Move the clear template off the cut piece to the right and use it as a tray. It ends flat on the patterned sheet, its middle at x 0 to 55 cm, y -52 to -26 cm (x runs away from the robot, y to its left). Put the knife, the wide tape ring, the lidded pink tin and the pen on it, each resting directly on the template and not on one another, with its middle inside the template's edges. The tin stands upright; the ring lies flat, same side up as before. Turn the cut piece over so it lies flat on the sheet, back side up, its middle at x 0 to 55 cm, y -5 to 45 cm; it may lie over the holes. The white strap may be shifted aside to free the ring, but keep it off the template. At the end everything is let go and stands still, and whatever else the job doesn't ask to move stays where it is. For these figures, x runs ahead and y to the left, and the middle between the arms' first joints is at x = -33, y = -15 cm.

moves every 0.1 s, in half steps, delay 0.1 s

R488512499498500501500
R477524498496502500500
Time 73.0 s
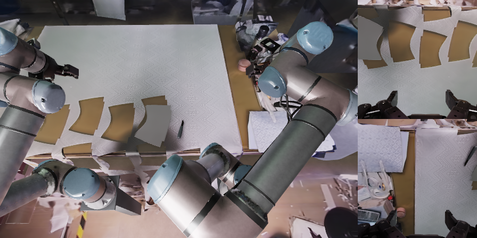C559 R585643384500588547400501498088 L387644382496588547400498497087

R445560495489504501500
R416590491485506500500
R386620487479510503500
R367642485475510503500
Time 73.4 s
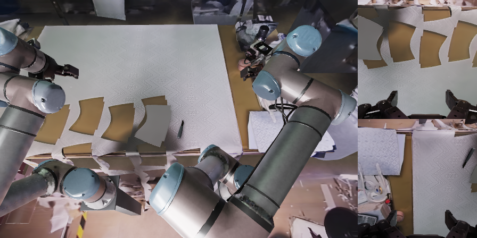C559 R578651384500590543400501500088 L387644382496588547400498497087

R353656483473512504500
R346664482472512502500
R343668481472512502500
R340670480470512503500
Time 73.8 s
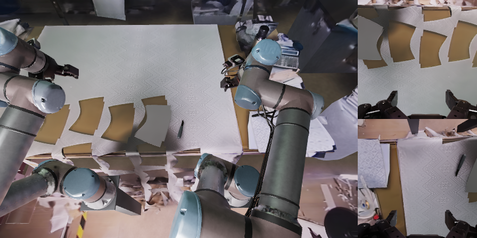C559 R560670382501595532400499505088 L387644382496588547400498497087

R340672480470514503500
R340672478470514503500
R340672478470514501500
R340672478470512501500
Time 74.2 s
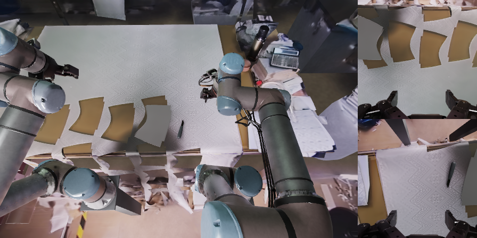C559 R543687381501598522400498510088 L387644382496588547400498497087

R340672478470512501500
R340672478470512503500
R349676480474510501500
R361680481478510501500
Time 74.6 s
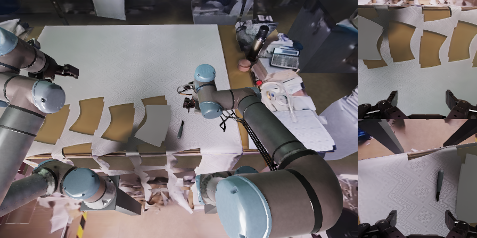C559 R522710378500600508401499516088 L387644382496588547400498497087

R384668484483508501500
R406658487489506501500
R433626489492504502500
R455598493
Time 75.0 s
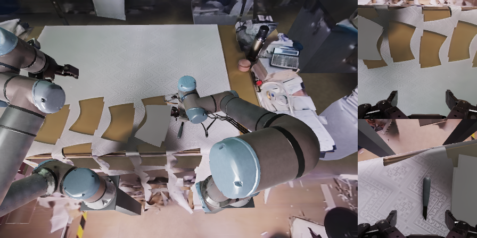C559 R508730377500600501402500519088 L387644382496588547400498497087

R472564493
R485538496
R492520497
R495510498
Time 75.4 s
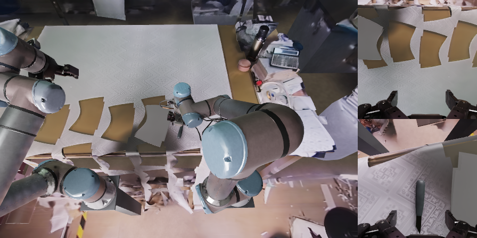C559 R505737376500600500402500519088 L387644382496588547400498497087

R497504499
hold
hold
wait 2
R499512487500504500460
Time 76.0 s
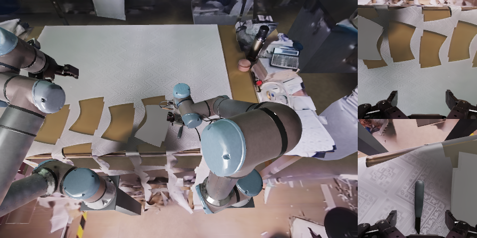C559 R505738376500600500402500519088 L387644382496588547400498497087

R500522476500510500460
R499542474500510500460
R500556476500510500490
R499554483502506499461
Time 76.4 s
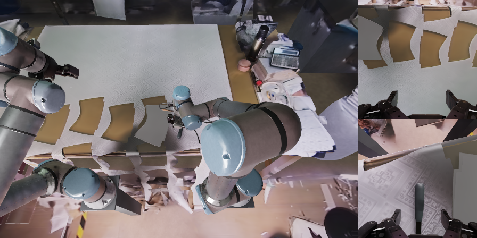C559 R505740374500600500402500522068 L387644382496588547400498497087

R499546489502504499475
R499530494500502500489
R501518497500500500489
R502510499
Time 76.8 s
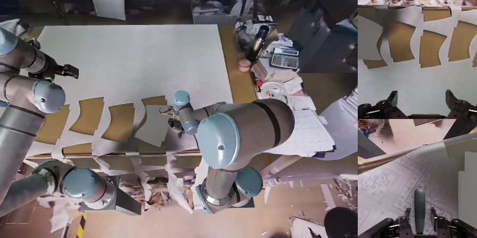C559 R504746373500600500403500524038 L387644382496588547400498497087

R502504499
hold
hold
hold
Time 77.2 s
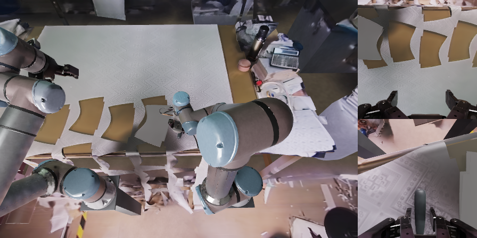C559 R505747373499600500403499524036 L387644382496588547400498497087

hold
R501500502
R501502502
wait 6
R500502500
hold
hold
hold
hold
R499496498
R499492498
R499492498
R500492500
R498492501
R499494503
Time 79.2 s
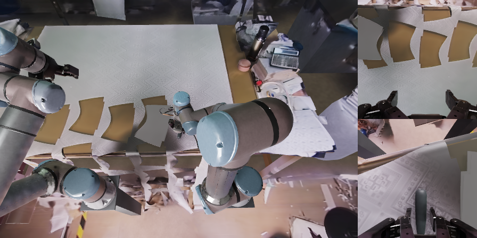C559 R505747372500600500403500524036 L387644382496588547400498497087

R499494503
R499496503
R499496503
hold
R498498501500500500464
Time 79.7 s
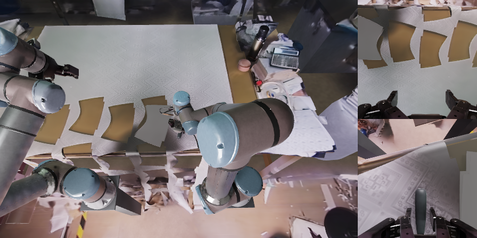C559 R505746373500600500403500524036 L387644382496588547400498497087

R500500500500500500464
R499500498499500498464
hold
R499502498500500500476
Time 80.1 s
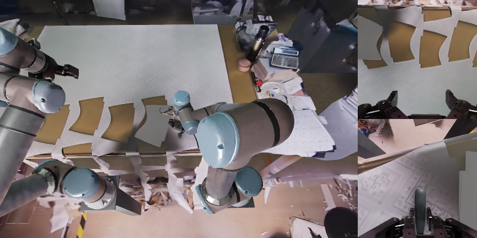C559 R505746373500600500403500524022 L387644382496588547400498497087

R500502500500500500480
R500502500500500500480
R500502500500500500480
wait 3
R502486499
R501472497
R469452505500498500490
R438432518500496500490
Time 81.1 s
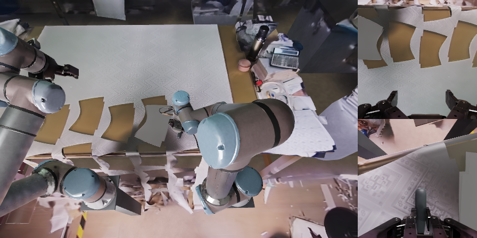C559 R504745372500600500403500524020 L387644382496588547400498497087

R388442530500492500490
R349456540500488500490
R319472547500484500490
R300484549500482500490
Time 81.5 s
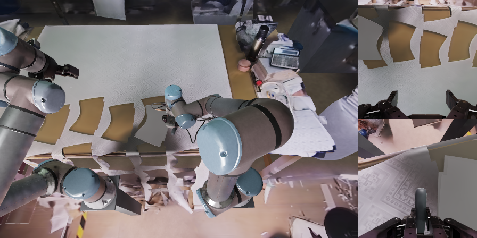C559 R493739376500600500402500521020 L387644382496588547400498497087

R302492548500482500490
R309498545500484500490
R352522534500488500490
R392544524500492500490
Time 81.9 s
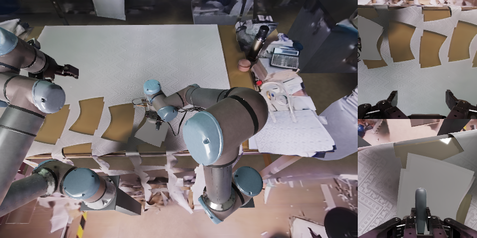C559 R468737382500600500401500513020 L387644382496588547400498497087

R433550513
R464548508
R482534504
R490520502
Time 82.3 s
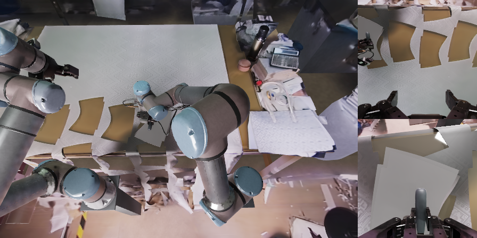C559 R460743384500600500401500511020 L387644382496588547400498497087

R496510502
R496504502
hold
hold
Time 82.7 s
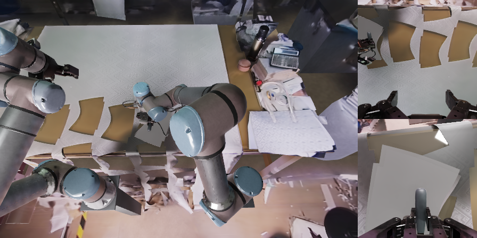C559 R460745384500600500401500511020 L387644382496588547400498497087

hold
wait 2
R500498500500500500516
R502500499500500500516
R502484499500500500516
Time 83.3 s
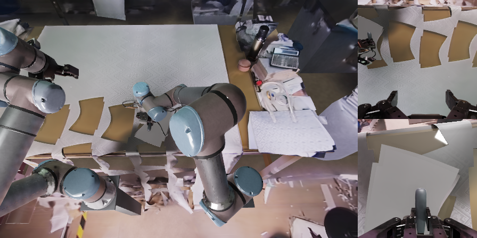C559 R459745384500600500401500511020 L387644382496588547400498497087

R500468500500498500516
R479456508500474500512
R454446515501448502500
R420462527503406501500
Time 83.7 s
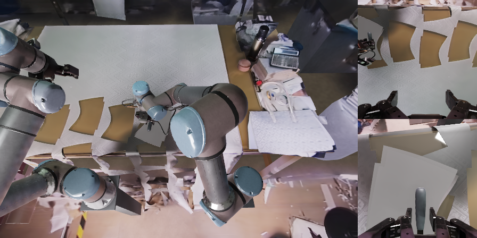C559 R458741384500600500400500506036 L387644382496588547400498497087

R391480536504372503500
R369500541504348503500
R356510545504332503500
R359516544504336503500
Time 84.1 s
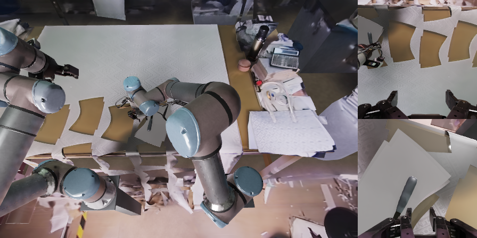C559 R445739389499600501411499454036 L387644382496588547400498497087

R365518541504344503500
R386520535503364501500
R407520528503382501500
R447526518503414501500
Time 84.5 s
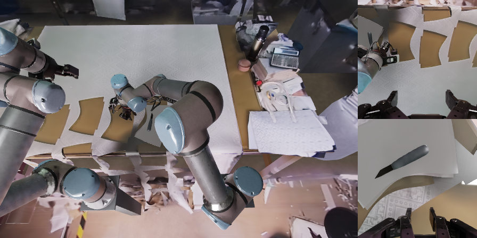C559 R429741394497600501455500410036 L387644382496588547400498497087

R482532508500438500500
R511534499500464500500
R527532496500480500500
R537528494500490500500
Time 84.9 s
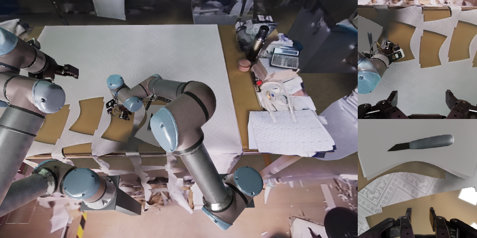C559 R427744395497600501479500402036 L387644382496588547400498497087

R541522494
R541512494
R541506494
R540504495
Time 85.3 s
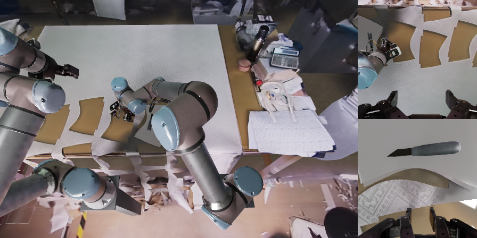C559 R431747394497600501481500402036 L387644382496588547400498497087

R540502495
R531500496
R521500497
R513500499
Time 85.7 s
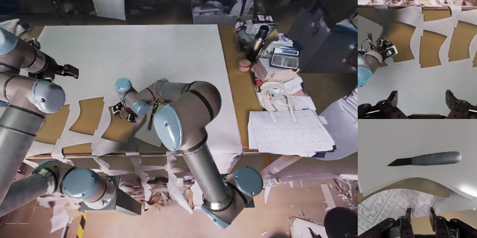C559 R435747393497600501481500402036 L387644382496588547400498497087

R507500501
R504498500
R504498500
hold
hold
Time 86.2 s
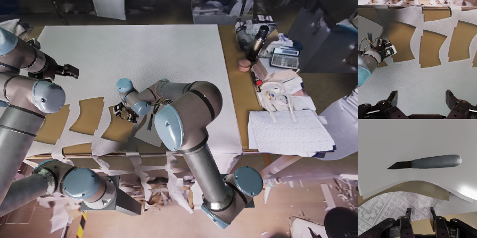C559 R436747393497600501481500402036 L387644382496588547400498497087

hold
R506500499
R513502499
R513502499
R510502498
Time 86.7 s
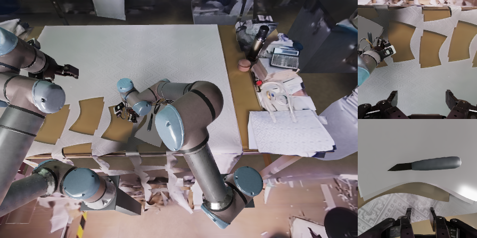C559 R437747393496600501481500402036 L387644382496588547400498497087

R506502499
hold
hold
hold
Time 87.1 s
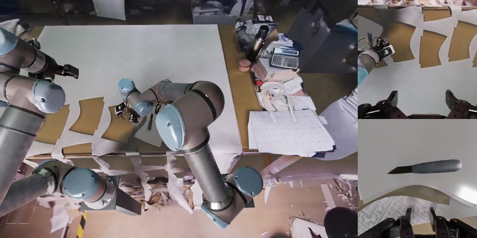C559 R438747393496600501481500402036 L387644382496588547400498497087

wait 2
R504500498
R512502497
R512502497
R510502498
R506500499
R504500500
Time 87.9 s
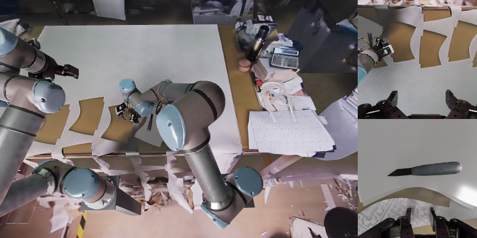C559 R439747393496600501481500402036 L387644382496588547400498497087

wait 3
R507502497
R514502496
R514502496
R510502498
R508502498
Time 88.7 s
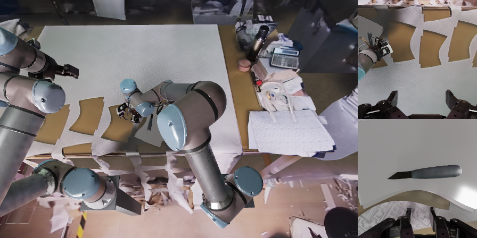C559 R441747392496600501481500402036 L387644382496588547400498497087

R504502498
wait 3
R506500499
R510498498
R518496496
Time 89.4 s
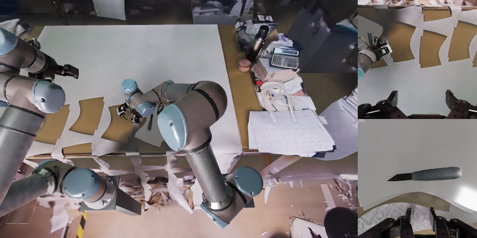C559 R442747392496600501481500402036 L387644382496588547400498497087

R522494496
R522494496
R522496496
R516498497
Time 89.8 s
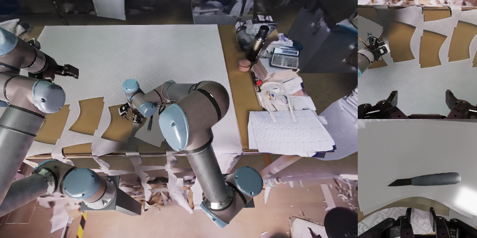C559 R445747392497600500481500402036 L387644382496588547400498497087

R510498498
R506498499
hold
hold
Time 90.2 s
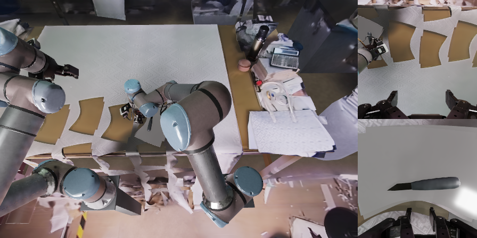C559 R446747391497600500481500402036 L387644382496588547400498497087

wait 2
R504500498
R508500498
R513502499
R516502497
R513502499
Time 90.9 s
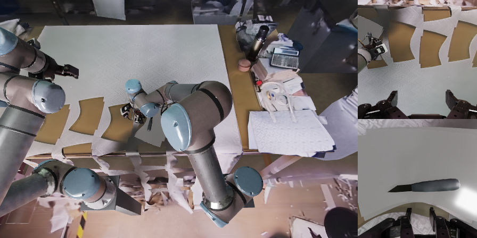C559 R447747391496600501481500402036 L387644382496588547400498497087

R508500498
R504500498
hold
hold
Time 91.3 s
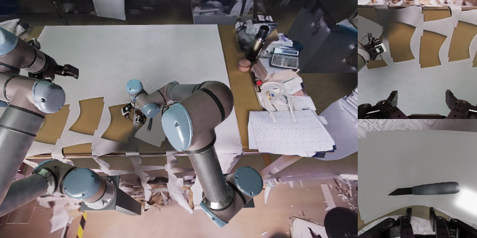C559 R448747391496600501481500402036 L387644382496588547400498497087

hold
R506500499
R513502499
R521502497
R526500494
R531500495
R534500493
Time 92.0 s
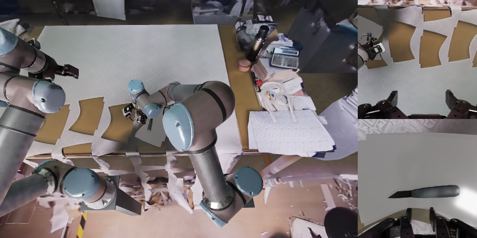C559 R451747390496600501481500402036 L387644382496588547400498497087

R534500493
R536502492
R532502494
R528500494
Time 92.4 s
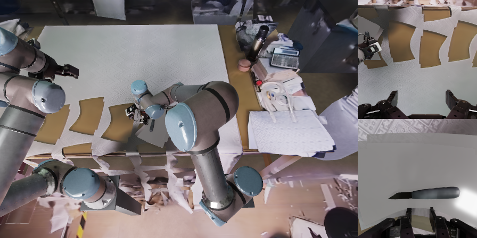C559 R455747390496600501481500402036 L387644382496588547400498497087

R521500497
R514500498
R508500498
R504502498
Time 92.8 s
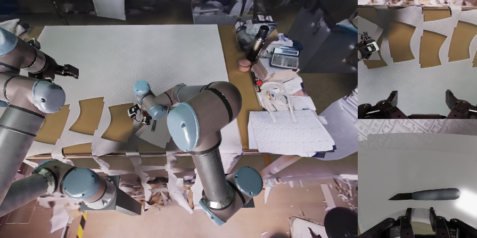C559 R457747389496600501481500402036 L387644382496588547400498497087

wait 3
R508502498
R515500500
R526500499
R535500499500498500500
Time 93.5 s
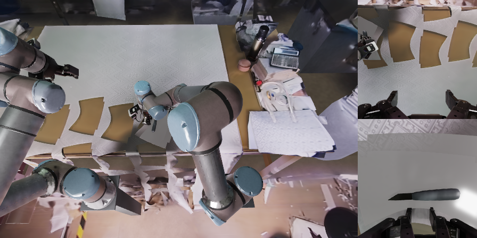C559 R458747389496600501481500402036 L387644382496588547400498497087

R543500498
R551502496
R556502496499496498500
R558502497
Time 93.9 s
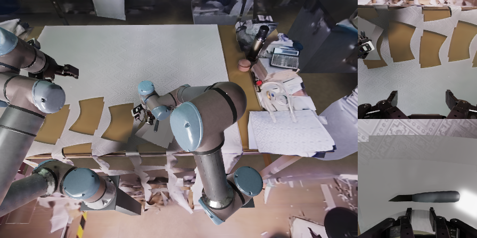C559 R463746389496600501481500402036 L387644382496588547400498497087

R558502497
R560502496500496500500
R560502496
R560502496
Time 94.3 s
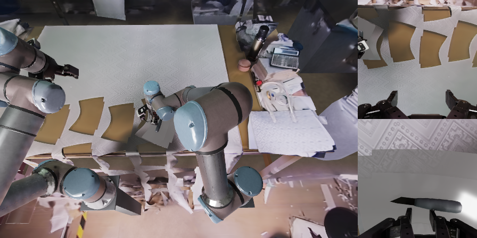C559 R470746389496600501483500401036 L387644382496588547400498497087

R558502497500496500500
R558502497
R559502499
R559502499499496498500
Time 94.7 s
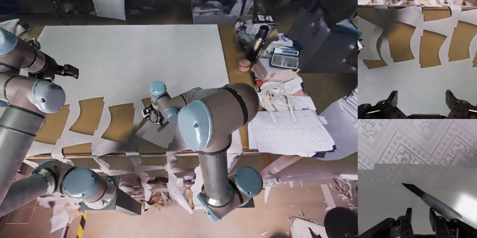C559 R477747388496600501484500401036 L387644382496588547400498497087

R559502499
R559502499
R552500498
R544500499500498500500
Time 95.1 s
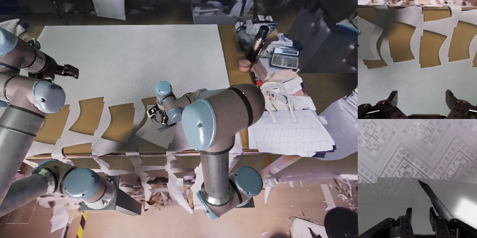C559 R484747388497600501486500401036 L387644382496588547400498497087

R530500499
R518500500
R509500500
R504500500
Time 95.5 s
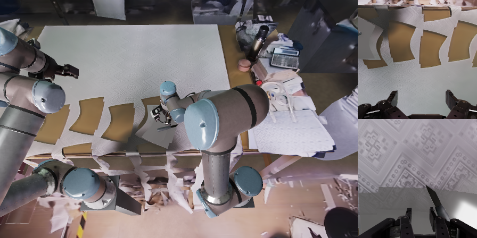C559 R488747388497600501486500401036 L387644382496588547400498497087

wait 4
R491498500
R482496500
R458496500
R436496499500502500500
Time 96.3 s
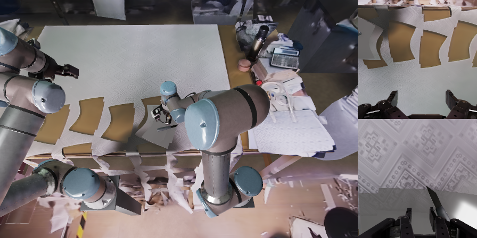C559 R487746388496600501486500401036 L387644382496588547400498497087

R420498500500504500500
R411500498500506500500
R404500498500506500500
R402500497500506500500
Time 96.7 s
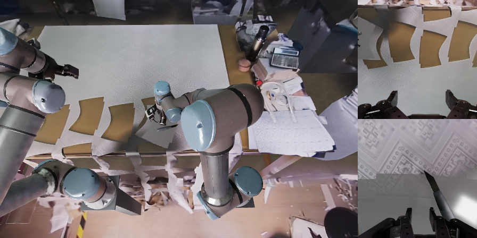C559 R478746388496600501484500401036 L387644382496588547400498497087

R402500497500506500500
R402500497500506500500
R402502497500506500500
R402502497500506500500
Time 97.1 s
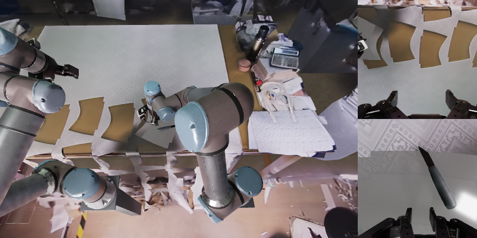C559 R466746388496600501482500402036 L387644382496588547400498497087

R406502498500506500500
R412502497499506498500
R446502499
R476504500
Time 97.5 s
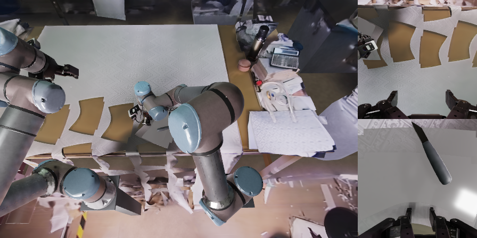C559 R457746388496600501480500402036 L387644382496588547400498497087

R500504500
R515504500
R515502500
R513502500
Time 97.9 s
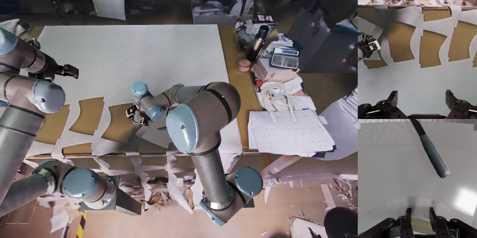C559 R456747387497600500479500402036 L387644382496588547400498497087

R507498501
R504498503
hold
hold
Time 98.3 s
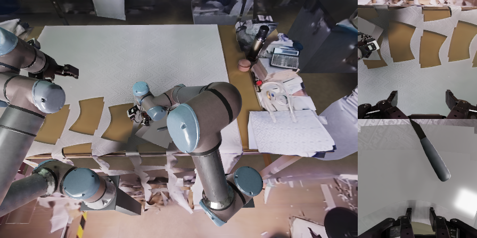C559 R457747388497600500479500402036 L387644382496588547400498497087

hold
R505500502
R512500501
R515500500
R520502500
R515502500
R511502499
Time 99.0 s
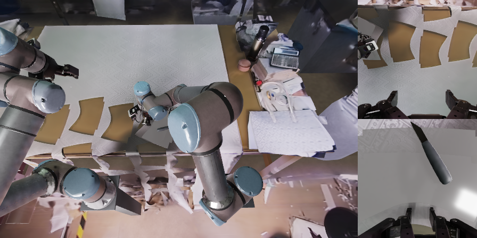C559 R458747388497600501479500402036 L387644382496588547400498497087

R506502499
hold
hold
hold
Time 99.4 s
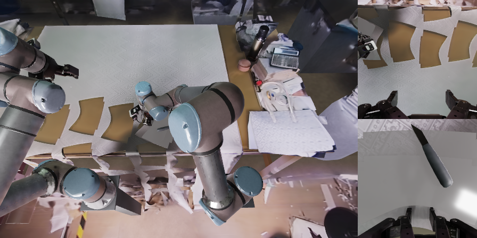C559 R459747388497600501479500402036 L387644382496588547400498497087

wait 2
R504498500
R511498499
R518498500
R525500502
R534500502
R541500503
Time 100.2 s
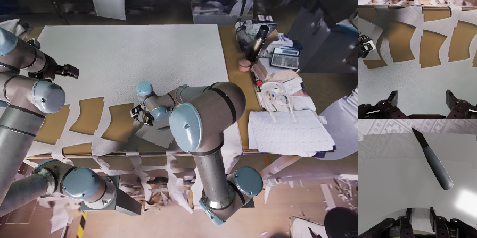C559 R462747388497600501479500402036 L387644382496588547400498497087

R547500502
R552500502
R554500501
R554500503
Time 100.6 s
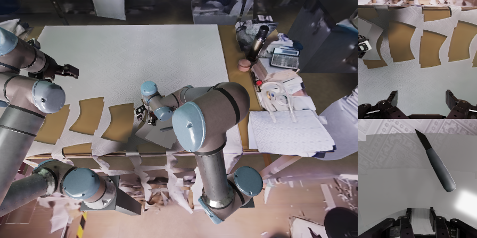C559 R467747388497600501479500402036 L387644382496588547400498497087

R556500502
R556500502
R556500502
R556500502
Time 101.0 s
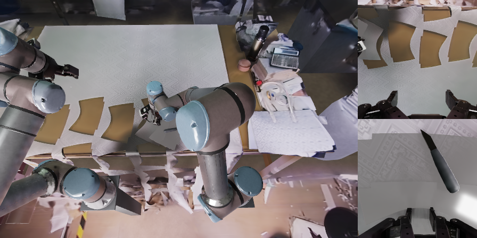C559 R473747388497600501479500402036 L387644382496588547400498497087

R556500502
R555500501
R555500501
R555500501
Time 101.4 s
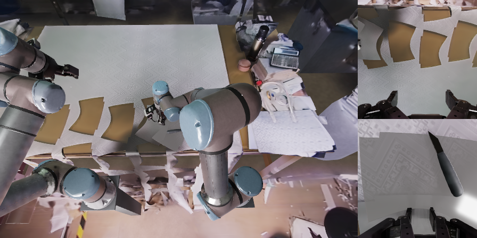C559 R481747389497600501479500402036 L387644382496588547400498497087

R547502502
R540502501
R527502501
R518502500
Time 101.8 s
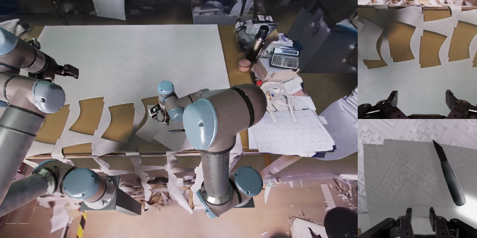C559 R486747389497600501479500402036 L387644382496588547400498497087

R511500499
R506500499
hold
hold
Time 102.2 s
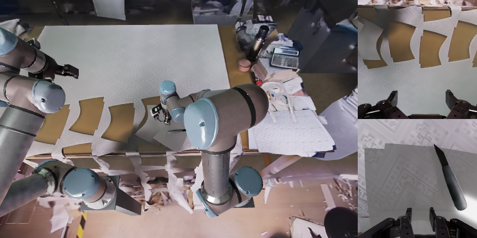C559 R487747389497600501479500402036 L387644382496588547400498497087

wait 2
R490498498500502500500
R481498498
R460498494500508500500
R439498493501512502500
R425498491501516502500
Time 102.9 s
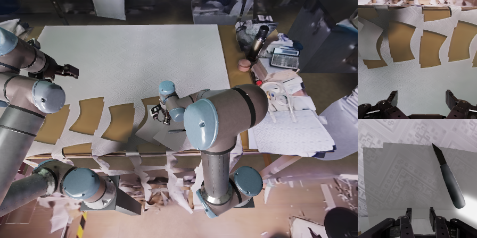C559 R485746388497600501477500403036 L387644382496588547400498497087

R416498491501518502500
R421500491500516500500
R429500489500516500500
R456502492500510500500
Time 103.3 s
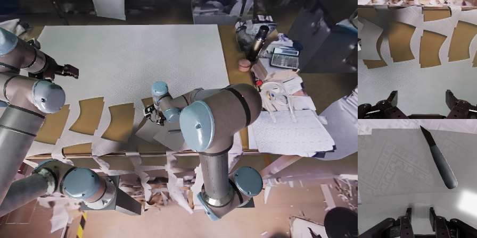C559 R477746387497600501471500404036 L387644382496588547400498497087

R483502492500508500500
R504502494
R515502495
R514502496
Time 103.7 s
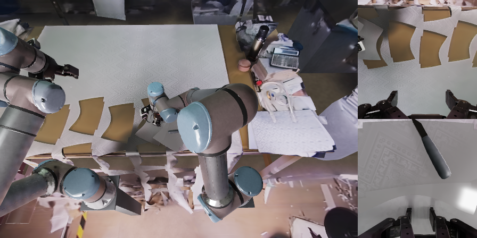C559 R474747386497600501467500406036 L387644382496588547400498497087

R511500499
R504500500
hold
hold
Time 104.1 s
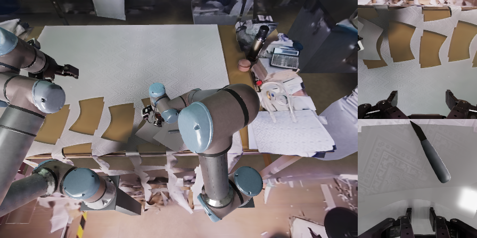C559 R475747386497600501466500406036 L387644382496588547400498497087

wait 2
R504500500
R511500499
R517500499
R519500498
R514500498
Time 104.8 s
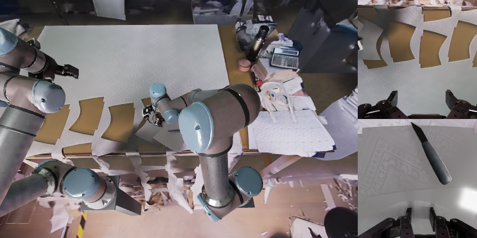C559 R476747386497600501466500406036 L387644382496588547400498497087

R510500498
R505500497
hold
hold
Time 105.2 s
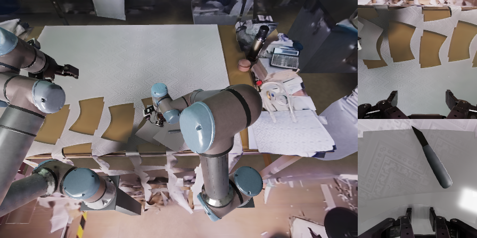C559 R478747386497600501466500406036 L387644382496588547400498497087

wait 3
R504502500
R511502499
R517502499500498500500
R523502498
R530500497500496500500
R535500495
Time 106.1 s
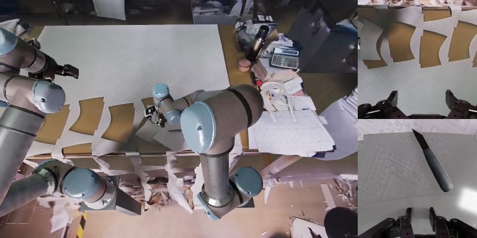C559 R480747385497600501467500406036 L387644382496588547400498497087

R541500494500494500500
R543500493500494500500
R540500495
R533500496
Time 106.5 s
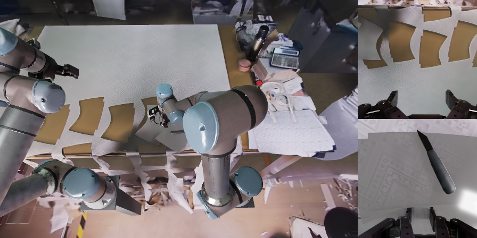C559 R485747385497600501469500405036 L387644382496588547400498497087

R523500498
R514500498
R508500498
R504500500
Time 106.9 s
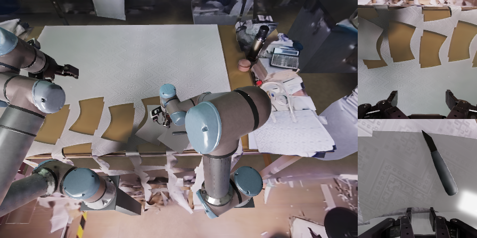C559 R487747384497600501470500405036 L387644382496588547400498497087

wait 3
R497500499503502505500
R495500498505504511500
R490498498508508523500
R485498496511514532500
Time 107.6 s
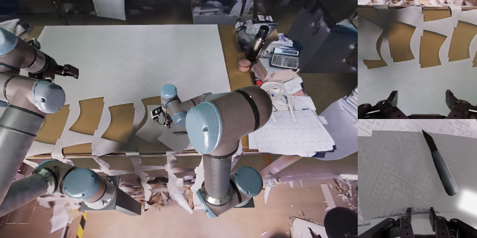C559 R488747384494600502469500405036 L387644382496588547400498497087

R486496498511514532500
R488496497511512528500
R492498497507508519500
R495502498505506511500
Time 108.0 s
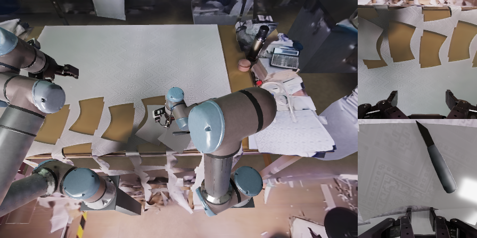C559 R486747384482598507464500407036 L387644382496588547400498497087

R503502496503502505500
R510502498
R518502496
R524500495501496502500
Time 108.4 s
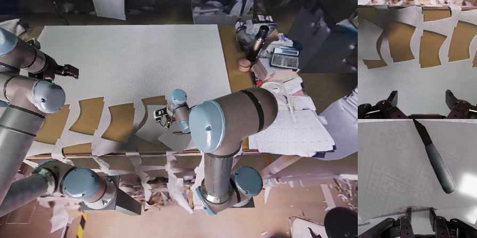C559 R487747383480598508463500407036 L387644382496588547400498497087

R532500494
R538500491500494500500
R544500490500492500500
R549500491500492500500
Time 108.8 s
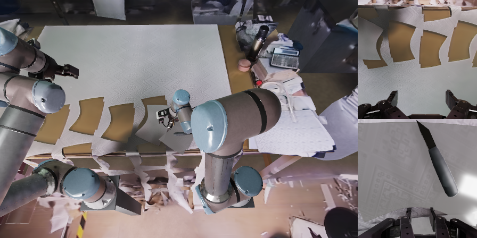C559 R491747383479597508465500406036 L387644382496588547400498497087

R550500490500490500500
R552500489498490501500
R552502489498490501500
R553502491498490501500
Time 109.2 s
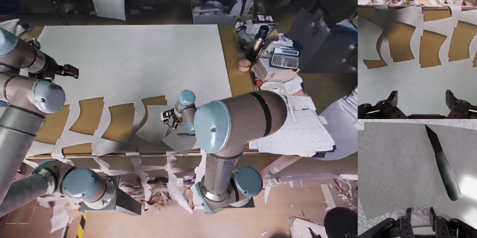C559 R496747382479597507468500405036 L387644382496588547400498497087

R553502491500492500500
R553500491500492500500
R545500492500492500500
R537500494500494500500
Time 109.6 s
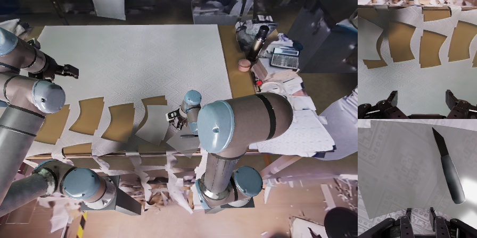C559 R502747381478597506472500404036 L387644382496588547400498497087

R524500495
R514500498
R508500498
hold
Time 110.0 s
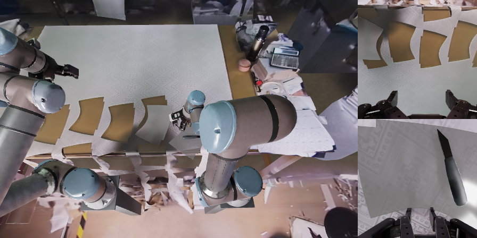C559 R506747380478597506474500404036 L387644382496588547400498497087

hold
hold
hold
hold
R499486498500500500515
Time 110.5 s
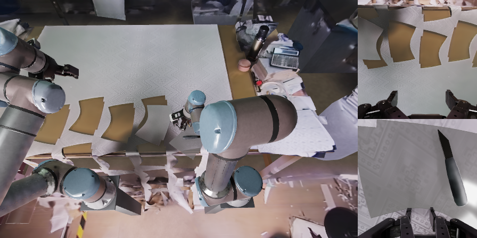C559 R506747380478597506474500403036 L387644382496588547400498497087

R499470498500500500515
R502444495498520501515
R506420493496542500515
R511422486491574500500
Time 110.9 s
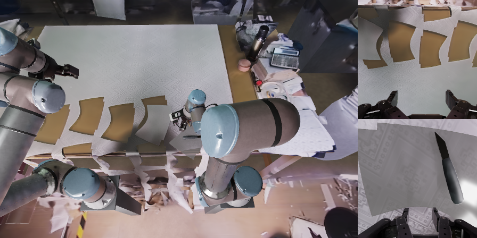C559 R507744380478597506472499404048 L387644382496588547400498497087

R516432482489602501500
R519450475487622500500
R520468473485634500500
R523482469485640500500
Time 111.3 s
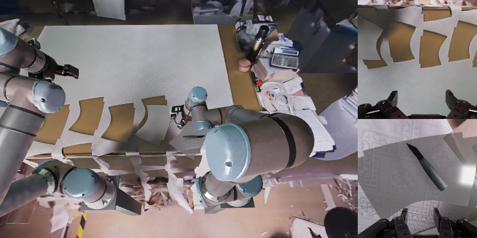C559 R508735378481598509438496421051 L387644382496588547400498497087

R522492467483642501500
R522498467485644500500
R524502467485644500500
R524506467485644500500
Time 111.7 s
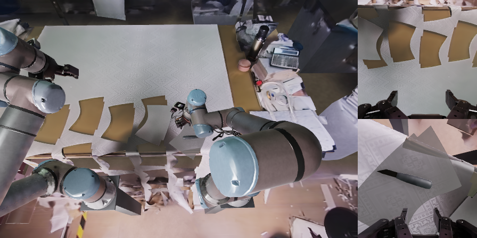C559 R511734374487598512405491470051 L387644382496588547400498497087

R524508467485644500500
R524510467485644500500
R522510467485644500500
R522510467485644500500
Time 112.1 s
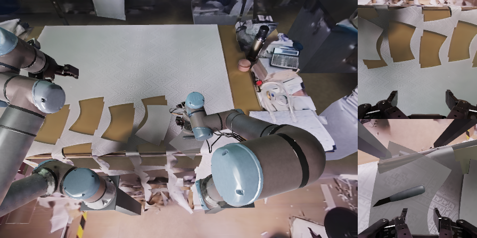C559 R514735369495599510407491537051 L387644382496588547400498497087

R521510466485644500500
R522510467485638500500
R521510468485632500500
R518508472487616501500
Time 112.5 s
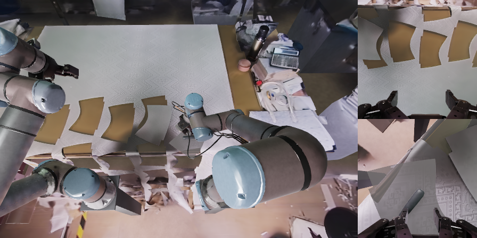C559 R517736365499600505444495582051 L387644382496588547400498497087

R516508477489600501500
R512506483492576502500
R509504487494556501500
R506502493496536500500
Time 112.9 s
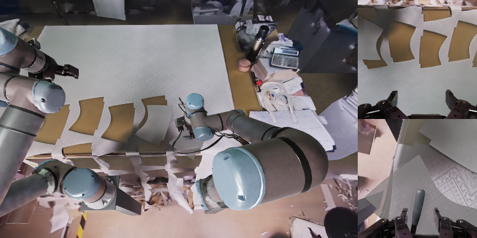C559 R519737363500600501480499598051 L387644382496588547400498497087

R505502496497522499500
R501500497500512500500
R500500500
hold
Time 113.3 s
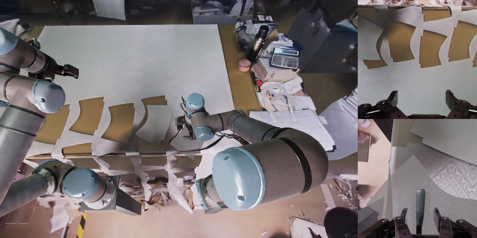C559 R519737362500600500489500599051 L387644382496588547400498497087

hold
hold
hold
R498512501500500500485
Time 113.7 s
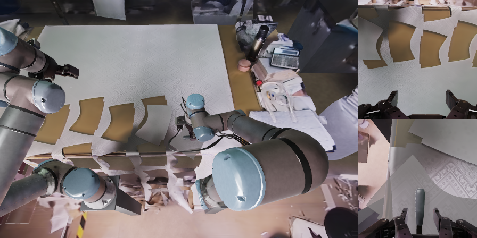C559 R519737362500600500489500599051 L387644382496588547400498497087

R496526500500502500485
R496542500500502500485
R495556498
R496550497
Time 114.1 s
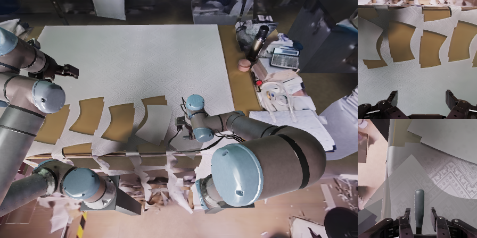C559 R519740363500600501490499600035 L387644382496588547400498497087

R498542496
R499528498
R499518498
R499510498
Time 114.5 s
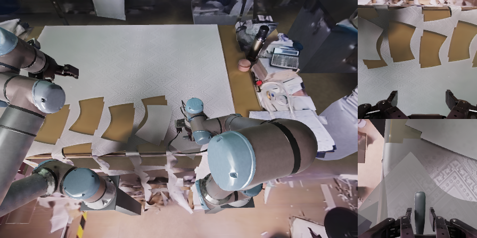C559 R519745362500600501491499600035 L387644382496588547400498497087

R499506498
hold
hold
R499502498497500499464
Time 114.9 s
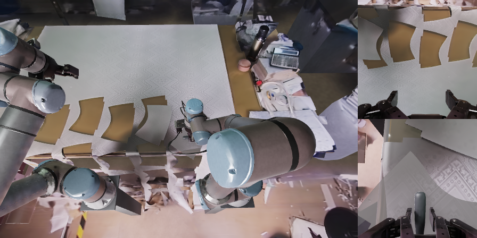C559 R519746362500600501491499600035 L387644382496588547400498497087

R500500500497500499464
R500500500497500499464
hold
R501498502500500500476
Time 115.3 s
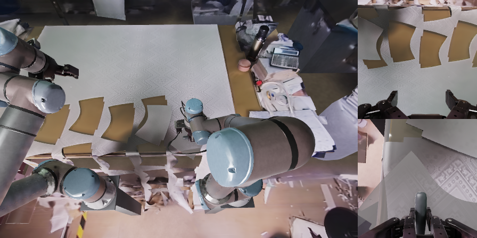C559 R519746362500600500491500600022 L387644382496588547400498497087

R501498502500500500480
R500498500503500501480
R500498500503500501480
R500482500
R500468500
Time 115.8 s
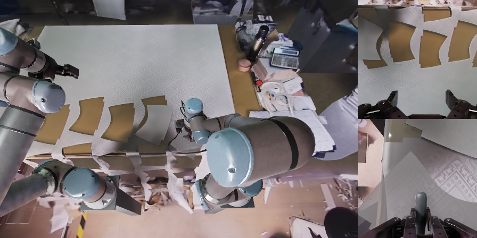C559 R518745362500600500491500600021 L387644382496588547400498497087

R497454504500476500490
R493444510500452500490
R488452517500416500490
R483464521500390500490
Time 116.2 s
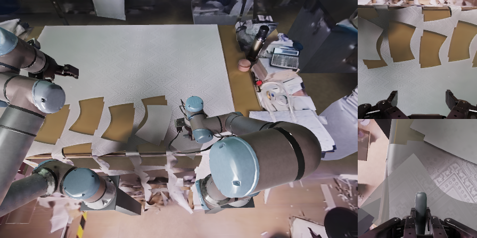C559 R518740363500600500479500598021 L387644382496588547400498497087

R480480523500372500490
R479492525500362500490
R481504525499366498490
R482512522497372499490
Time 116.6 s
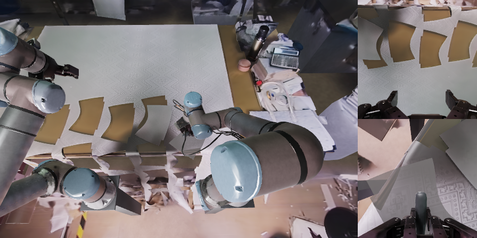C559 R516738366500600501432499573021 L387644382496588547400498497087

R484528518497396499490
R487544515500420500490
R492548511500448500490
R494546507500470500490
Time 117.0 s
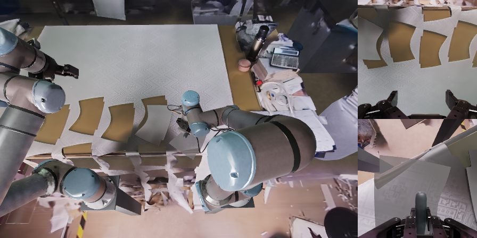C559 R514741368500600500408500540021 L387644382496588547400498497087

R498536501500484500490
R499524498500492500490
R499514498
R501508497
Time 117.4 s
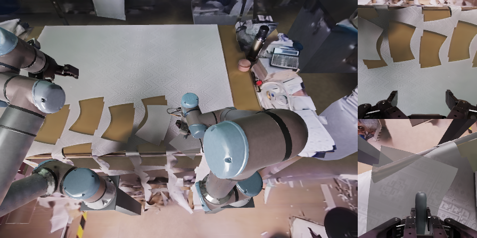C559 R514744369500600501406500534021 L387644382496588547400498497087

R501506497
R501504497
hold
hold
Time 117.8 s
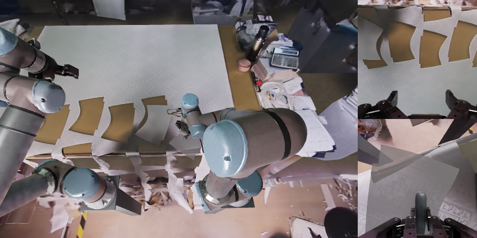C559 R514745368500600501406500533021 L387644382496588547400498497087

hold
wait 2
R498500501500500500516
R498498501500500500516
R498486501500500500516
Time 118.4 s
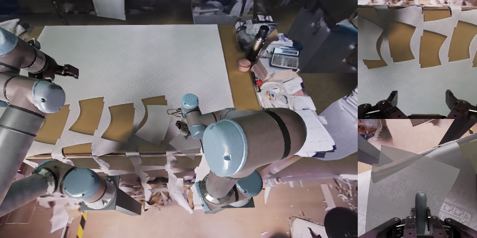C559 R514745368500600500406500533021 L387644382496588547400498497087

R498472501500500500516
R483452477495508503512
R467436454489514505500
R440444413482526508500
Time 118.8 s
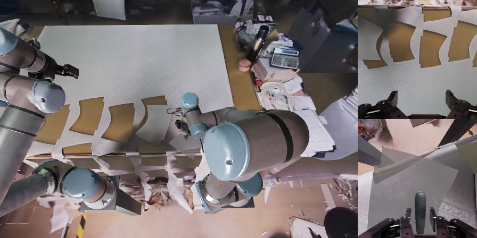C559 R514743367500600499406500534036 L387644382496588547400498497087

R415456381475536514500
R403472362472542515500
R399482355470544516500
R416510378474538515500
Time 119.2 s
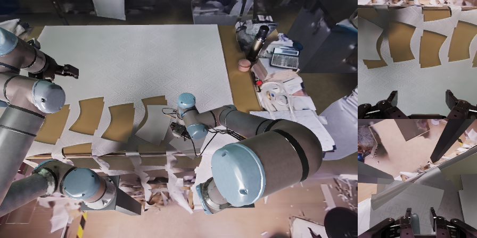C559 R505737355494599491411499546036 L387644382496588547400498497087

R437532404478530510500
R460550439486520507500
R478560466491512504500
R490554483496506502500
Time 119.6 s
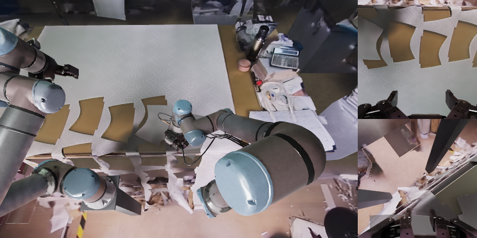C559 R496741342487598482419500558036 L387644382496588547400498497087

R496544491
R498530496
R499518498
R499510498
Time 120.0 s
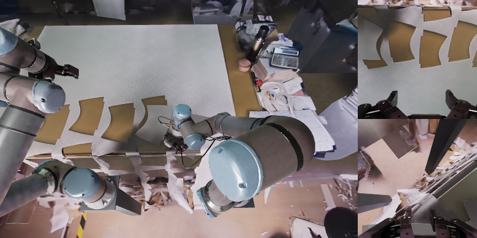C559 R496746342487597482419500559036 L387644382496588547400498497087

R499504498
hold
hold
hold
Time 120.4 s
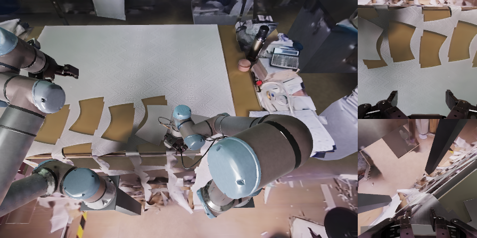C559 R496747342487597482419500559036 L387644382496588547400498497087

R501500502
hold
hold
hold
hold
hold
R501502502
R501502502
hold
hold
hold
hold
R501502502
hold
hold
hold
hold
hold
R503502501
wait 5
R503500501
R504498503
R505498506
R509498509
R500500500
hold
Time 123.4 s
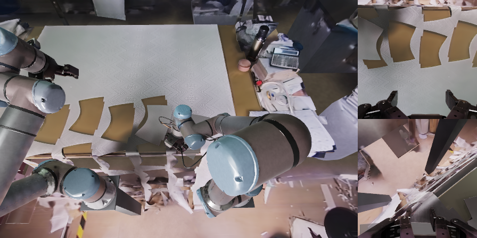C559 R496747342487597482419500559036 L387644382496588547400498497087

R497498499
hold
R497496499
R497494499
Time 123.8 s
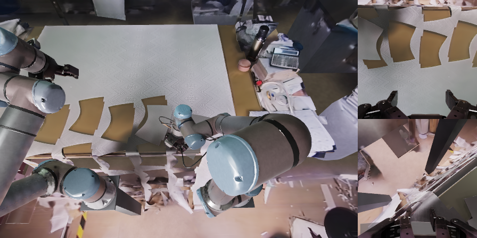C559 R496747342487597482419500559036 L387644382496588547400498497087

R497494499
R497496499
R500496504
R503496507
R503498507
R503498507
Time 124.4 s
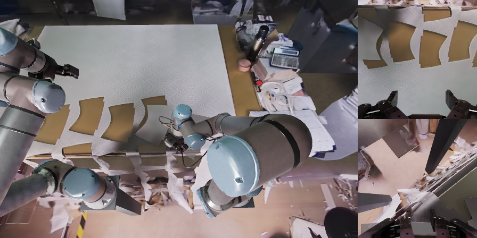C559 R497747342487597482419500559036 L387644382496588547400498497087

R503498505
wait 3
R499500503
hold
R502502504
R508502507
R512502512
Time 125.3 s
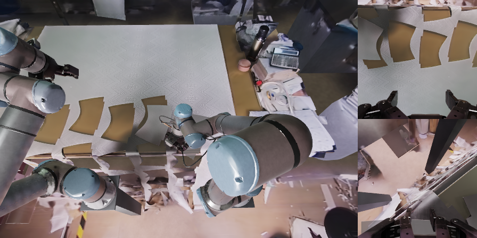C559 R497746343487598482419500559036 L387644382496588547400498497087

R519502518
R525502521500498500500
R530502526
R533502529
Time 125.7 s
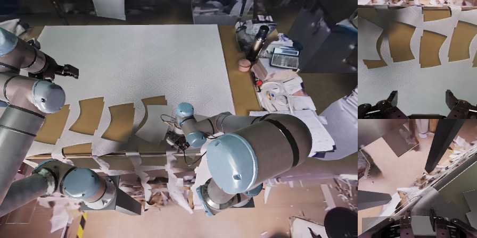C559 R499746345487598482419500559036 L387644382496588547400498497087

R537502531
R500500500
R500500500
R493498494
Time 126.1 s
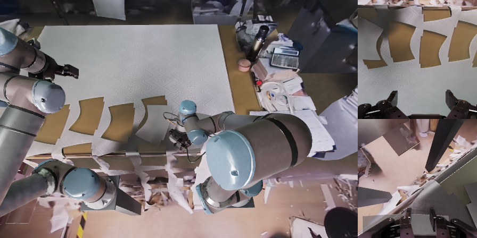C559 R501746348487598482419500558036 L387644382496588547400498497087

R493498494
R496498495
R498500496
hold
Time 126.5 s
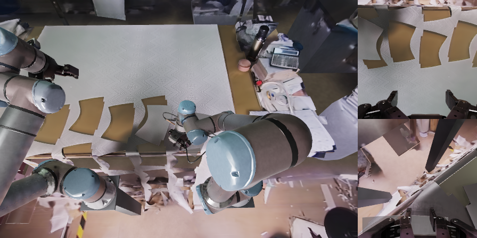C559 R501746348487598482419500558036 L387644382496588547400498497087

hold
R497486493500500500464
R495472489500500500464
R518464467505484497464
R542458449514470496490
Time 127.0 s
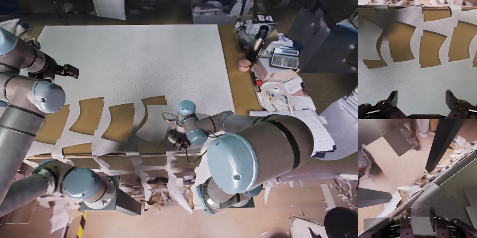C559 R500744346487598482419500558024 L387644382496588547400498497087

R573468430521452492476
R597478415526440490490
R612488410528432489500
R620496407529428486500
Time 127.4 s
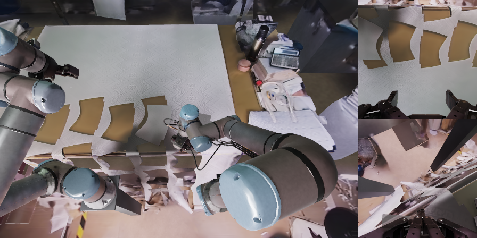C559 R507740339492599488410498543000 L387644382496588547400498497087

R605518422525438488500
R586540438520450491500
R561552465513468494500
R541558488507480497500
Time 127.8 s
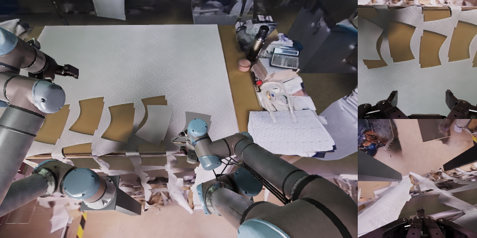C559 R521742329499600498401499516000 L387644382496588547400498497087

R528544507504490498500
R518530520
R514518525
R510510526
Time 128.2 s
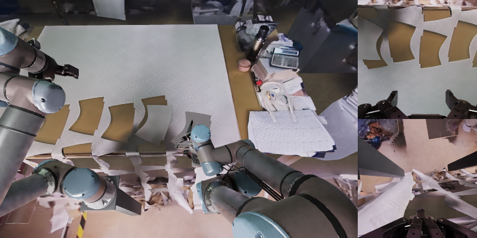C559 R524747330499600500401499512000 L387644382496588547400498497087

R509506524
R507502525
R508500527
R508500527
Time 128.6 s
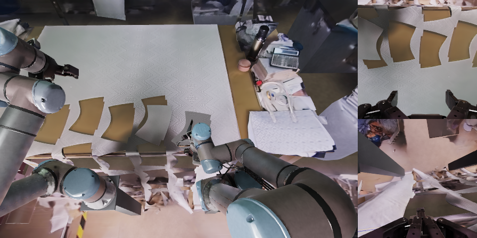C559 R525748333499600500401499512000 L387644382496588547400498497087

R507500525
R507500525
R507500519
R504500514
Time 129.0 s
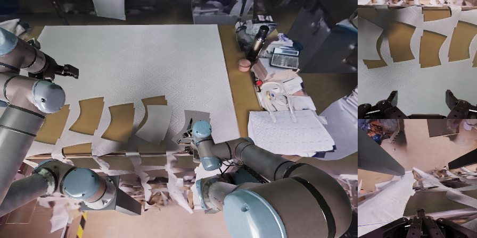C559 R525748335499600500401499512000 L387644382496588547400498497087

R504500509
R503500505
R502500504
hold
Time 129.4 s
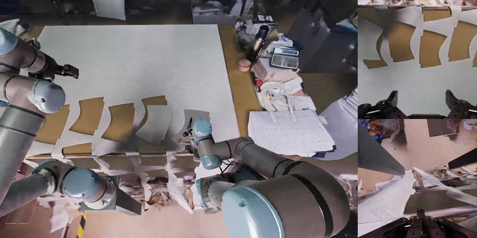C559 R526748336500600500401500512000 L387644382496588547400498497087

hold
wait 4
R498486492500500500528 L511510508498500501460
R496474486500500500528 L521520517496500500460
R501430488500498500528 L551548538491502500460
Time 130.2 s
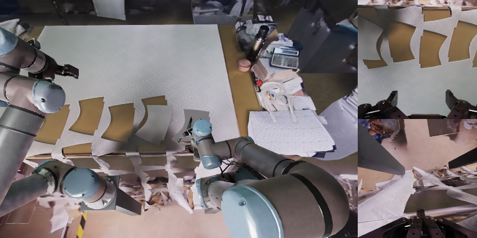C559 R526747336500600500401500512000 L387644382496588547400498497087

R506390495500496500528 L577574557487502500490
R548392531500480500516 L606600576482502500463
R588404565500464500500 L626618589479502499479
R626432595500450500500 L639630599478504499489
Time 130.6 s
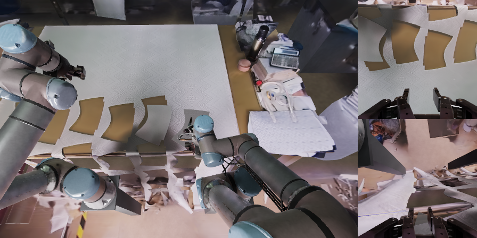C559 R527737337500600500400500509028 L395651388497590543400498498047

R653456614500440500500 L645636602475504498489
R667472625500434500500 L648638605475504498500
R674482631500430500500 L650640604473504499500
R677488634500430500500 L651638606475504498500
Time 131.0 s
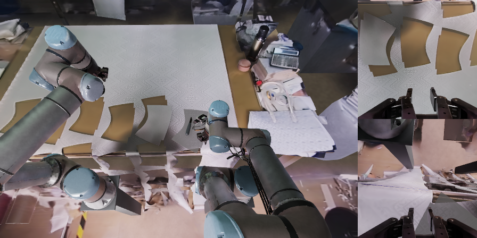C559 R544731350500600500401500486028 L412667400498594533400498499036

R681490636500428500500 L651638606475504498500
R681490636500428500500 L652640608475504498500
R682492638500428500500 L652640608475504498500
R682492638500428500500 L652640608475504498500
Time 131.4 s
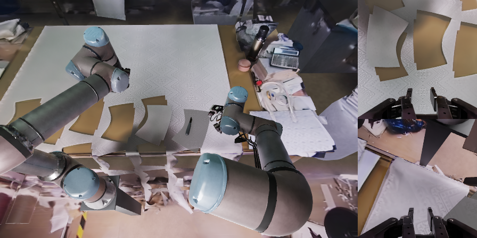C559 R565729367500600500410500457028 L430684413499597523400498501036

R680492639500428500500 L652640608475504498500
R680492639500430500500 L652642608475504498500
R680492639500430500500 L651642606475504498500
R680494639500430500500 L652644603476502500500
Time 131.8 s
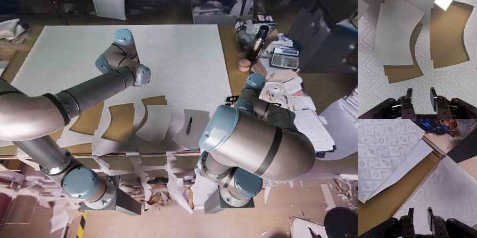C559 R589728386500600500429500430028 L450702428500599511400499503036

R680494639500428500500 L652648599478502499500
R680494639500428500500 L650650589482502500500
R677494638500428500500 L646652580485502500500
R677494638500428500500 L632642564491502500500
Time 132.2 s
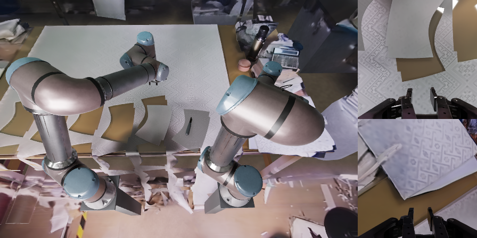C559 R608727401500600500449500414028 L466717438500600503400500504036

R677494638500428500500 L618628553494502501500
R682498629500432500500 L591602539
R686502623500434500500 L568578528
R692516594500444500500 L545550516
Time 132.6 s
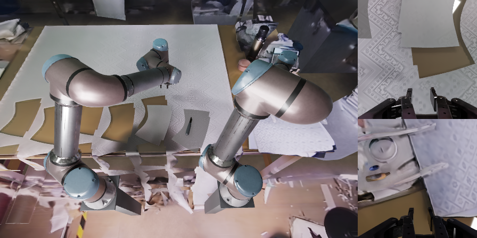C559 R629726417500600500477500403028 L480733445500600500400500505036

R696526570500452500500 L527530510
R678536536498466501500 L516516506
R660540511498476501500 L508508503
R623536498498486501500 L505504502
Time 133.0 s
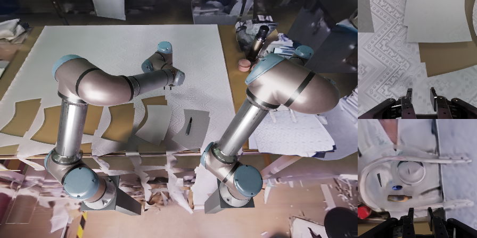C559 R652728427500600500497500400028 L484738446499600500400499505036

R592532490500492500500
R558522491
R534514493
R518508496 L497496499
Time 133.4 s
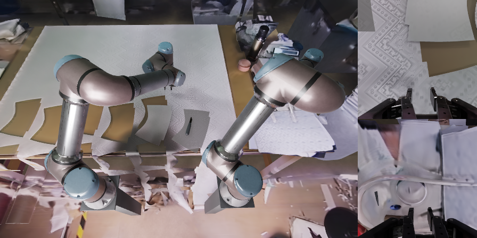C559 R665732426500600500502500400028 L484738447499600500400499505036

R508504498 L497496499
L497496499
L497496499
R496500502
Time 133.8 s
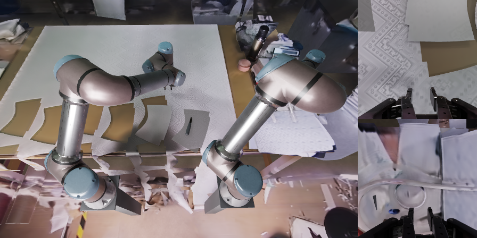C559 R667733426500600500502500400028 L485738447500600500400500505036

R496498502
R496498500
R496498500
R496498500
R496498500
hold
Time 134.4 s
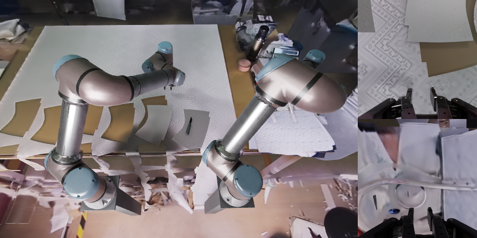C559 R666733426500600500502500400028 L484738446499600500400500505036

hold
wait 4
L497516493500498500500
L491528485
L484538475500496500500
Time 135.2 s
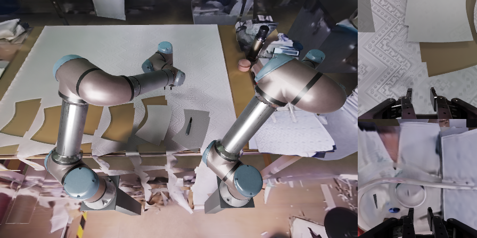C559 R666733426500600500502500400028 L484738446500600500400500505036

L479544465
L477540460
L478534457
L481526458
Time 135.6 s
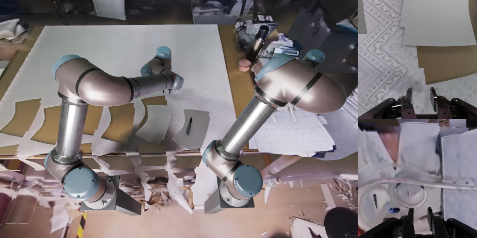C559 R666733426500600500502500400028 L481744442499600499400499503036

L481518460
L482512462
L483506464
L484504466
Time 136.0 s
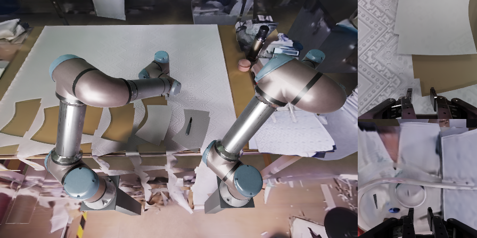C559 R666733426500600500502500400028 L479746438499600499400499503036

L484502466
L488500475
L492500482
L497498488
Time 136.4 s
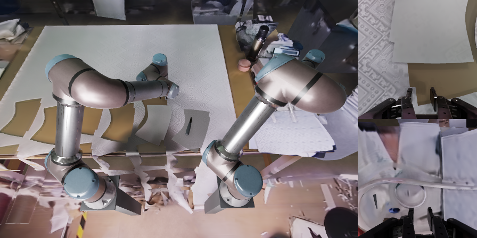C559 R666733426500600500502500400028 L477747434499600499400499503036

L499498494
L501498497
hold
hold
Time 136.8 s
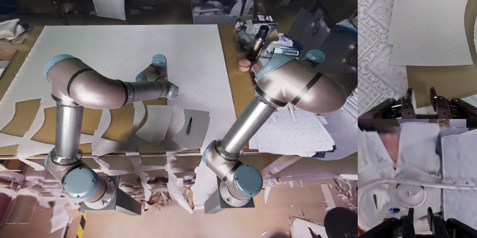C559 R666733426500600500502500400028 L477747433500600500400500503036

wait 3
L497500493
L494502487
L492502488
L493502490
L496500495
L498500496
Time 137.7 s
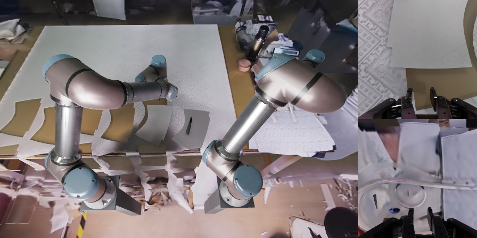C559 R666733426500600500502500400028 L476747432500600500400500503036

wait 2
L497502493
L492502488
L492502488
L494502492
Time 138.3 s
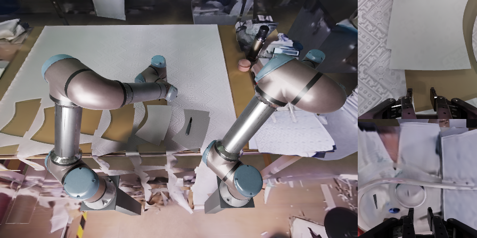C559 R666733426500600500502500400028 L475747431499600500400499503036

L497502495
hold
hold
hold
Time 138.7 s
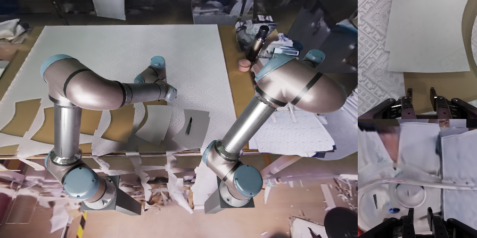C559 R666733426500600500502500400028 L475747430499600500400499503036

hold
L497500495
L492502488
L492502488
L494500492
L497500495
hold
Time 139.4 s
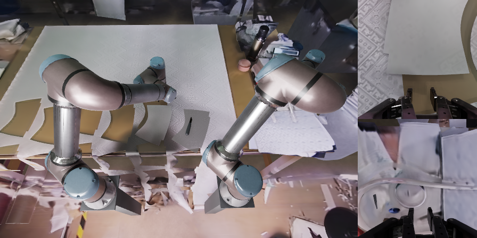C559 R666733426500600500502500400028 L474747429500600500400500503036

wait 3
L495502494
L491502486
L492502488
L495502489
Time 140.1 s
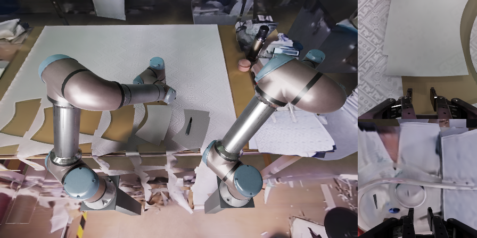C559 R666733426500600500502500400028 L474747428500600500400500503036

L497502493
L498502496
hold
hold
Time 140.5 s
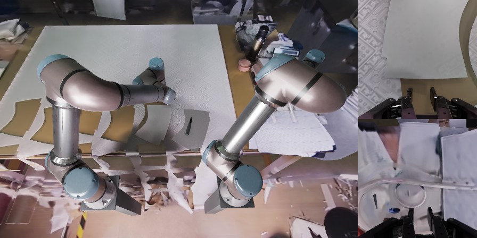C559 R666733426500600500502500400028 L473747427500600500400500503036

hold
L496502495
L493500490
L490500483
L487498477
L487500473
L486500471
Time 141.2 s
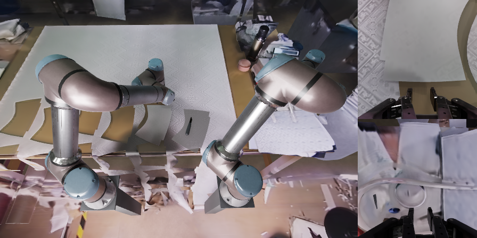C559 R666733426500600500502500400028 L472747425499600500400499503036

L486500471500498500500
L485500472500496500500
L483500468500494500500
L482500466502492499500
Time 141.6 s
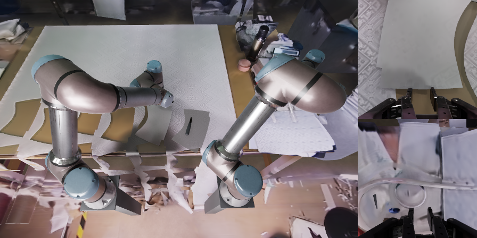C559 R666733426500600500502500400028 L470747421499600500400499502036

L480500461502490499500
L478500457502490499500
L476500454500488500500
L475500452500488500500
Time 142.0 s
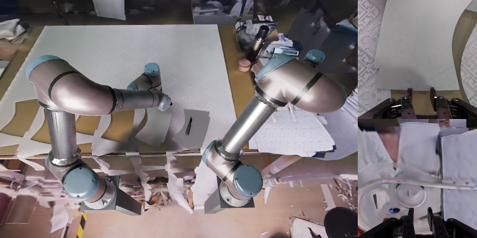C559 R666733426500600500502500400028 L468747416500600500400500498036

L476500449500486500500
L476500449500486500500
L477500447500486500500
L477500447500486500500
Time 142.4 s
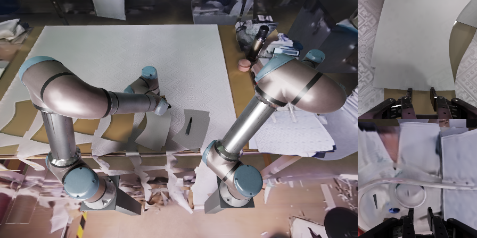C559 R666733426500600500502500400028 L465747410500600500400500493036

L477500447500486500500
L479500446500486500500
L479500446500486500500
L481500445500486500500
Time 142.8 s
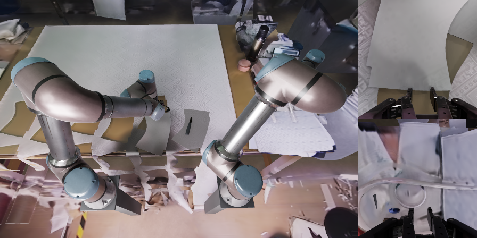C559 R666733426500600500502500400028 L462747404499600500401499487036

L482500447500486500500
L483500449500486500500
L487500458500490500500
L488500466500492500500
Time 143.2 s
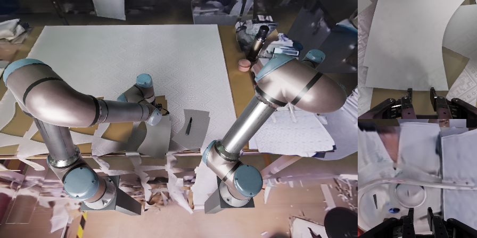C559 R666733426500600500502500400028 L460747397499600500402499481036

L493500477
L496500486
L499500494
hold
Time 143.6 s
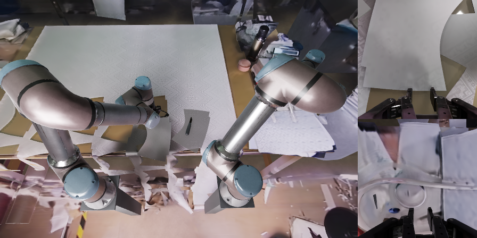C559 R666733426500600500502500400028 L459747395499600500402499479036

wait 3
L500484500
L500468500
L505432482508508507500
L512400464514516516500
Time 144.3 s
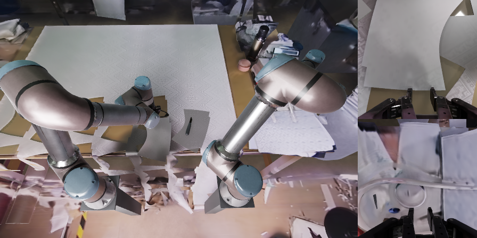C559 R666733426500600500502500400028 L459746394499600500402499479036

L522398424530536535500
L532406388542552551500
L538422359550564565500
L544432345558572572500
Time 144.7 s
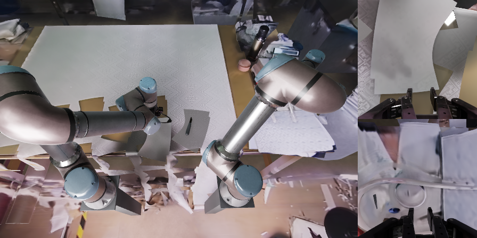C559 R666733426500600500502500400028 L462734386488599510401489491036

L544442340562576577500
L546448339565578578500
L542458344565580578500
L541468346565582578500
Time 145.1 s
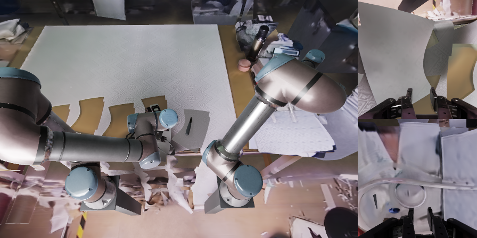C559 R666733426500600500502500400028 L468727364464582544413453515036

L535482353566582580500
L531496358566582580500
L527510364566582580500
L522522368566582580500
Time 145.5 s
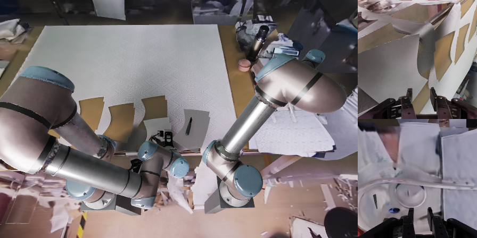C559 R666733426500600500502500400028 L472726346461554575441423524036

L519532374565580578500
L515540380564580576500
L512542393556570569500
L508540408550562560500
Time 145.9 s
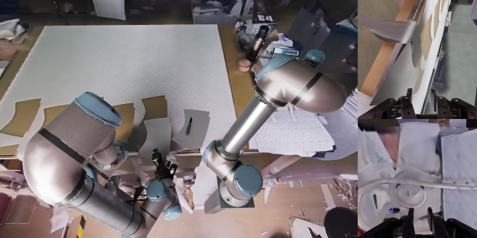C559 R666733426500600500502500400028 L474730331478521595476404515036

L505532429540548548500
L502524448530536535500
L502514466520522524500
L500508480511514515500
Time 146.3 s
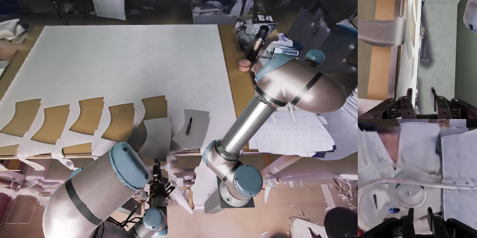C559 R666733426500600500502500400028 L475734323494504600495400504036

L500504491506506508500
L500502496
hold
hold
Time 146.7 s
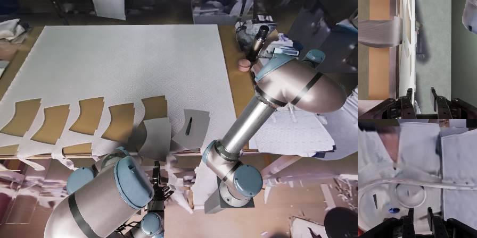C559 R666733426500600500502500400028 L475735321497500600500400500036

hold
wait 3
L501518502
L500536504
L501562511
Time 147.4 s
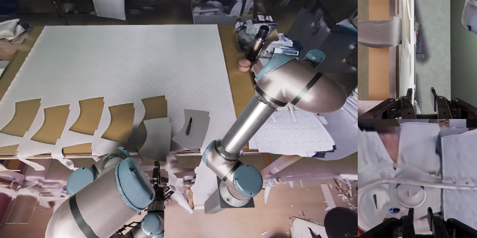C559 R666733426500600500502500400028 L475735321498500600501400500036

L499582516
L500574533
L500560547
L498540558
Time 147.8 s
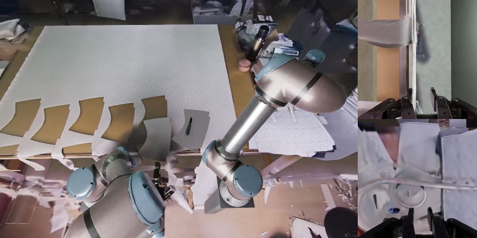C559 R666733426500600500502500400028 L475743323497500600501400500036

L497522565
L497512563
L497504559
L498502543
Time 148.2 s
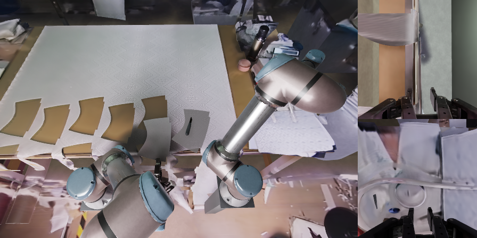C559 R666733426500600500502500400028 L475747331497500600500400500036

L498500529
L500500518
L498500510
L498500505
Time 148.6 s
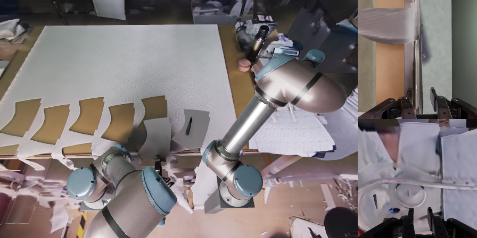C559 R666733426500600500502500400028 L475747334497500600500400500036

hold
hold
hold
hold
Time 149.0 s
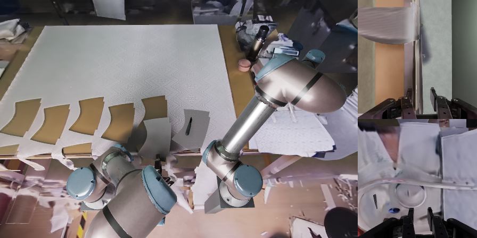C559 R666733426500600500502500400028 L475747335497500600500400500036

hold
L500500500500500500464
L502500499500500500464
L500500500500500500464
hold
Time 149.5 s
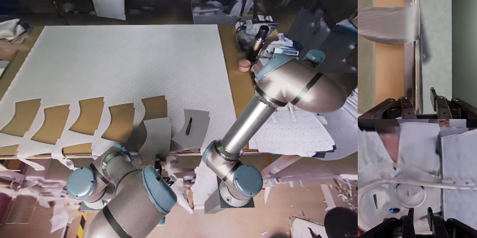C559 R666733426500600500502500400028 L475747335497500600500400500028

L500500500500500500478
L500500500500500500495
hold
hold
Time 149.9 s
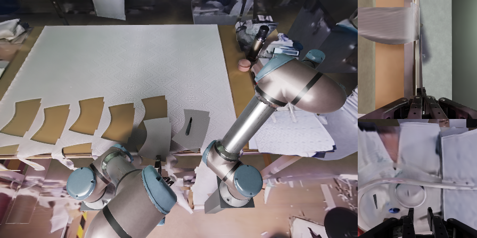C559 R666733426500600500502500400028 L475747335497500600500400500002

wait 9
L500488500500500509497
L500474500499500516497
L499436503500500542497
L495402504499500564497
L494368507498498589497
L492342511496498610497
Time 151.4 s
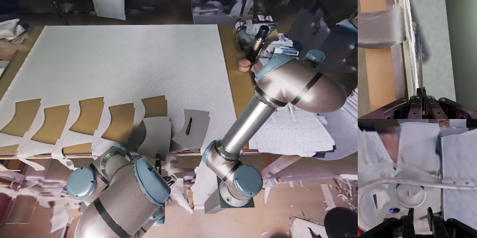C559 R666733426500600500502500400028 L475739335497500600519402500002

L487364519495496622497
L481390526494494629497
L477428535492492634497
L472456540490490635497
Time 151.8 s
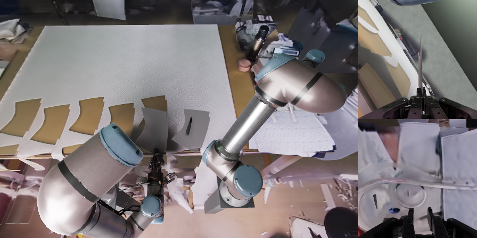C559 R666733426500600500502500400028 L473724336496500600559419503002

L468474546488488636497
L466484549486488635497
L463488553483486634497
L460490556481486635497
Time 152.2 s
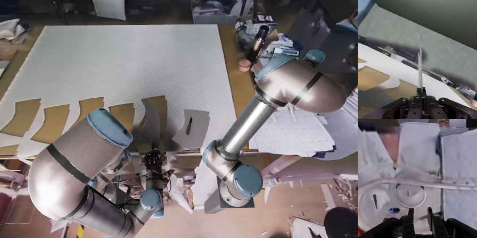C559 R666733426500600500502500400028 L469720342490501599595471510002

L459494559477486634497
L458496562474488634497
L458502562469488632497
L458508562464490631497
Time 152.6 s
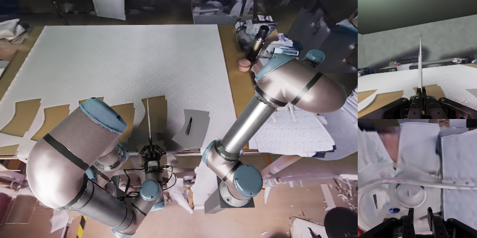C559 R666733426500600500502500400028 L464719349483503599595527516002

L456510562459490630497
L456512562456492629497
L454510563451494627497
L455508565448496624497
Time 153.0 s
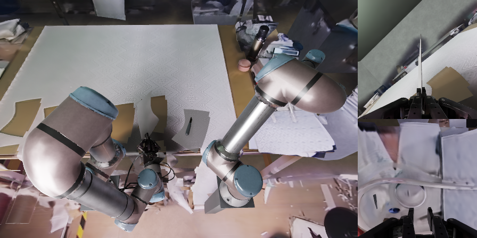C559 R666733426500600500502500400028 L460721356477508597571569512002

L458514562449498612497
L459520559448500602497
L464540550455500578497
L469556543459500559497
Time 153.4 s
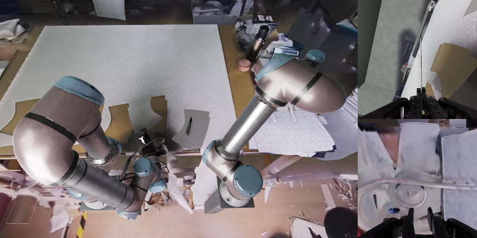C559 R666733426500600500502500400028 L454723364469516594526596492002

L476560533469498539497
L482556524476498524497
L488540517484498514497
L493526510490500507497
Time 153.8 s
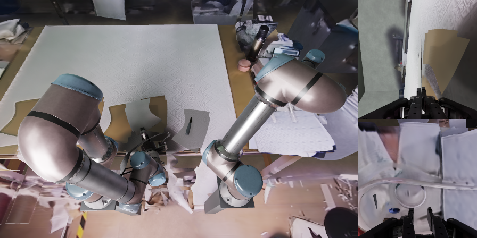C559 R666733426500600500502500400028 L452730367465523591510597480002

L496514506495500504497
L497508504
L499504503
hold
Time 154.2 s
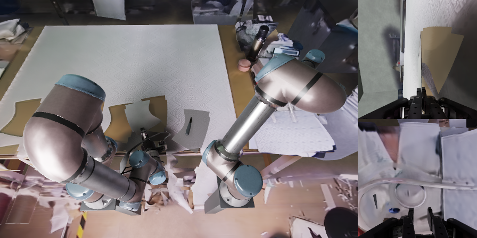C559 R666733426500600500502500400028 L451731368465524590509597478002

hold
hold
hold
L499506498491500495532
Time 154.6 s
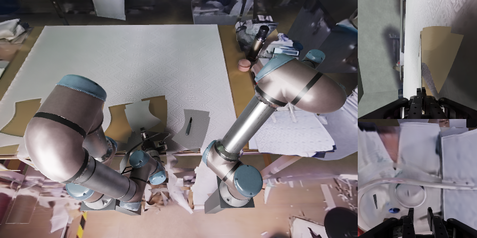C559 R666733426500600500502500400028 L451731368465524590508597478002

L501512497483500492532
L502526495462500485532
L504540489445500477532
L507546481432500472519
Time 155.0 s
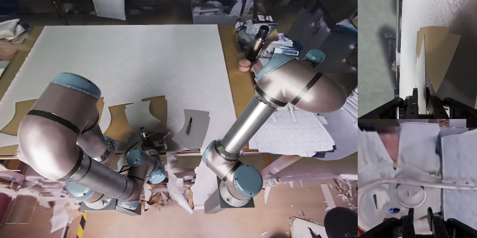C559 R666733426500600500502500400028 L451733368465531588511595471024

L510548475424500469500
L515540466424502469500
L521530459427502470500
L524506451442502476500
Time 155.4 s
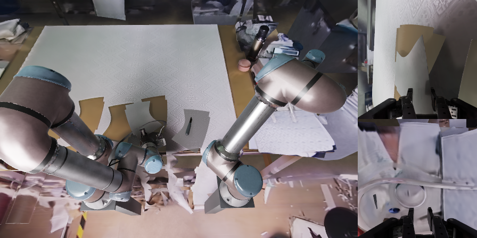C559 R666733426500600500502500400028 L452739365470563572523578442034

L526486446458502482500
L508444446464502484500
L490406450466502485500
L464368455458500482500
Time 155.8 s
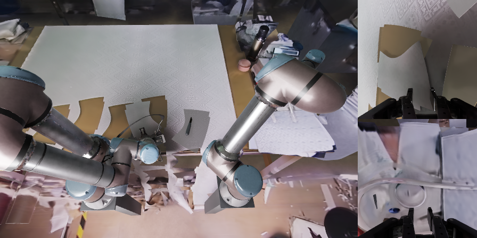C559 R666733426500600500502500400028 L454737359476577559528564428034

L440342462451500481500
L435342469451500481500
L433348474453500480500
L444378480464500484500
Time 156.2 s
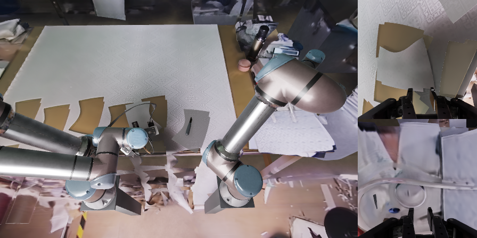C559 R666733426500600500502500400028 L448721355481587545532549419034

L457406485472500487500
L473438489482500491500
L483462492489500494500
L493478494494500496500
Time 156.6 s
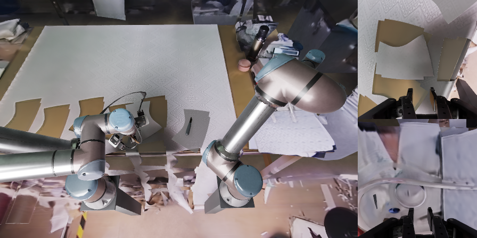C559 R666733426500600500502500400028 L442709353487593533534536413034

L496488497
L499492498
L499496498
L502496499
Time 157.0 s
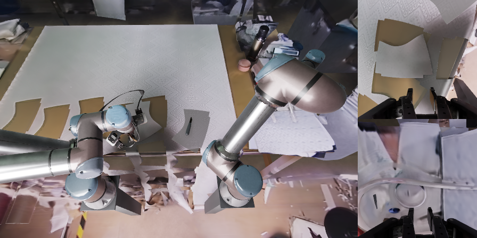C559 R666733426500600500502500400028 L442707353487594532535534413034

hold
hold
hold
hold
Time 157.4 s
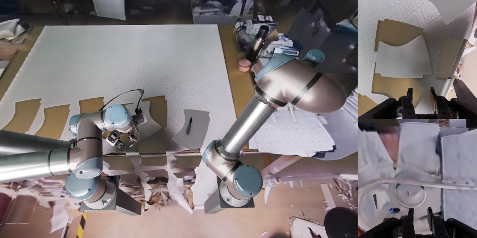C559 R666733426500600500502500400028 L442707353488594532535534413034

hold
R506514495
R515526489
R526554481
R537582471
R532590474
R524594480
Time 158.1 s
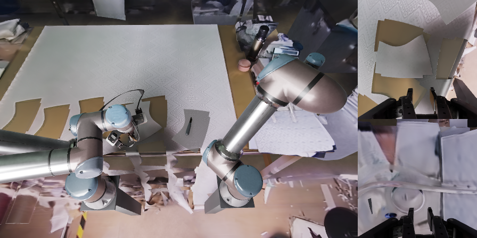C559 R669739424500600500502500400028 L442707353488594532535534413034

R514578487
R507562492
R503540496
R501526497
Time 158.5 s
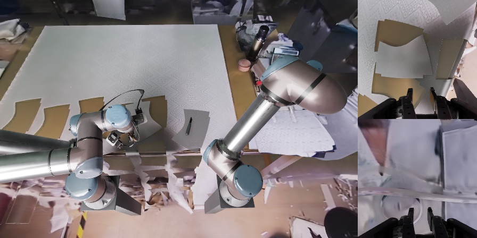C559 R671748422500600500502500400028 L442707353488594532535534413034

R501514497
R501510497
R501506497
R501506497
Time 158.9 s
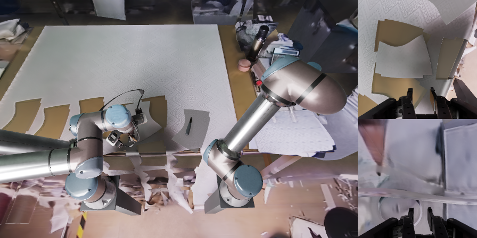C559 R671749422500600500502500400028 L442707353488594532535534413034

R499504498
hold
hold
R500500500500500500472
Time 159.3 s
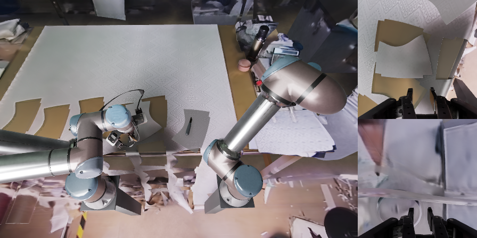C559 R671750422500600500502500400028 L442707353488594532535534413034

R501500502500500500472
R501498502500500500472
hold
R501498502500500500484
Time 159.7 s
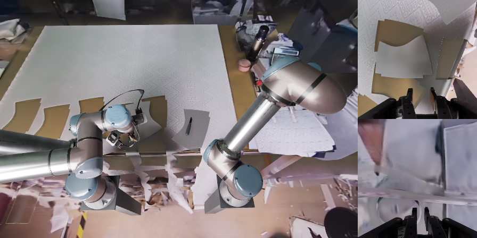C559 R671750422500600500502500400011 L442707353488594532535534413034

R501498502500500500494
R501498502500500500494
R500498500500500500494
hold
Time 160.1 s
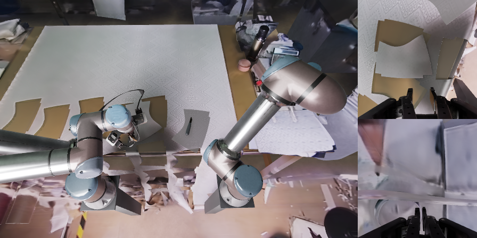C559 R671749422500600500502500400006 L442707353488594532535534413034

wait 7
R489498496
R479496492
R465476487
R454456486
R440414480
R426378475
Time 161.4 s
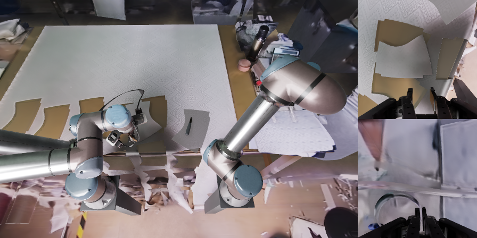C559 R667746420500600500502500400006 L442707353488594532535534413034

R392386453
R361406435
R335440416
R317468402
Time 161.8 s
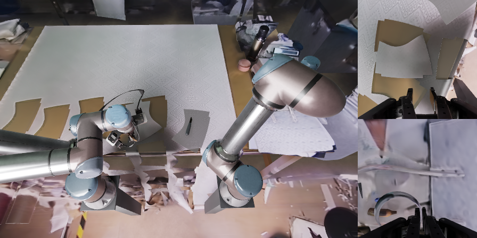C559 R656734416500600500502500400006 L442707353488594532535534413034

R309486397
R304496393
R302500392
R302502392
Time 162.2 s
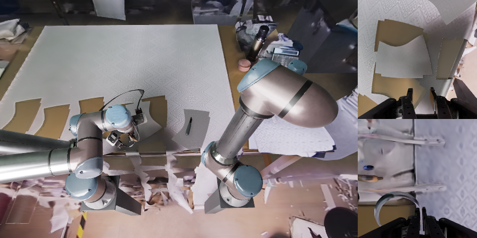C559 R631731402500600500502500400006 L442707353488594532535534413034

R301504390
R301504390
R303504389
R303504389
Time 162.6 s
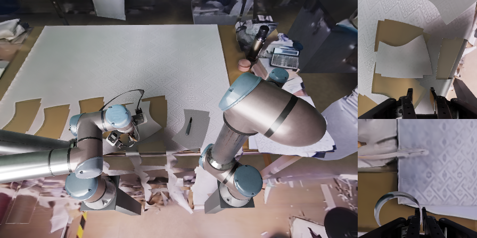C559 R606731389500600500502500400006 L442707353488594532535534413034

R303504389
R303504389
R303504389
R303504389
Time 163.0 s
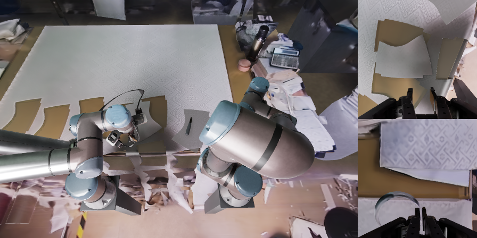C559 R582731376500600500502500400006 L442707353488594532535534413034

R304504388
R304504388
R303504387
R303504387
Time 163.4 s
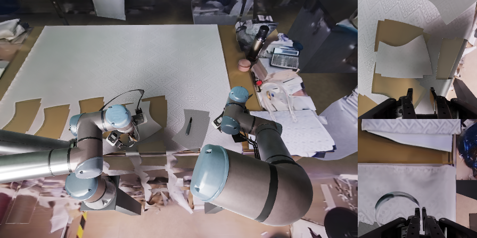C559 R561731365500600500502500400006 L442707353488594532535534413034

R306506388
R310506390
R345534409
R379560426
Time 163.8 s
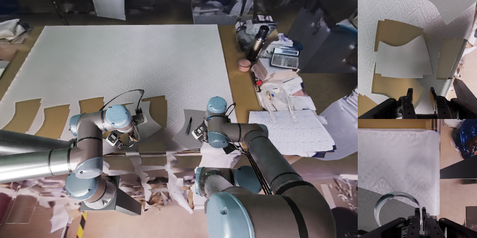C559 R535732351500600500502500400006 L442707353488594532535534413034

R423578452
R455588470
R477574484
R489556492
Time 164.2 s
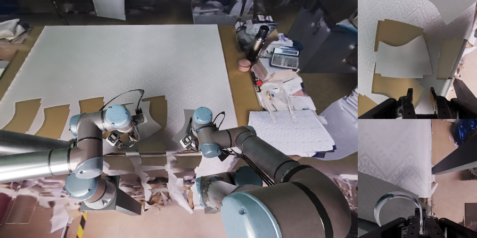C559 R527740345500600500502500400006 L442707353488594532535534413034

R496536495
R496520497
R499510498
R499506498
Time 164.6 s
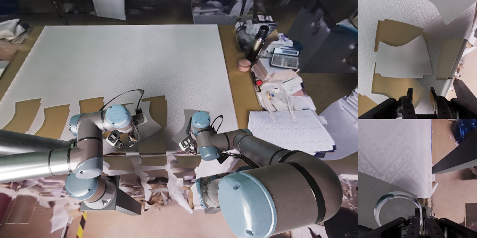C559 R526745345500600500502500400006 L442707353488594532535534413034

hold
hold
hold
hold
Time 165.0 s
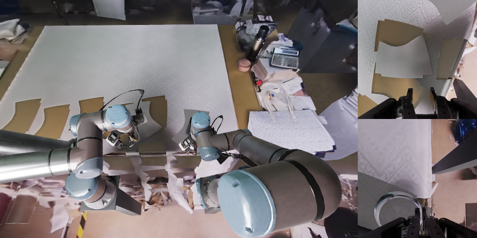C559 R526745345500600500502500400006 L442707353488594532535534413034

hold
hold
R500498500500500500518
R500498500500500500518
R500484500500500500518
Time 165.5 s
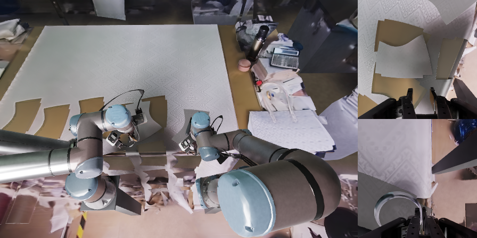C559 R526746344500600500502500400006 L442707353488594532535534413034

R501468502500500500518
R517432517500500500510
R532400531
R573404565500498500500
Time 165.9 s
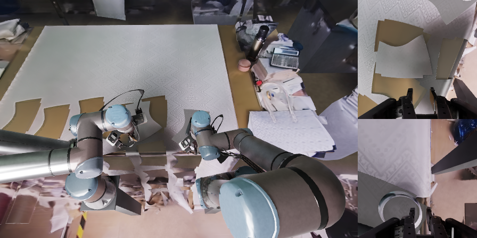C559 R526741345500600500502500400024 L442707353488594532535534413034

R606420594500496500500
R636444617500494500500
R654464631500492500500
R666476639500492500500
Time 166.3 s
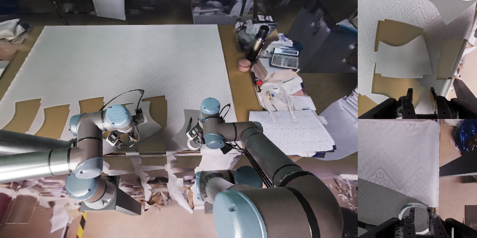C559 R539732357500600500504500400024 L442707353488594532535534413034

R673484642500492500500
R674488646500492500500
R677488647502494499500
R677490647502494499500
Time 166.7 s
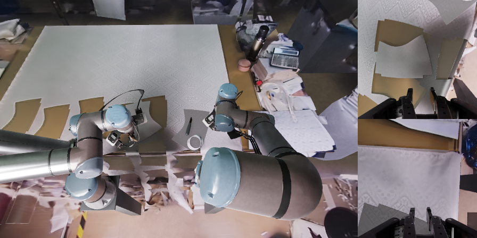C559 R559730374500600499508499400024 L442707353488594532535534413034

R677490647502494499500
R677492647500492500500
R677492647500492500500
R677492647500492500500
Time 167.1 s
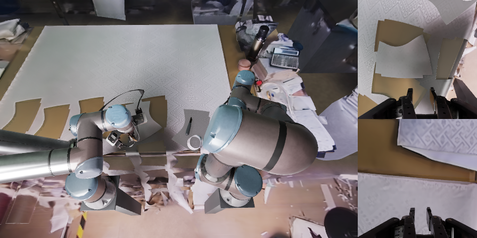C559 R577728389500600500510500401024 L442707353488594532535534413034

R677492647500492500500
R676492645500492500500
R676492645500492500500
R674492646500494500500
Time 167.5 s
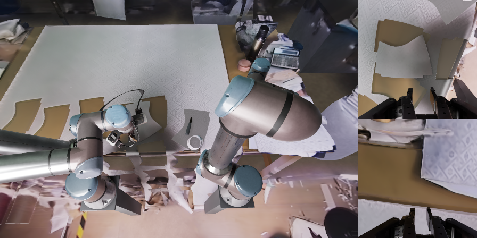C559 R600727409500600500514500401024 L442707353488594532535534413034

R674492646500494500500
R674494646500494500500
R676496645500494500500
R677506642500494500500
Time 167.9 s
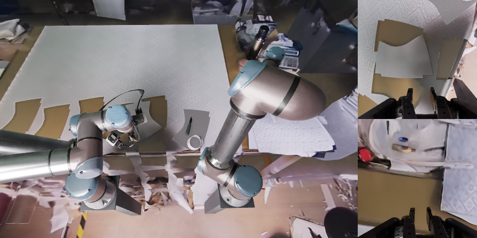C559 R620726427500600500517500401024 L442707353488594532535534413034

R680516639500494500500
R678534626
R676550616500496500500
R658560596
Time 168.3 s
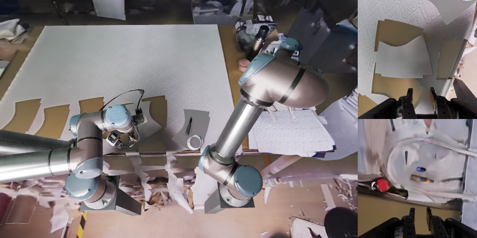C559 R641728443500600500519500402024 L442707353488594532535534413034

R638564579
R608556556
R580546540
R553532524
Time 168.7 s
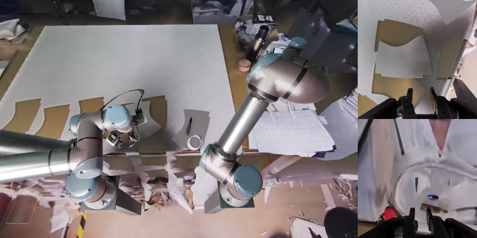C559 R655735452500600500520500402024 L442707353488594532535534413034

R533520513
R519512507
R510506502
R504504500
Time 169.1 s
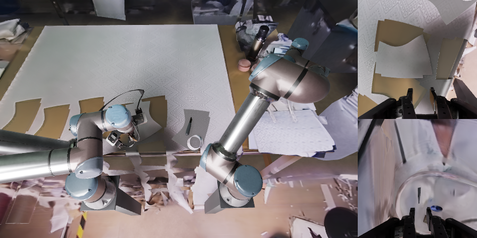C559 R661738454500600500520500402024 L442707353488594532535534413034

hold
hold
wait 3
R503508501
R511516504503502501500
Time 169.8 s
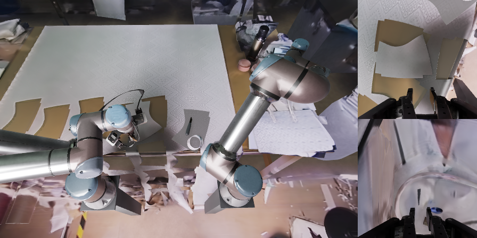C559 R661738454500600500520500402024 L442707353488594532535534413034

R519536507
R526558508504506500500
R523568507
R518568505
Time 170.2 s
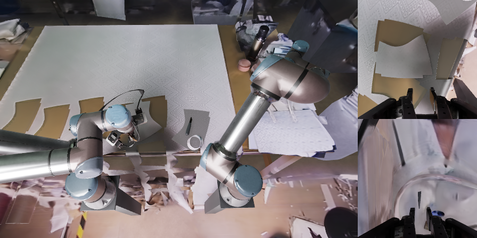C559 R662742455500600501519501402024 L442707353488594532535534413034

R510556502
R505542502
R503528501
R500500500
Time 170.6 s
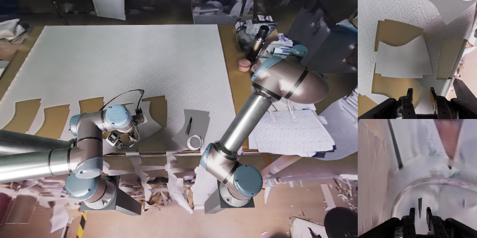C559 R664747455500600502517502402024 L442707353488594532535534413034

R500500500
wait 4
R500500500
R501502502
R501504502
R501506502
R501506502
R501506502
R500506500
R500506500
R500506500
R500506500
R500506500
R500506500
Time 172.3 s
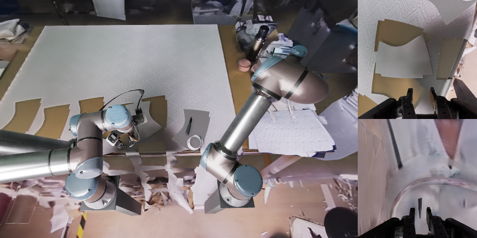C559 R664748455500600502517502401024 L442707353488594532535534413034

R500504500
hold
R500504500500500500516
R499504498500500500516
R499504498500500500516
R499502498500500500516
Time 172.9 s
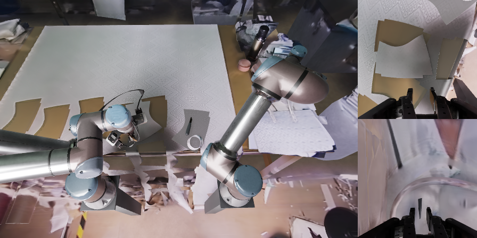C559 R664748455500600502517502401035 L442707353488594532535534413034

R499504498500500500505
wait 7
R500486500
R500472500
R496436500
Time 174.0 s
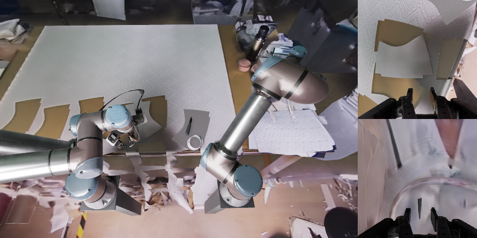C559 R664749455500600502517502401040 L442707353488594532535534413034

R492398502
R469408499507500501500
R443430496512498503500
R438462496512498503500
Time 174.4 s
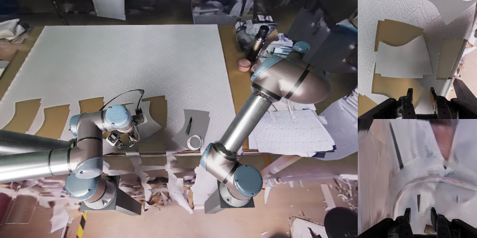C559 R663740454500600502517502401040 L442707353488594532535534413034

R440488495512498503500
R459496497508500503500
R473498499
R485498500
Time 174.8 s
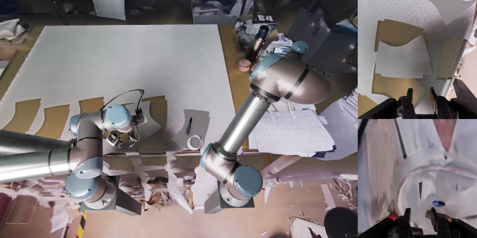C559 R656738454498600507517507402040 L442707353488594532535534413034

R490496502
R495496503
R496496502
R499496503
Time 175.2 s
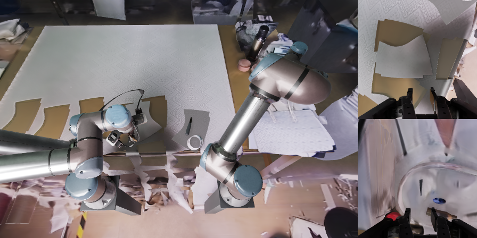C559 R655738454498600508517508402040 L442707353488594532535534413034

hold
hold
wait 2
R514508502499500498484
R526516503496500497484
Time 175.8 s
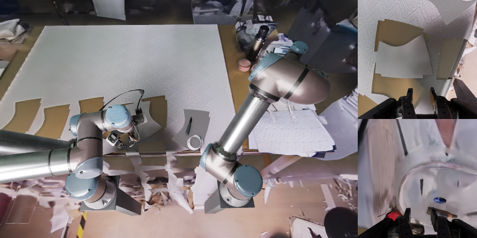C559 R655737454498600508517508402040 L442707353488594532535534413034

R549536506492500497484
R569556510488500497490
R562568506488500499495
R548574504491500500500
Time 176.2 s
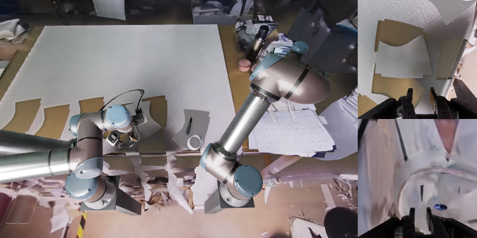C559 R660741455499600505517505402024 L442707353488594532535534413034

R531564501
R517552499
R511536499
R506522499
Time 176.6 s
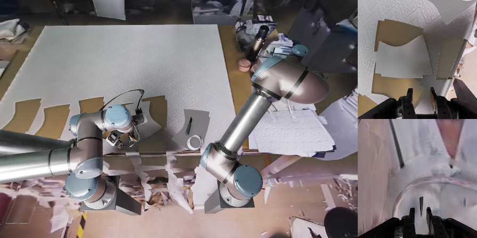C559 R664748456499600503517503402024 L442707353488594532535534413034

R504514498
R502510499
R501508497
R501508497
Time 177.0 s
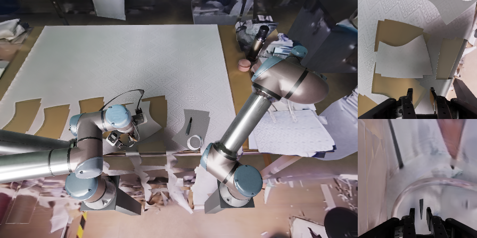C559 R664749456500600503517503402024 L442707353488594532535534413034

R501508497
R501508497
R501504497507500501500
R501500497514500502500
R500502496514500502500
R501500497514500502500
R501502497510500502500
R501504497507500501500
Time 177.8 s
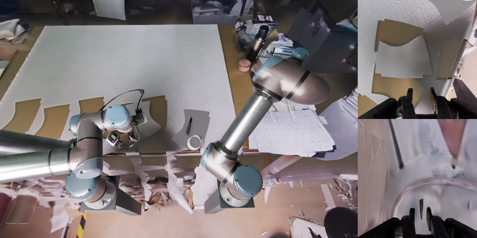C559 R664749456499600509517509402024 L442707353488594532535534413034

R501504497
R501504497
R501502497
hold
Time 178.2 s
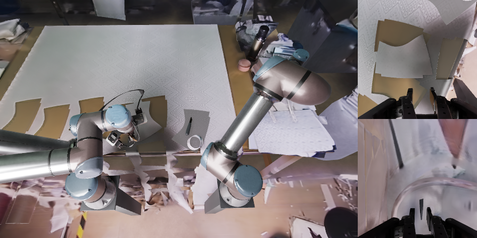C559 R664749456498599510517511402024 L442707353488594532535534413034

hold
hold
hold
R500502500
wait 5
R500504500
R500504500
R500504500
hold
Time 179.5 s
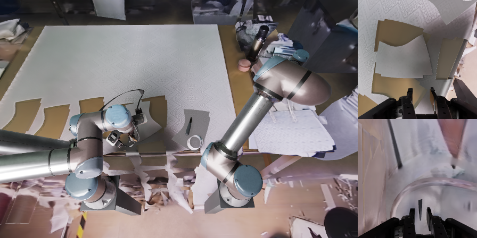C559 R664750455498599510517511402024 L442707353488594532535534413034

hold
hold
hold
hold
R500502500
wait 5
R500502500
R500504500
hold
hold
hold
hold
R500500500500500500476
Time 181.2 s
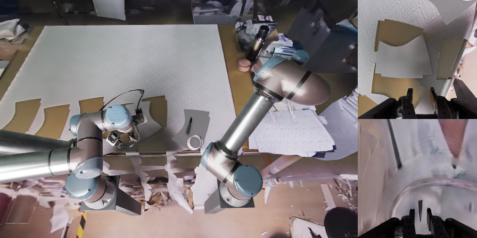C559 R664750455498599511517511402024 L442707353488594532535534413034

R500498500498500501476
R500498500498500501476
hold
R500498500500500500488
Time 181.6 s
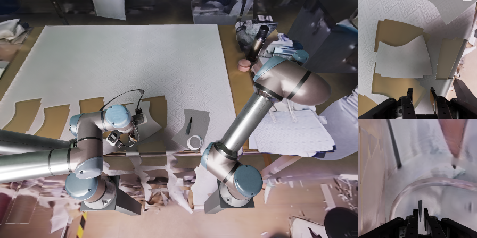C559 R664751455498599510517510402010 L442707353488594532535534413034

R500498500500500500492
R500498500500500500492
R500498500500500500492
R493488499
R486476498
R481438498
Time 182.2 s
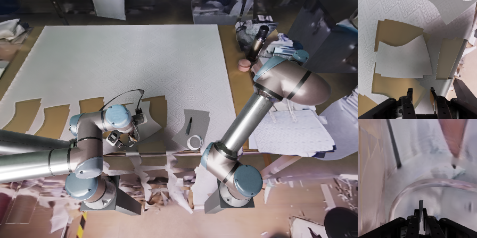C559 R664750455498599510517510402008 L442707353488594532535534413034

R479402497
R448388474500504500492
R418382452500508500492
R380410423497512499492
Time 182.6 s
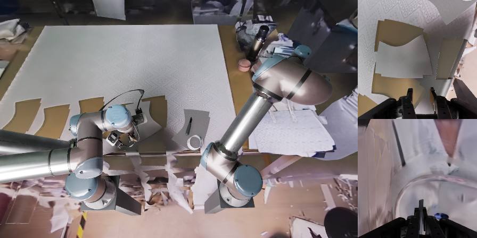C559 R660739454498599510516510402008 L442707353488594532535534413034

R352442401497516499492
R333468388496520500492
R325486381496522500492
R319494377496522500492
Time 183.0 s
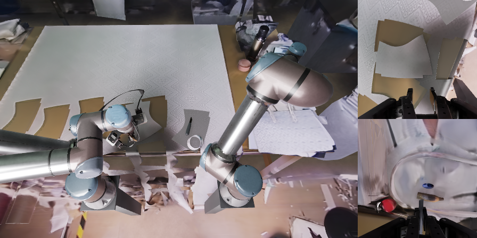C559 R645732444499600509511509401008 L442707353488594532535534413034

R317498373496522500492
R317500373496522500492
R316500372496522500492
R316502372496522500492
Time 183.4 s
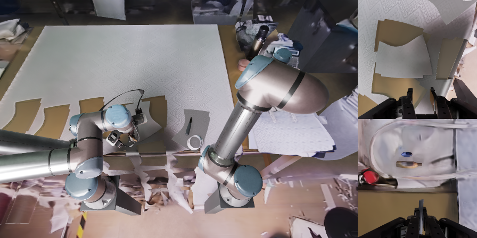C559 R621732427499600507500507400008 L442707353488594532535534413034

R316502372496522500492
R316502372496522500492
R317502373496522500492
R317502373496522500492
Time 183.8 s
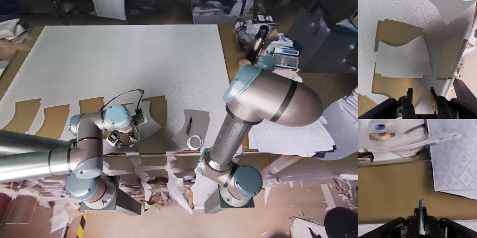C559 R598732412500600505491505401008 L442707353488594532535534413034

R317502373496522502492
R316502372496522502492
R316502372496522502492
R316504372496524500492
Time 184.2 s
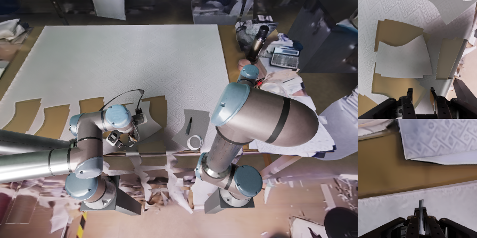C559 R576732398500600503482503402008 L442707353488594532535534413034

R316504372496524500492
R321506372496522500492
R324508375496522500492
R360536398496518500492
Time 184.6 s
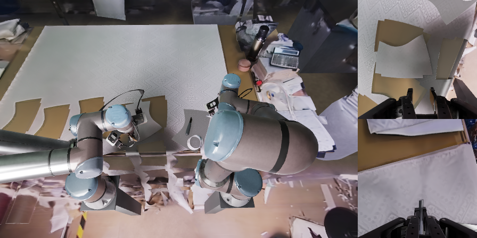C559 R554732383500600501473501404008 L442707353488594532535534413034

R392564420497514499492
R432580448498508501492
R461586469
R479572483
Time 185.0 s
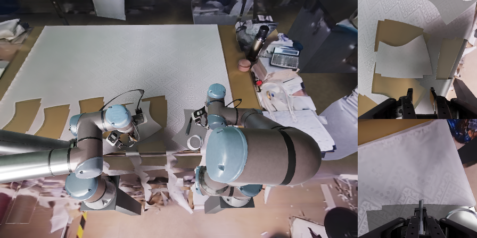C559 R542739374500600500467500405008 L442707353488594532535534413034

R489554490
R495534494
R497520495
R498510496
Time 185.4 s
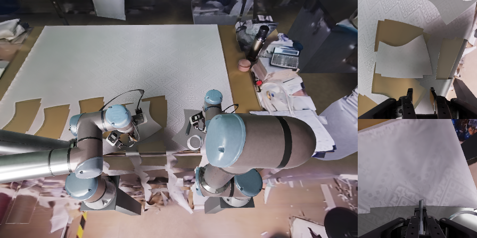C559 R541745373500600500467500406008 L442707353488594532535534413034

R499506498
R499504498
hold
hold
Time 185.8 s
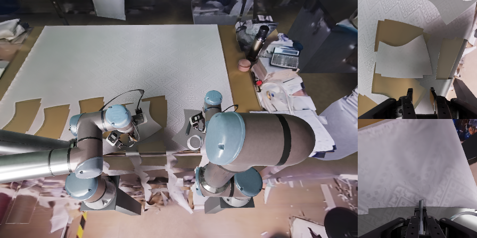C559 R541746373500600500467500406008 L442707353488594532535534413034

hold
hold
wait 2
R500500500500500500514
R500498500500500500514
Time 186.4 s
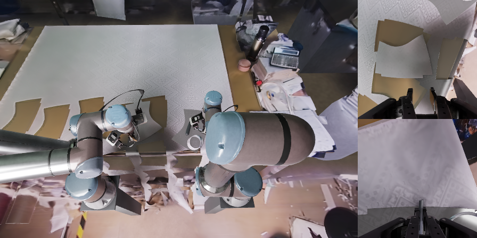C559 R541746373499600500467500406008 L442707353488594532535534413034

R500498500500500500514
R500498500500500500514
R500500500499500498508
hold
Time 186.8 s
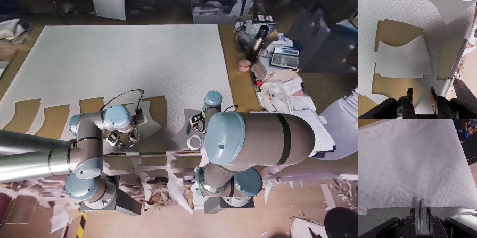C559 R541746373499600500467500406022 L442707353488594532535534413034

hold
hold
hold
hold
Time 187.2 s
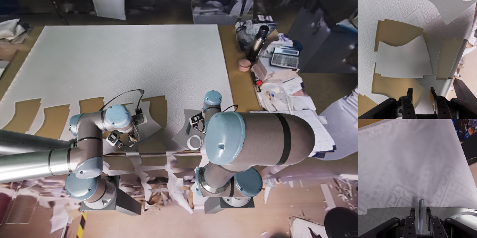C559 R541746373500600500467500406022 L442707353488594532535534413034

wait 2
R500490500
R500480500
R500462500
R500446500
R500446500
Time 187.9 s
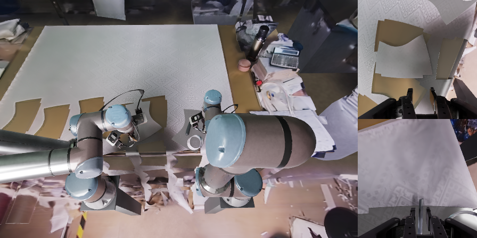C559 R541743373500600499467500406022 L442707353488594532535534413034

R500450500
R500466500
R500478500
R500488500
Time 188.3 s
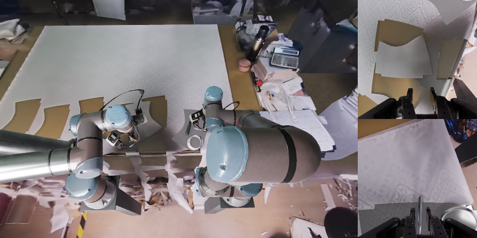C559 R541738373500600499467500406022 L442707353488594532535534413034

R500494500
R501496502
hold
R502482504501502502540
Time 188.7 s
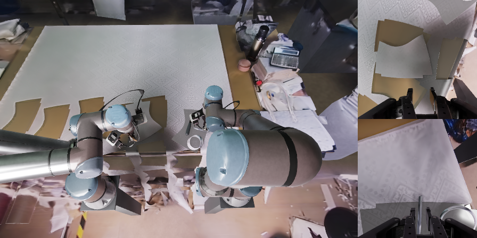C559 R541737373500600499467500406022 L442707353488594532535534413034

R503468507501502502540
R526460545503520501540
R548456584503534501540
R575464626503552501540
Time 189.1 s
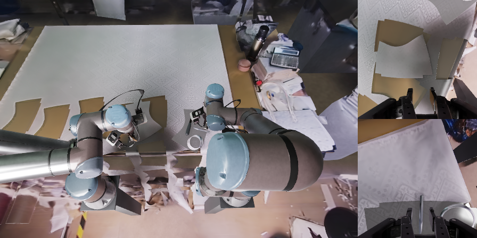C559 R542734376500600500464500407048 L442707353488594532535534413034

R594474659503566501539
R608482679504574503526
R615488689505580502525
R620490696505582502517
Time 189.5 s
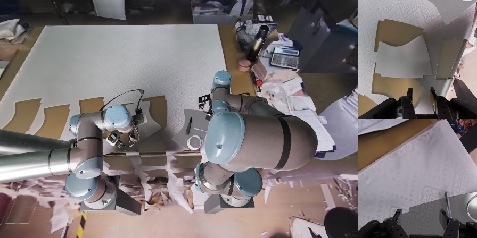C559 R553730395500600502440501420084 L442707353488594532535534413034

R621492697505582502500
R622492699505582502500
R622494699504582503500
R622494699504584503500
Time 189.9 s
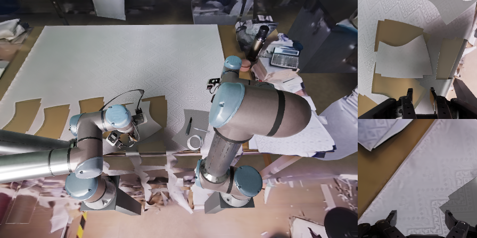C559 R567728419500600504416502445087 L442707353488594532535534413034

R622494699504584503500
R622494699504584503500
R621494697504584503500
R621494697504584503500
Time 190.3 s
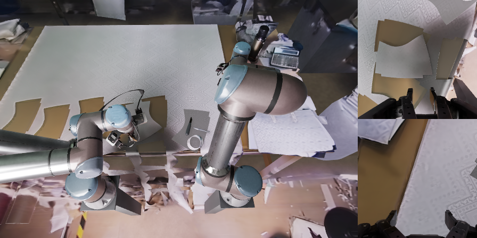C559 R580727440501600506404502473087 L442707353488594532535534413034

R619494698504582503500
R621496697504582503500
R621496697505582502500
R619504694503572501500
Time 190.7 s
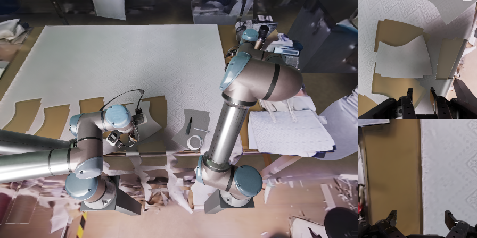C559 R596726467502600507401501511087 L442707353488594532535534413034

R620510691503564501500
R608518670503548501500
R598524648501534502500
R577526612500520500500
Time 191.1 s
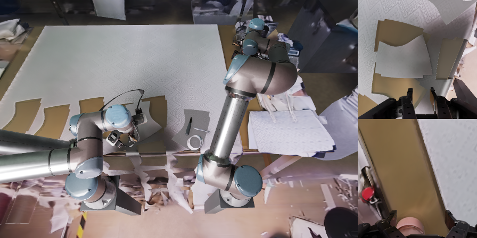C559 R610726489503600508407500536087 L442707353488594532535534413034

R559524583500512500500
R538520553
R522514529
R512510516
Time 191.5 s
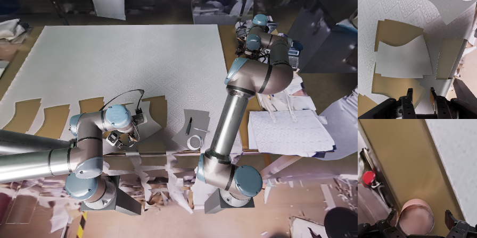C559 R616728499504600508408500540087 L442707353488594532535534413034

R507508506
R504508503
R503506501
R502506499
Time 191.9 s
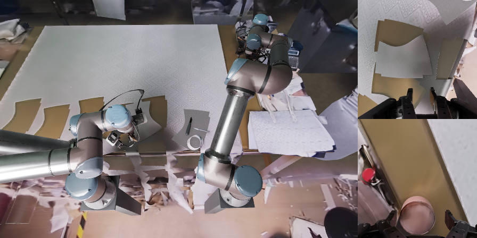C559 R617729500504600508408500540087 L442707353488594532535534413034

R502504499
hold
hold
hold
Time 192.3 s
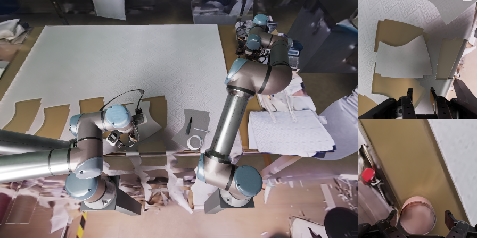C559 R617729500504600508409500540087 L442707353488594532535534413034

hold
R499512494
R499524489
R501552478
R502572471
R502584477
R503594483
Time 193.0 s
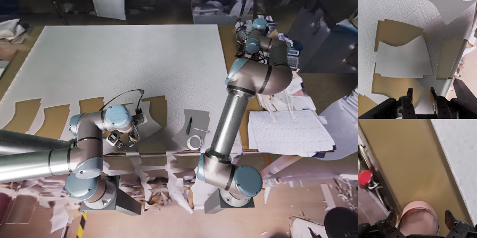C559 R617737497504600507409500541087 L442707353488594532535534413034

R504584500
R508578512
R509556520
R512536525
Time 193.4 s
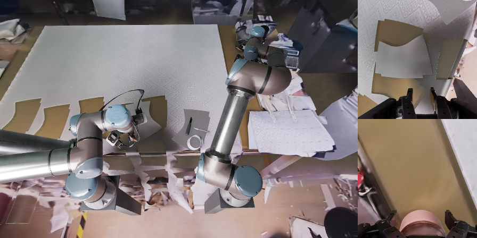C559 R618746497504600508409500541087 L442707353488594532535534413034

R510518522
R507508514
R504504509
R502500504
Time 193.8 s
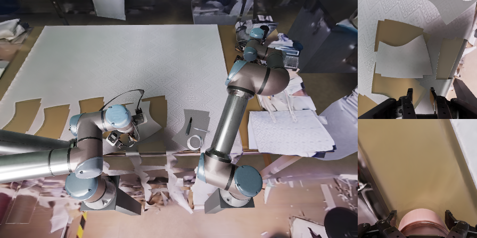C559 R619749499504600508409500541087 L442707353488594532535534413034

hold
hold
R499500503500498500460
R498500501500500500460
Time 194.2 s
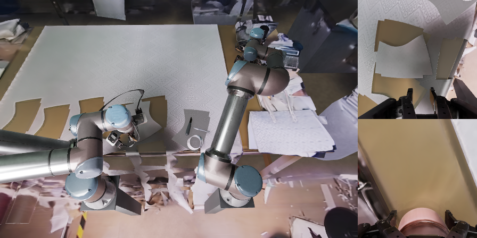C559 R619749500504600508409500540087 L442707353488594532535534413034

R498500501500500500460
hold
R498500501500500500460
R498500501500500500460
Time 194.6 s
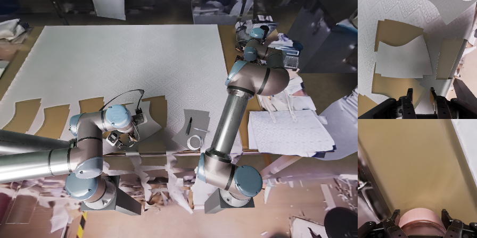C559 R619749500504600508408500540077 L442707353488594532535534413034

R500500500500500500460
hold
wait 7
R500500500500500500514
R500500500500500500510
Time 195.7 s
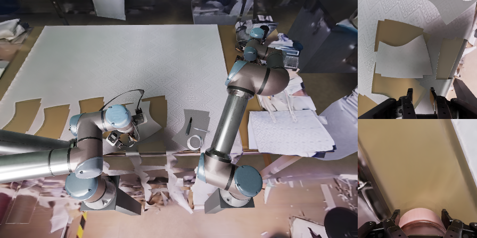C559 R619749500504600508409500540077 L442707353488594532535534413034

R500500500500500500510
R500500500500500500510
R500500500500500500510
hold
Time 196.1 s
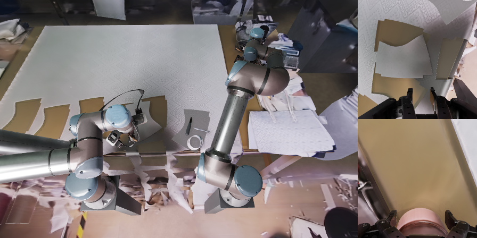C559 R619749500504600508409500540087 L442707353488594532535534413034

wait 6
R503500505
R502500510
R505500515
R506500517
R506500513
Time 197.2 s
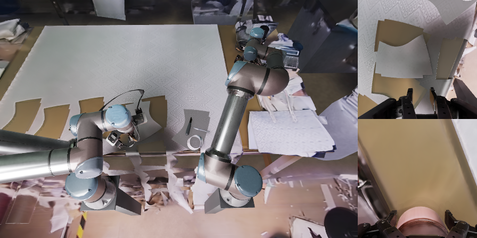C559 R620749501504600508408500540087 L442707353488594532535534413034

R504500509
R503500505
hold
hold
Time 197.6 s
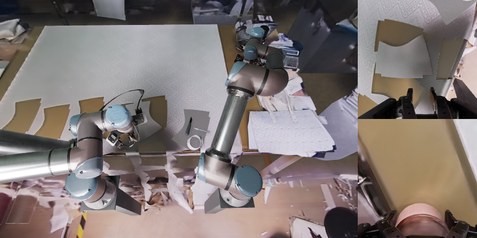C559 R620749502504600508408500540087 L442707353488594532535534413034

R501498502500500500460
R500498500500500500460
R500498500500500500460
hold
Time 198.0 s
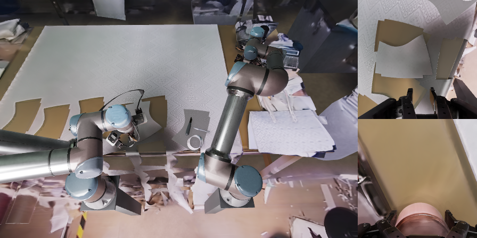C559 R620749502504600508408500540085 L442707353488594532535534413034

R500500500500500500460
R500500500500500500460
R500500500500500500460
hold
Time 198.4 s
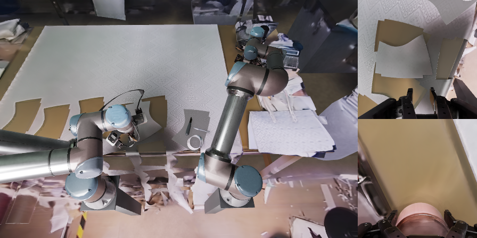C559 R620749502504600508408500540085 L442707353488594532535534413034

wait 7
R498484496
R497468495
R479434470
R463400449
R430408407500498500490
R405424372
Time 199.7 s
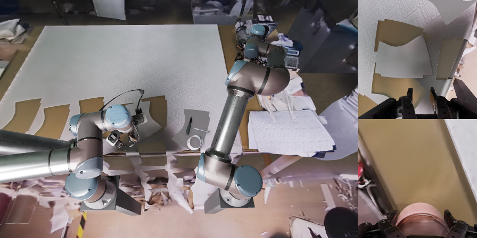C559 R618743499504600508408500540085 L442707353488594532535534413034

R384450347500496500490
R373470328
R366482318
R364490312502496499490
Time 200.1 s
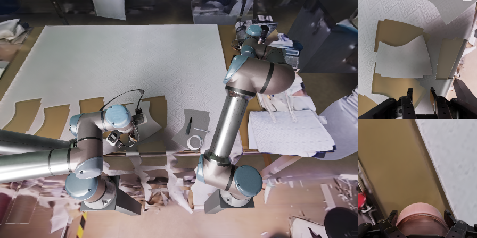C559 R603735480503600507408500539085 L442707353488594532535534413034

R363492310
R363494310502496499490
R363496310
R363496310500496500490
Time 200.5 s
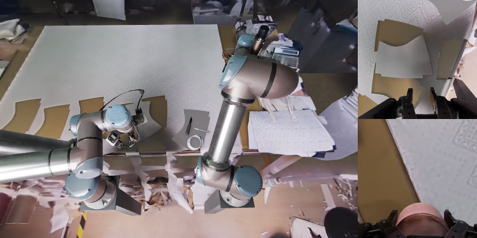C559 R587735458503600508407500538085 L442707353488594532535534413034

R363496310
R363496310500496500490
R363496310
R363496310500496500490
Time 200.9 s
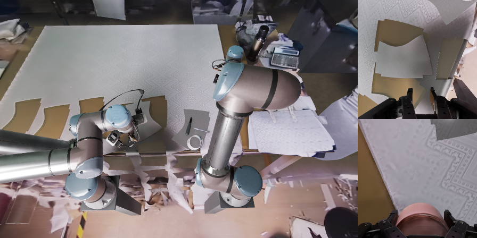C559 R570734435503600508407500536085 L442707353488594532535534413034

R364498312
R364498312502496499490
R364498314
R365498316502496499490
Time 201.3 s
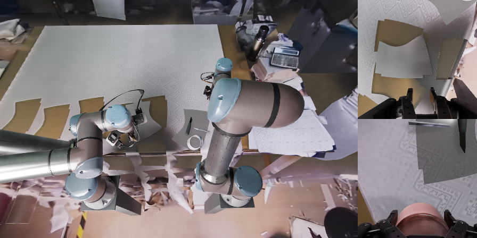C559 R553734413503600508406500535085 L442707353488594532535534413034

R388526345
R410554374
R443576416
R467586449
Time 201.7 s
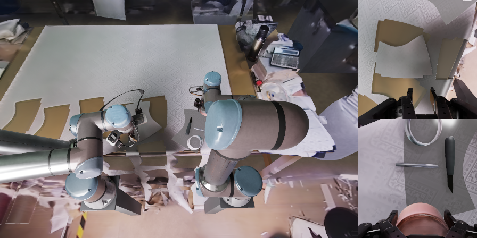C559 R541736396503600508406500534085 L442707353488594532535534413034

R483574473
R493558486
R497536493
R498522496
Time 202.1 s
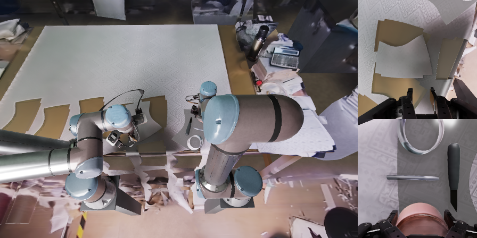C559 R538746392503600508406500534085 L442707353488594532535534413034

R498512496
R499506498
hold
hold
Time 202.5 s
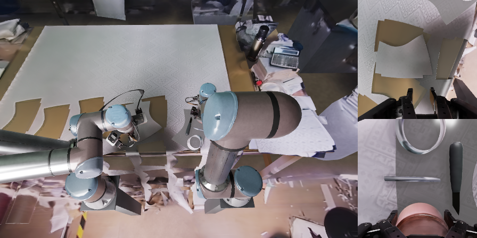C559 R538747392503600508406500534085 L442707353488594532535534413034

hold
hold
R501500497500498500514
hold
R497494488
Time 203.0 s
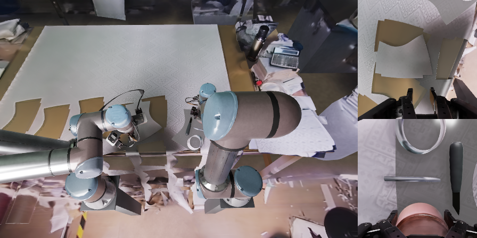C559 R538747392503600509406500533085 L442707353488594532535534413034

R493488477
R491446471
R491402471
R506358466
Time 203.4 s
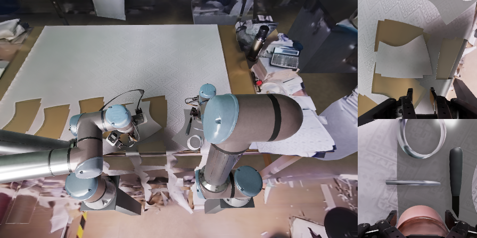C559 R537744389503600508406500533088 L442707353488594532535534413034

R520326462
R531326463
R540336463
R537370470
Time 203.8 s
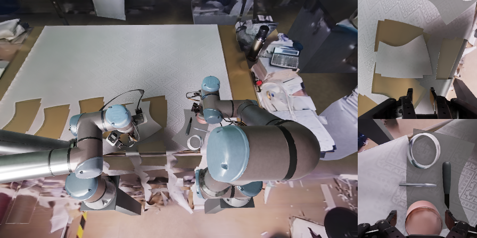C559 R540725385503600508405500533088 L442707353488594532535534413034

R528400476
R519434484
R512458492
R507476497
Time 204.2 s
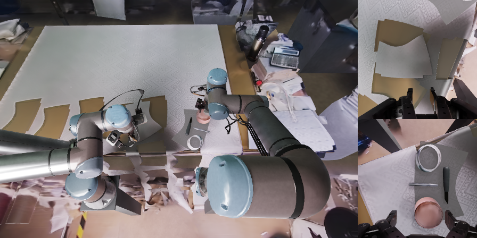C559 R543714382503600508405500533088 L442707353488594532535534413034

R504486500
R503492501
R501494502
R501496502
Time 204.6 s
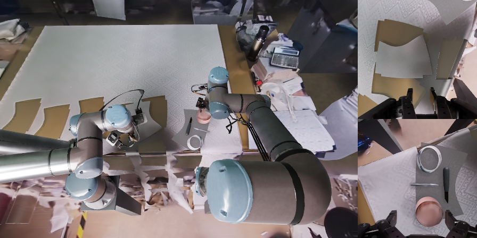C559 R543713381503600508405500533088 L442707353488594532535534413034

hold
hold
hold
hold
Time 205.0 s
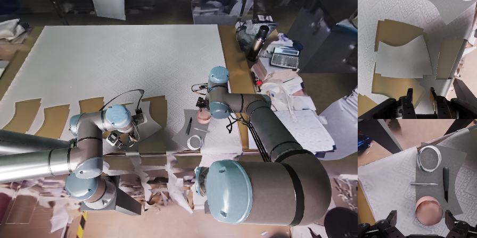C559 R543712382503600509405500533088 L442707353488594532535534413034

hold
hold
hold
hold
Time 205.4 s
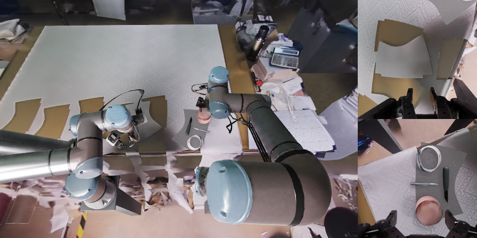C559 R543712382503600509405500533088 L442707353488594532535534413034

hold
hold
hold
hold
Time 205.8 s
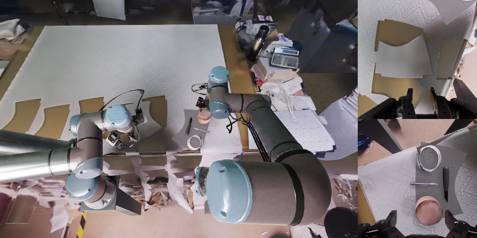C559 R543712382503600509405500533088 L442707353488594532535534413034

hold
hold
hold
hold
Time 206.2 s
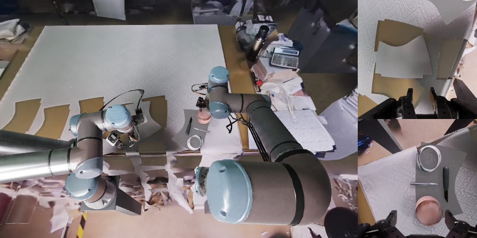C559 R543712382503600509405500533088 L442707353488594532535534413034

done
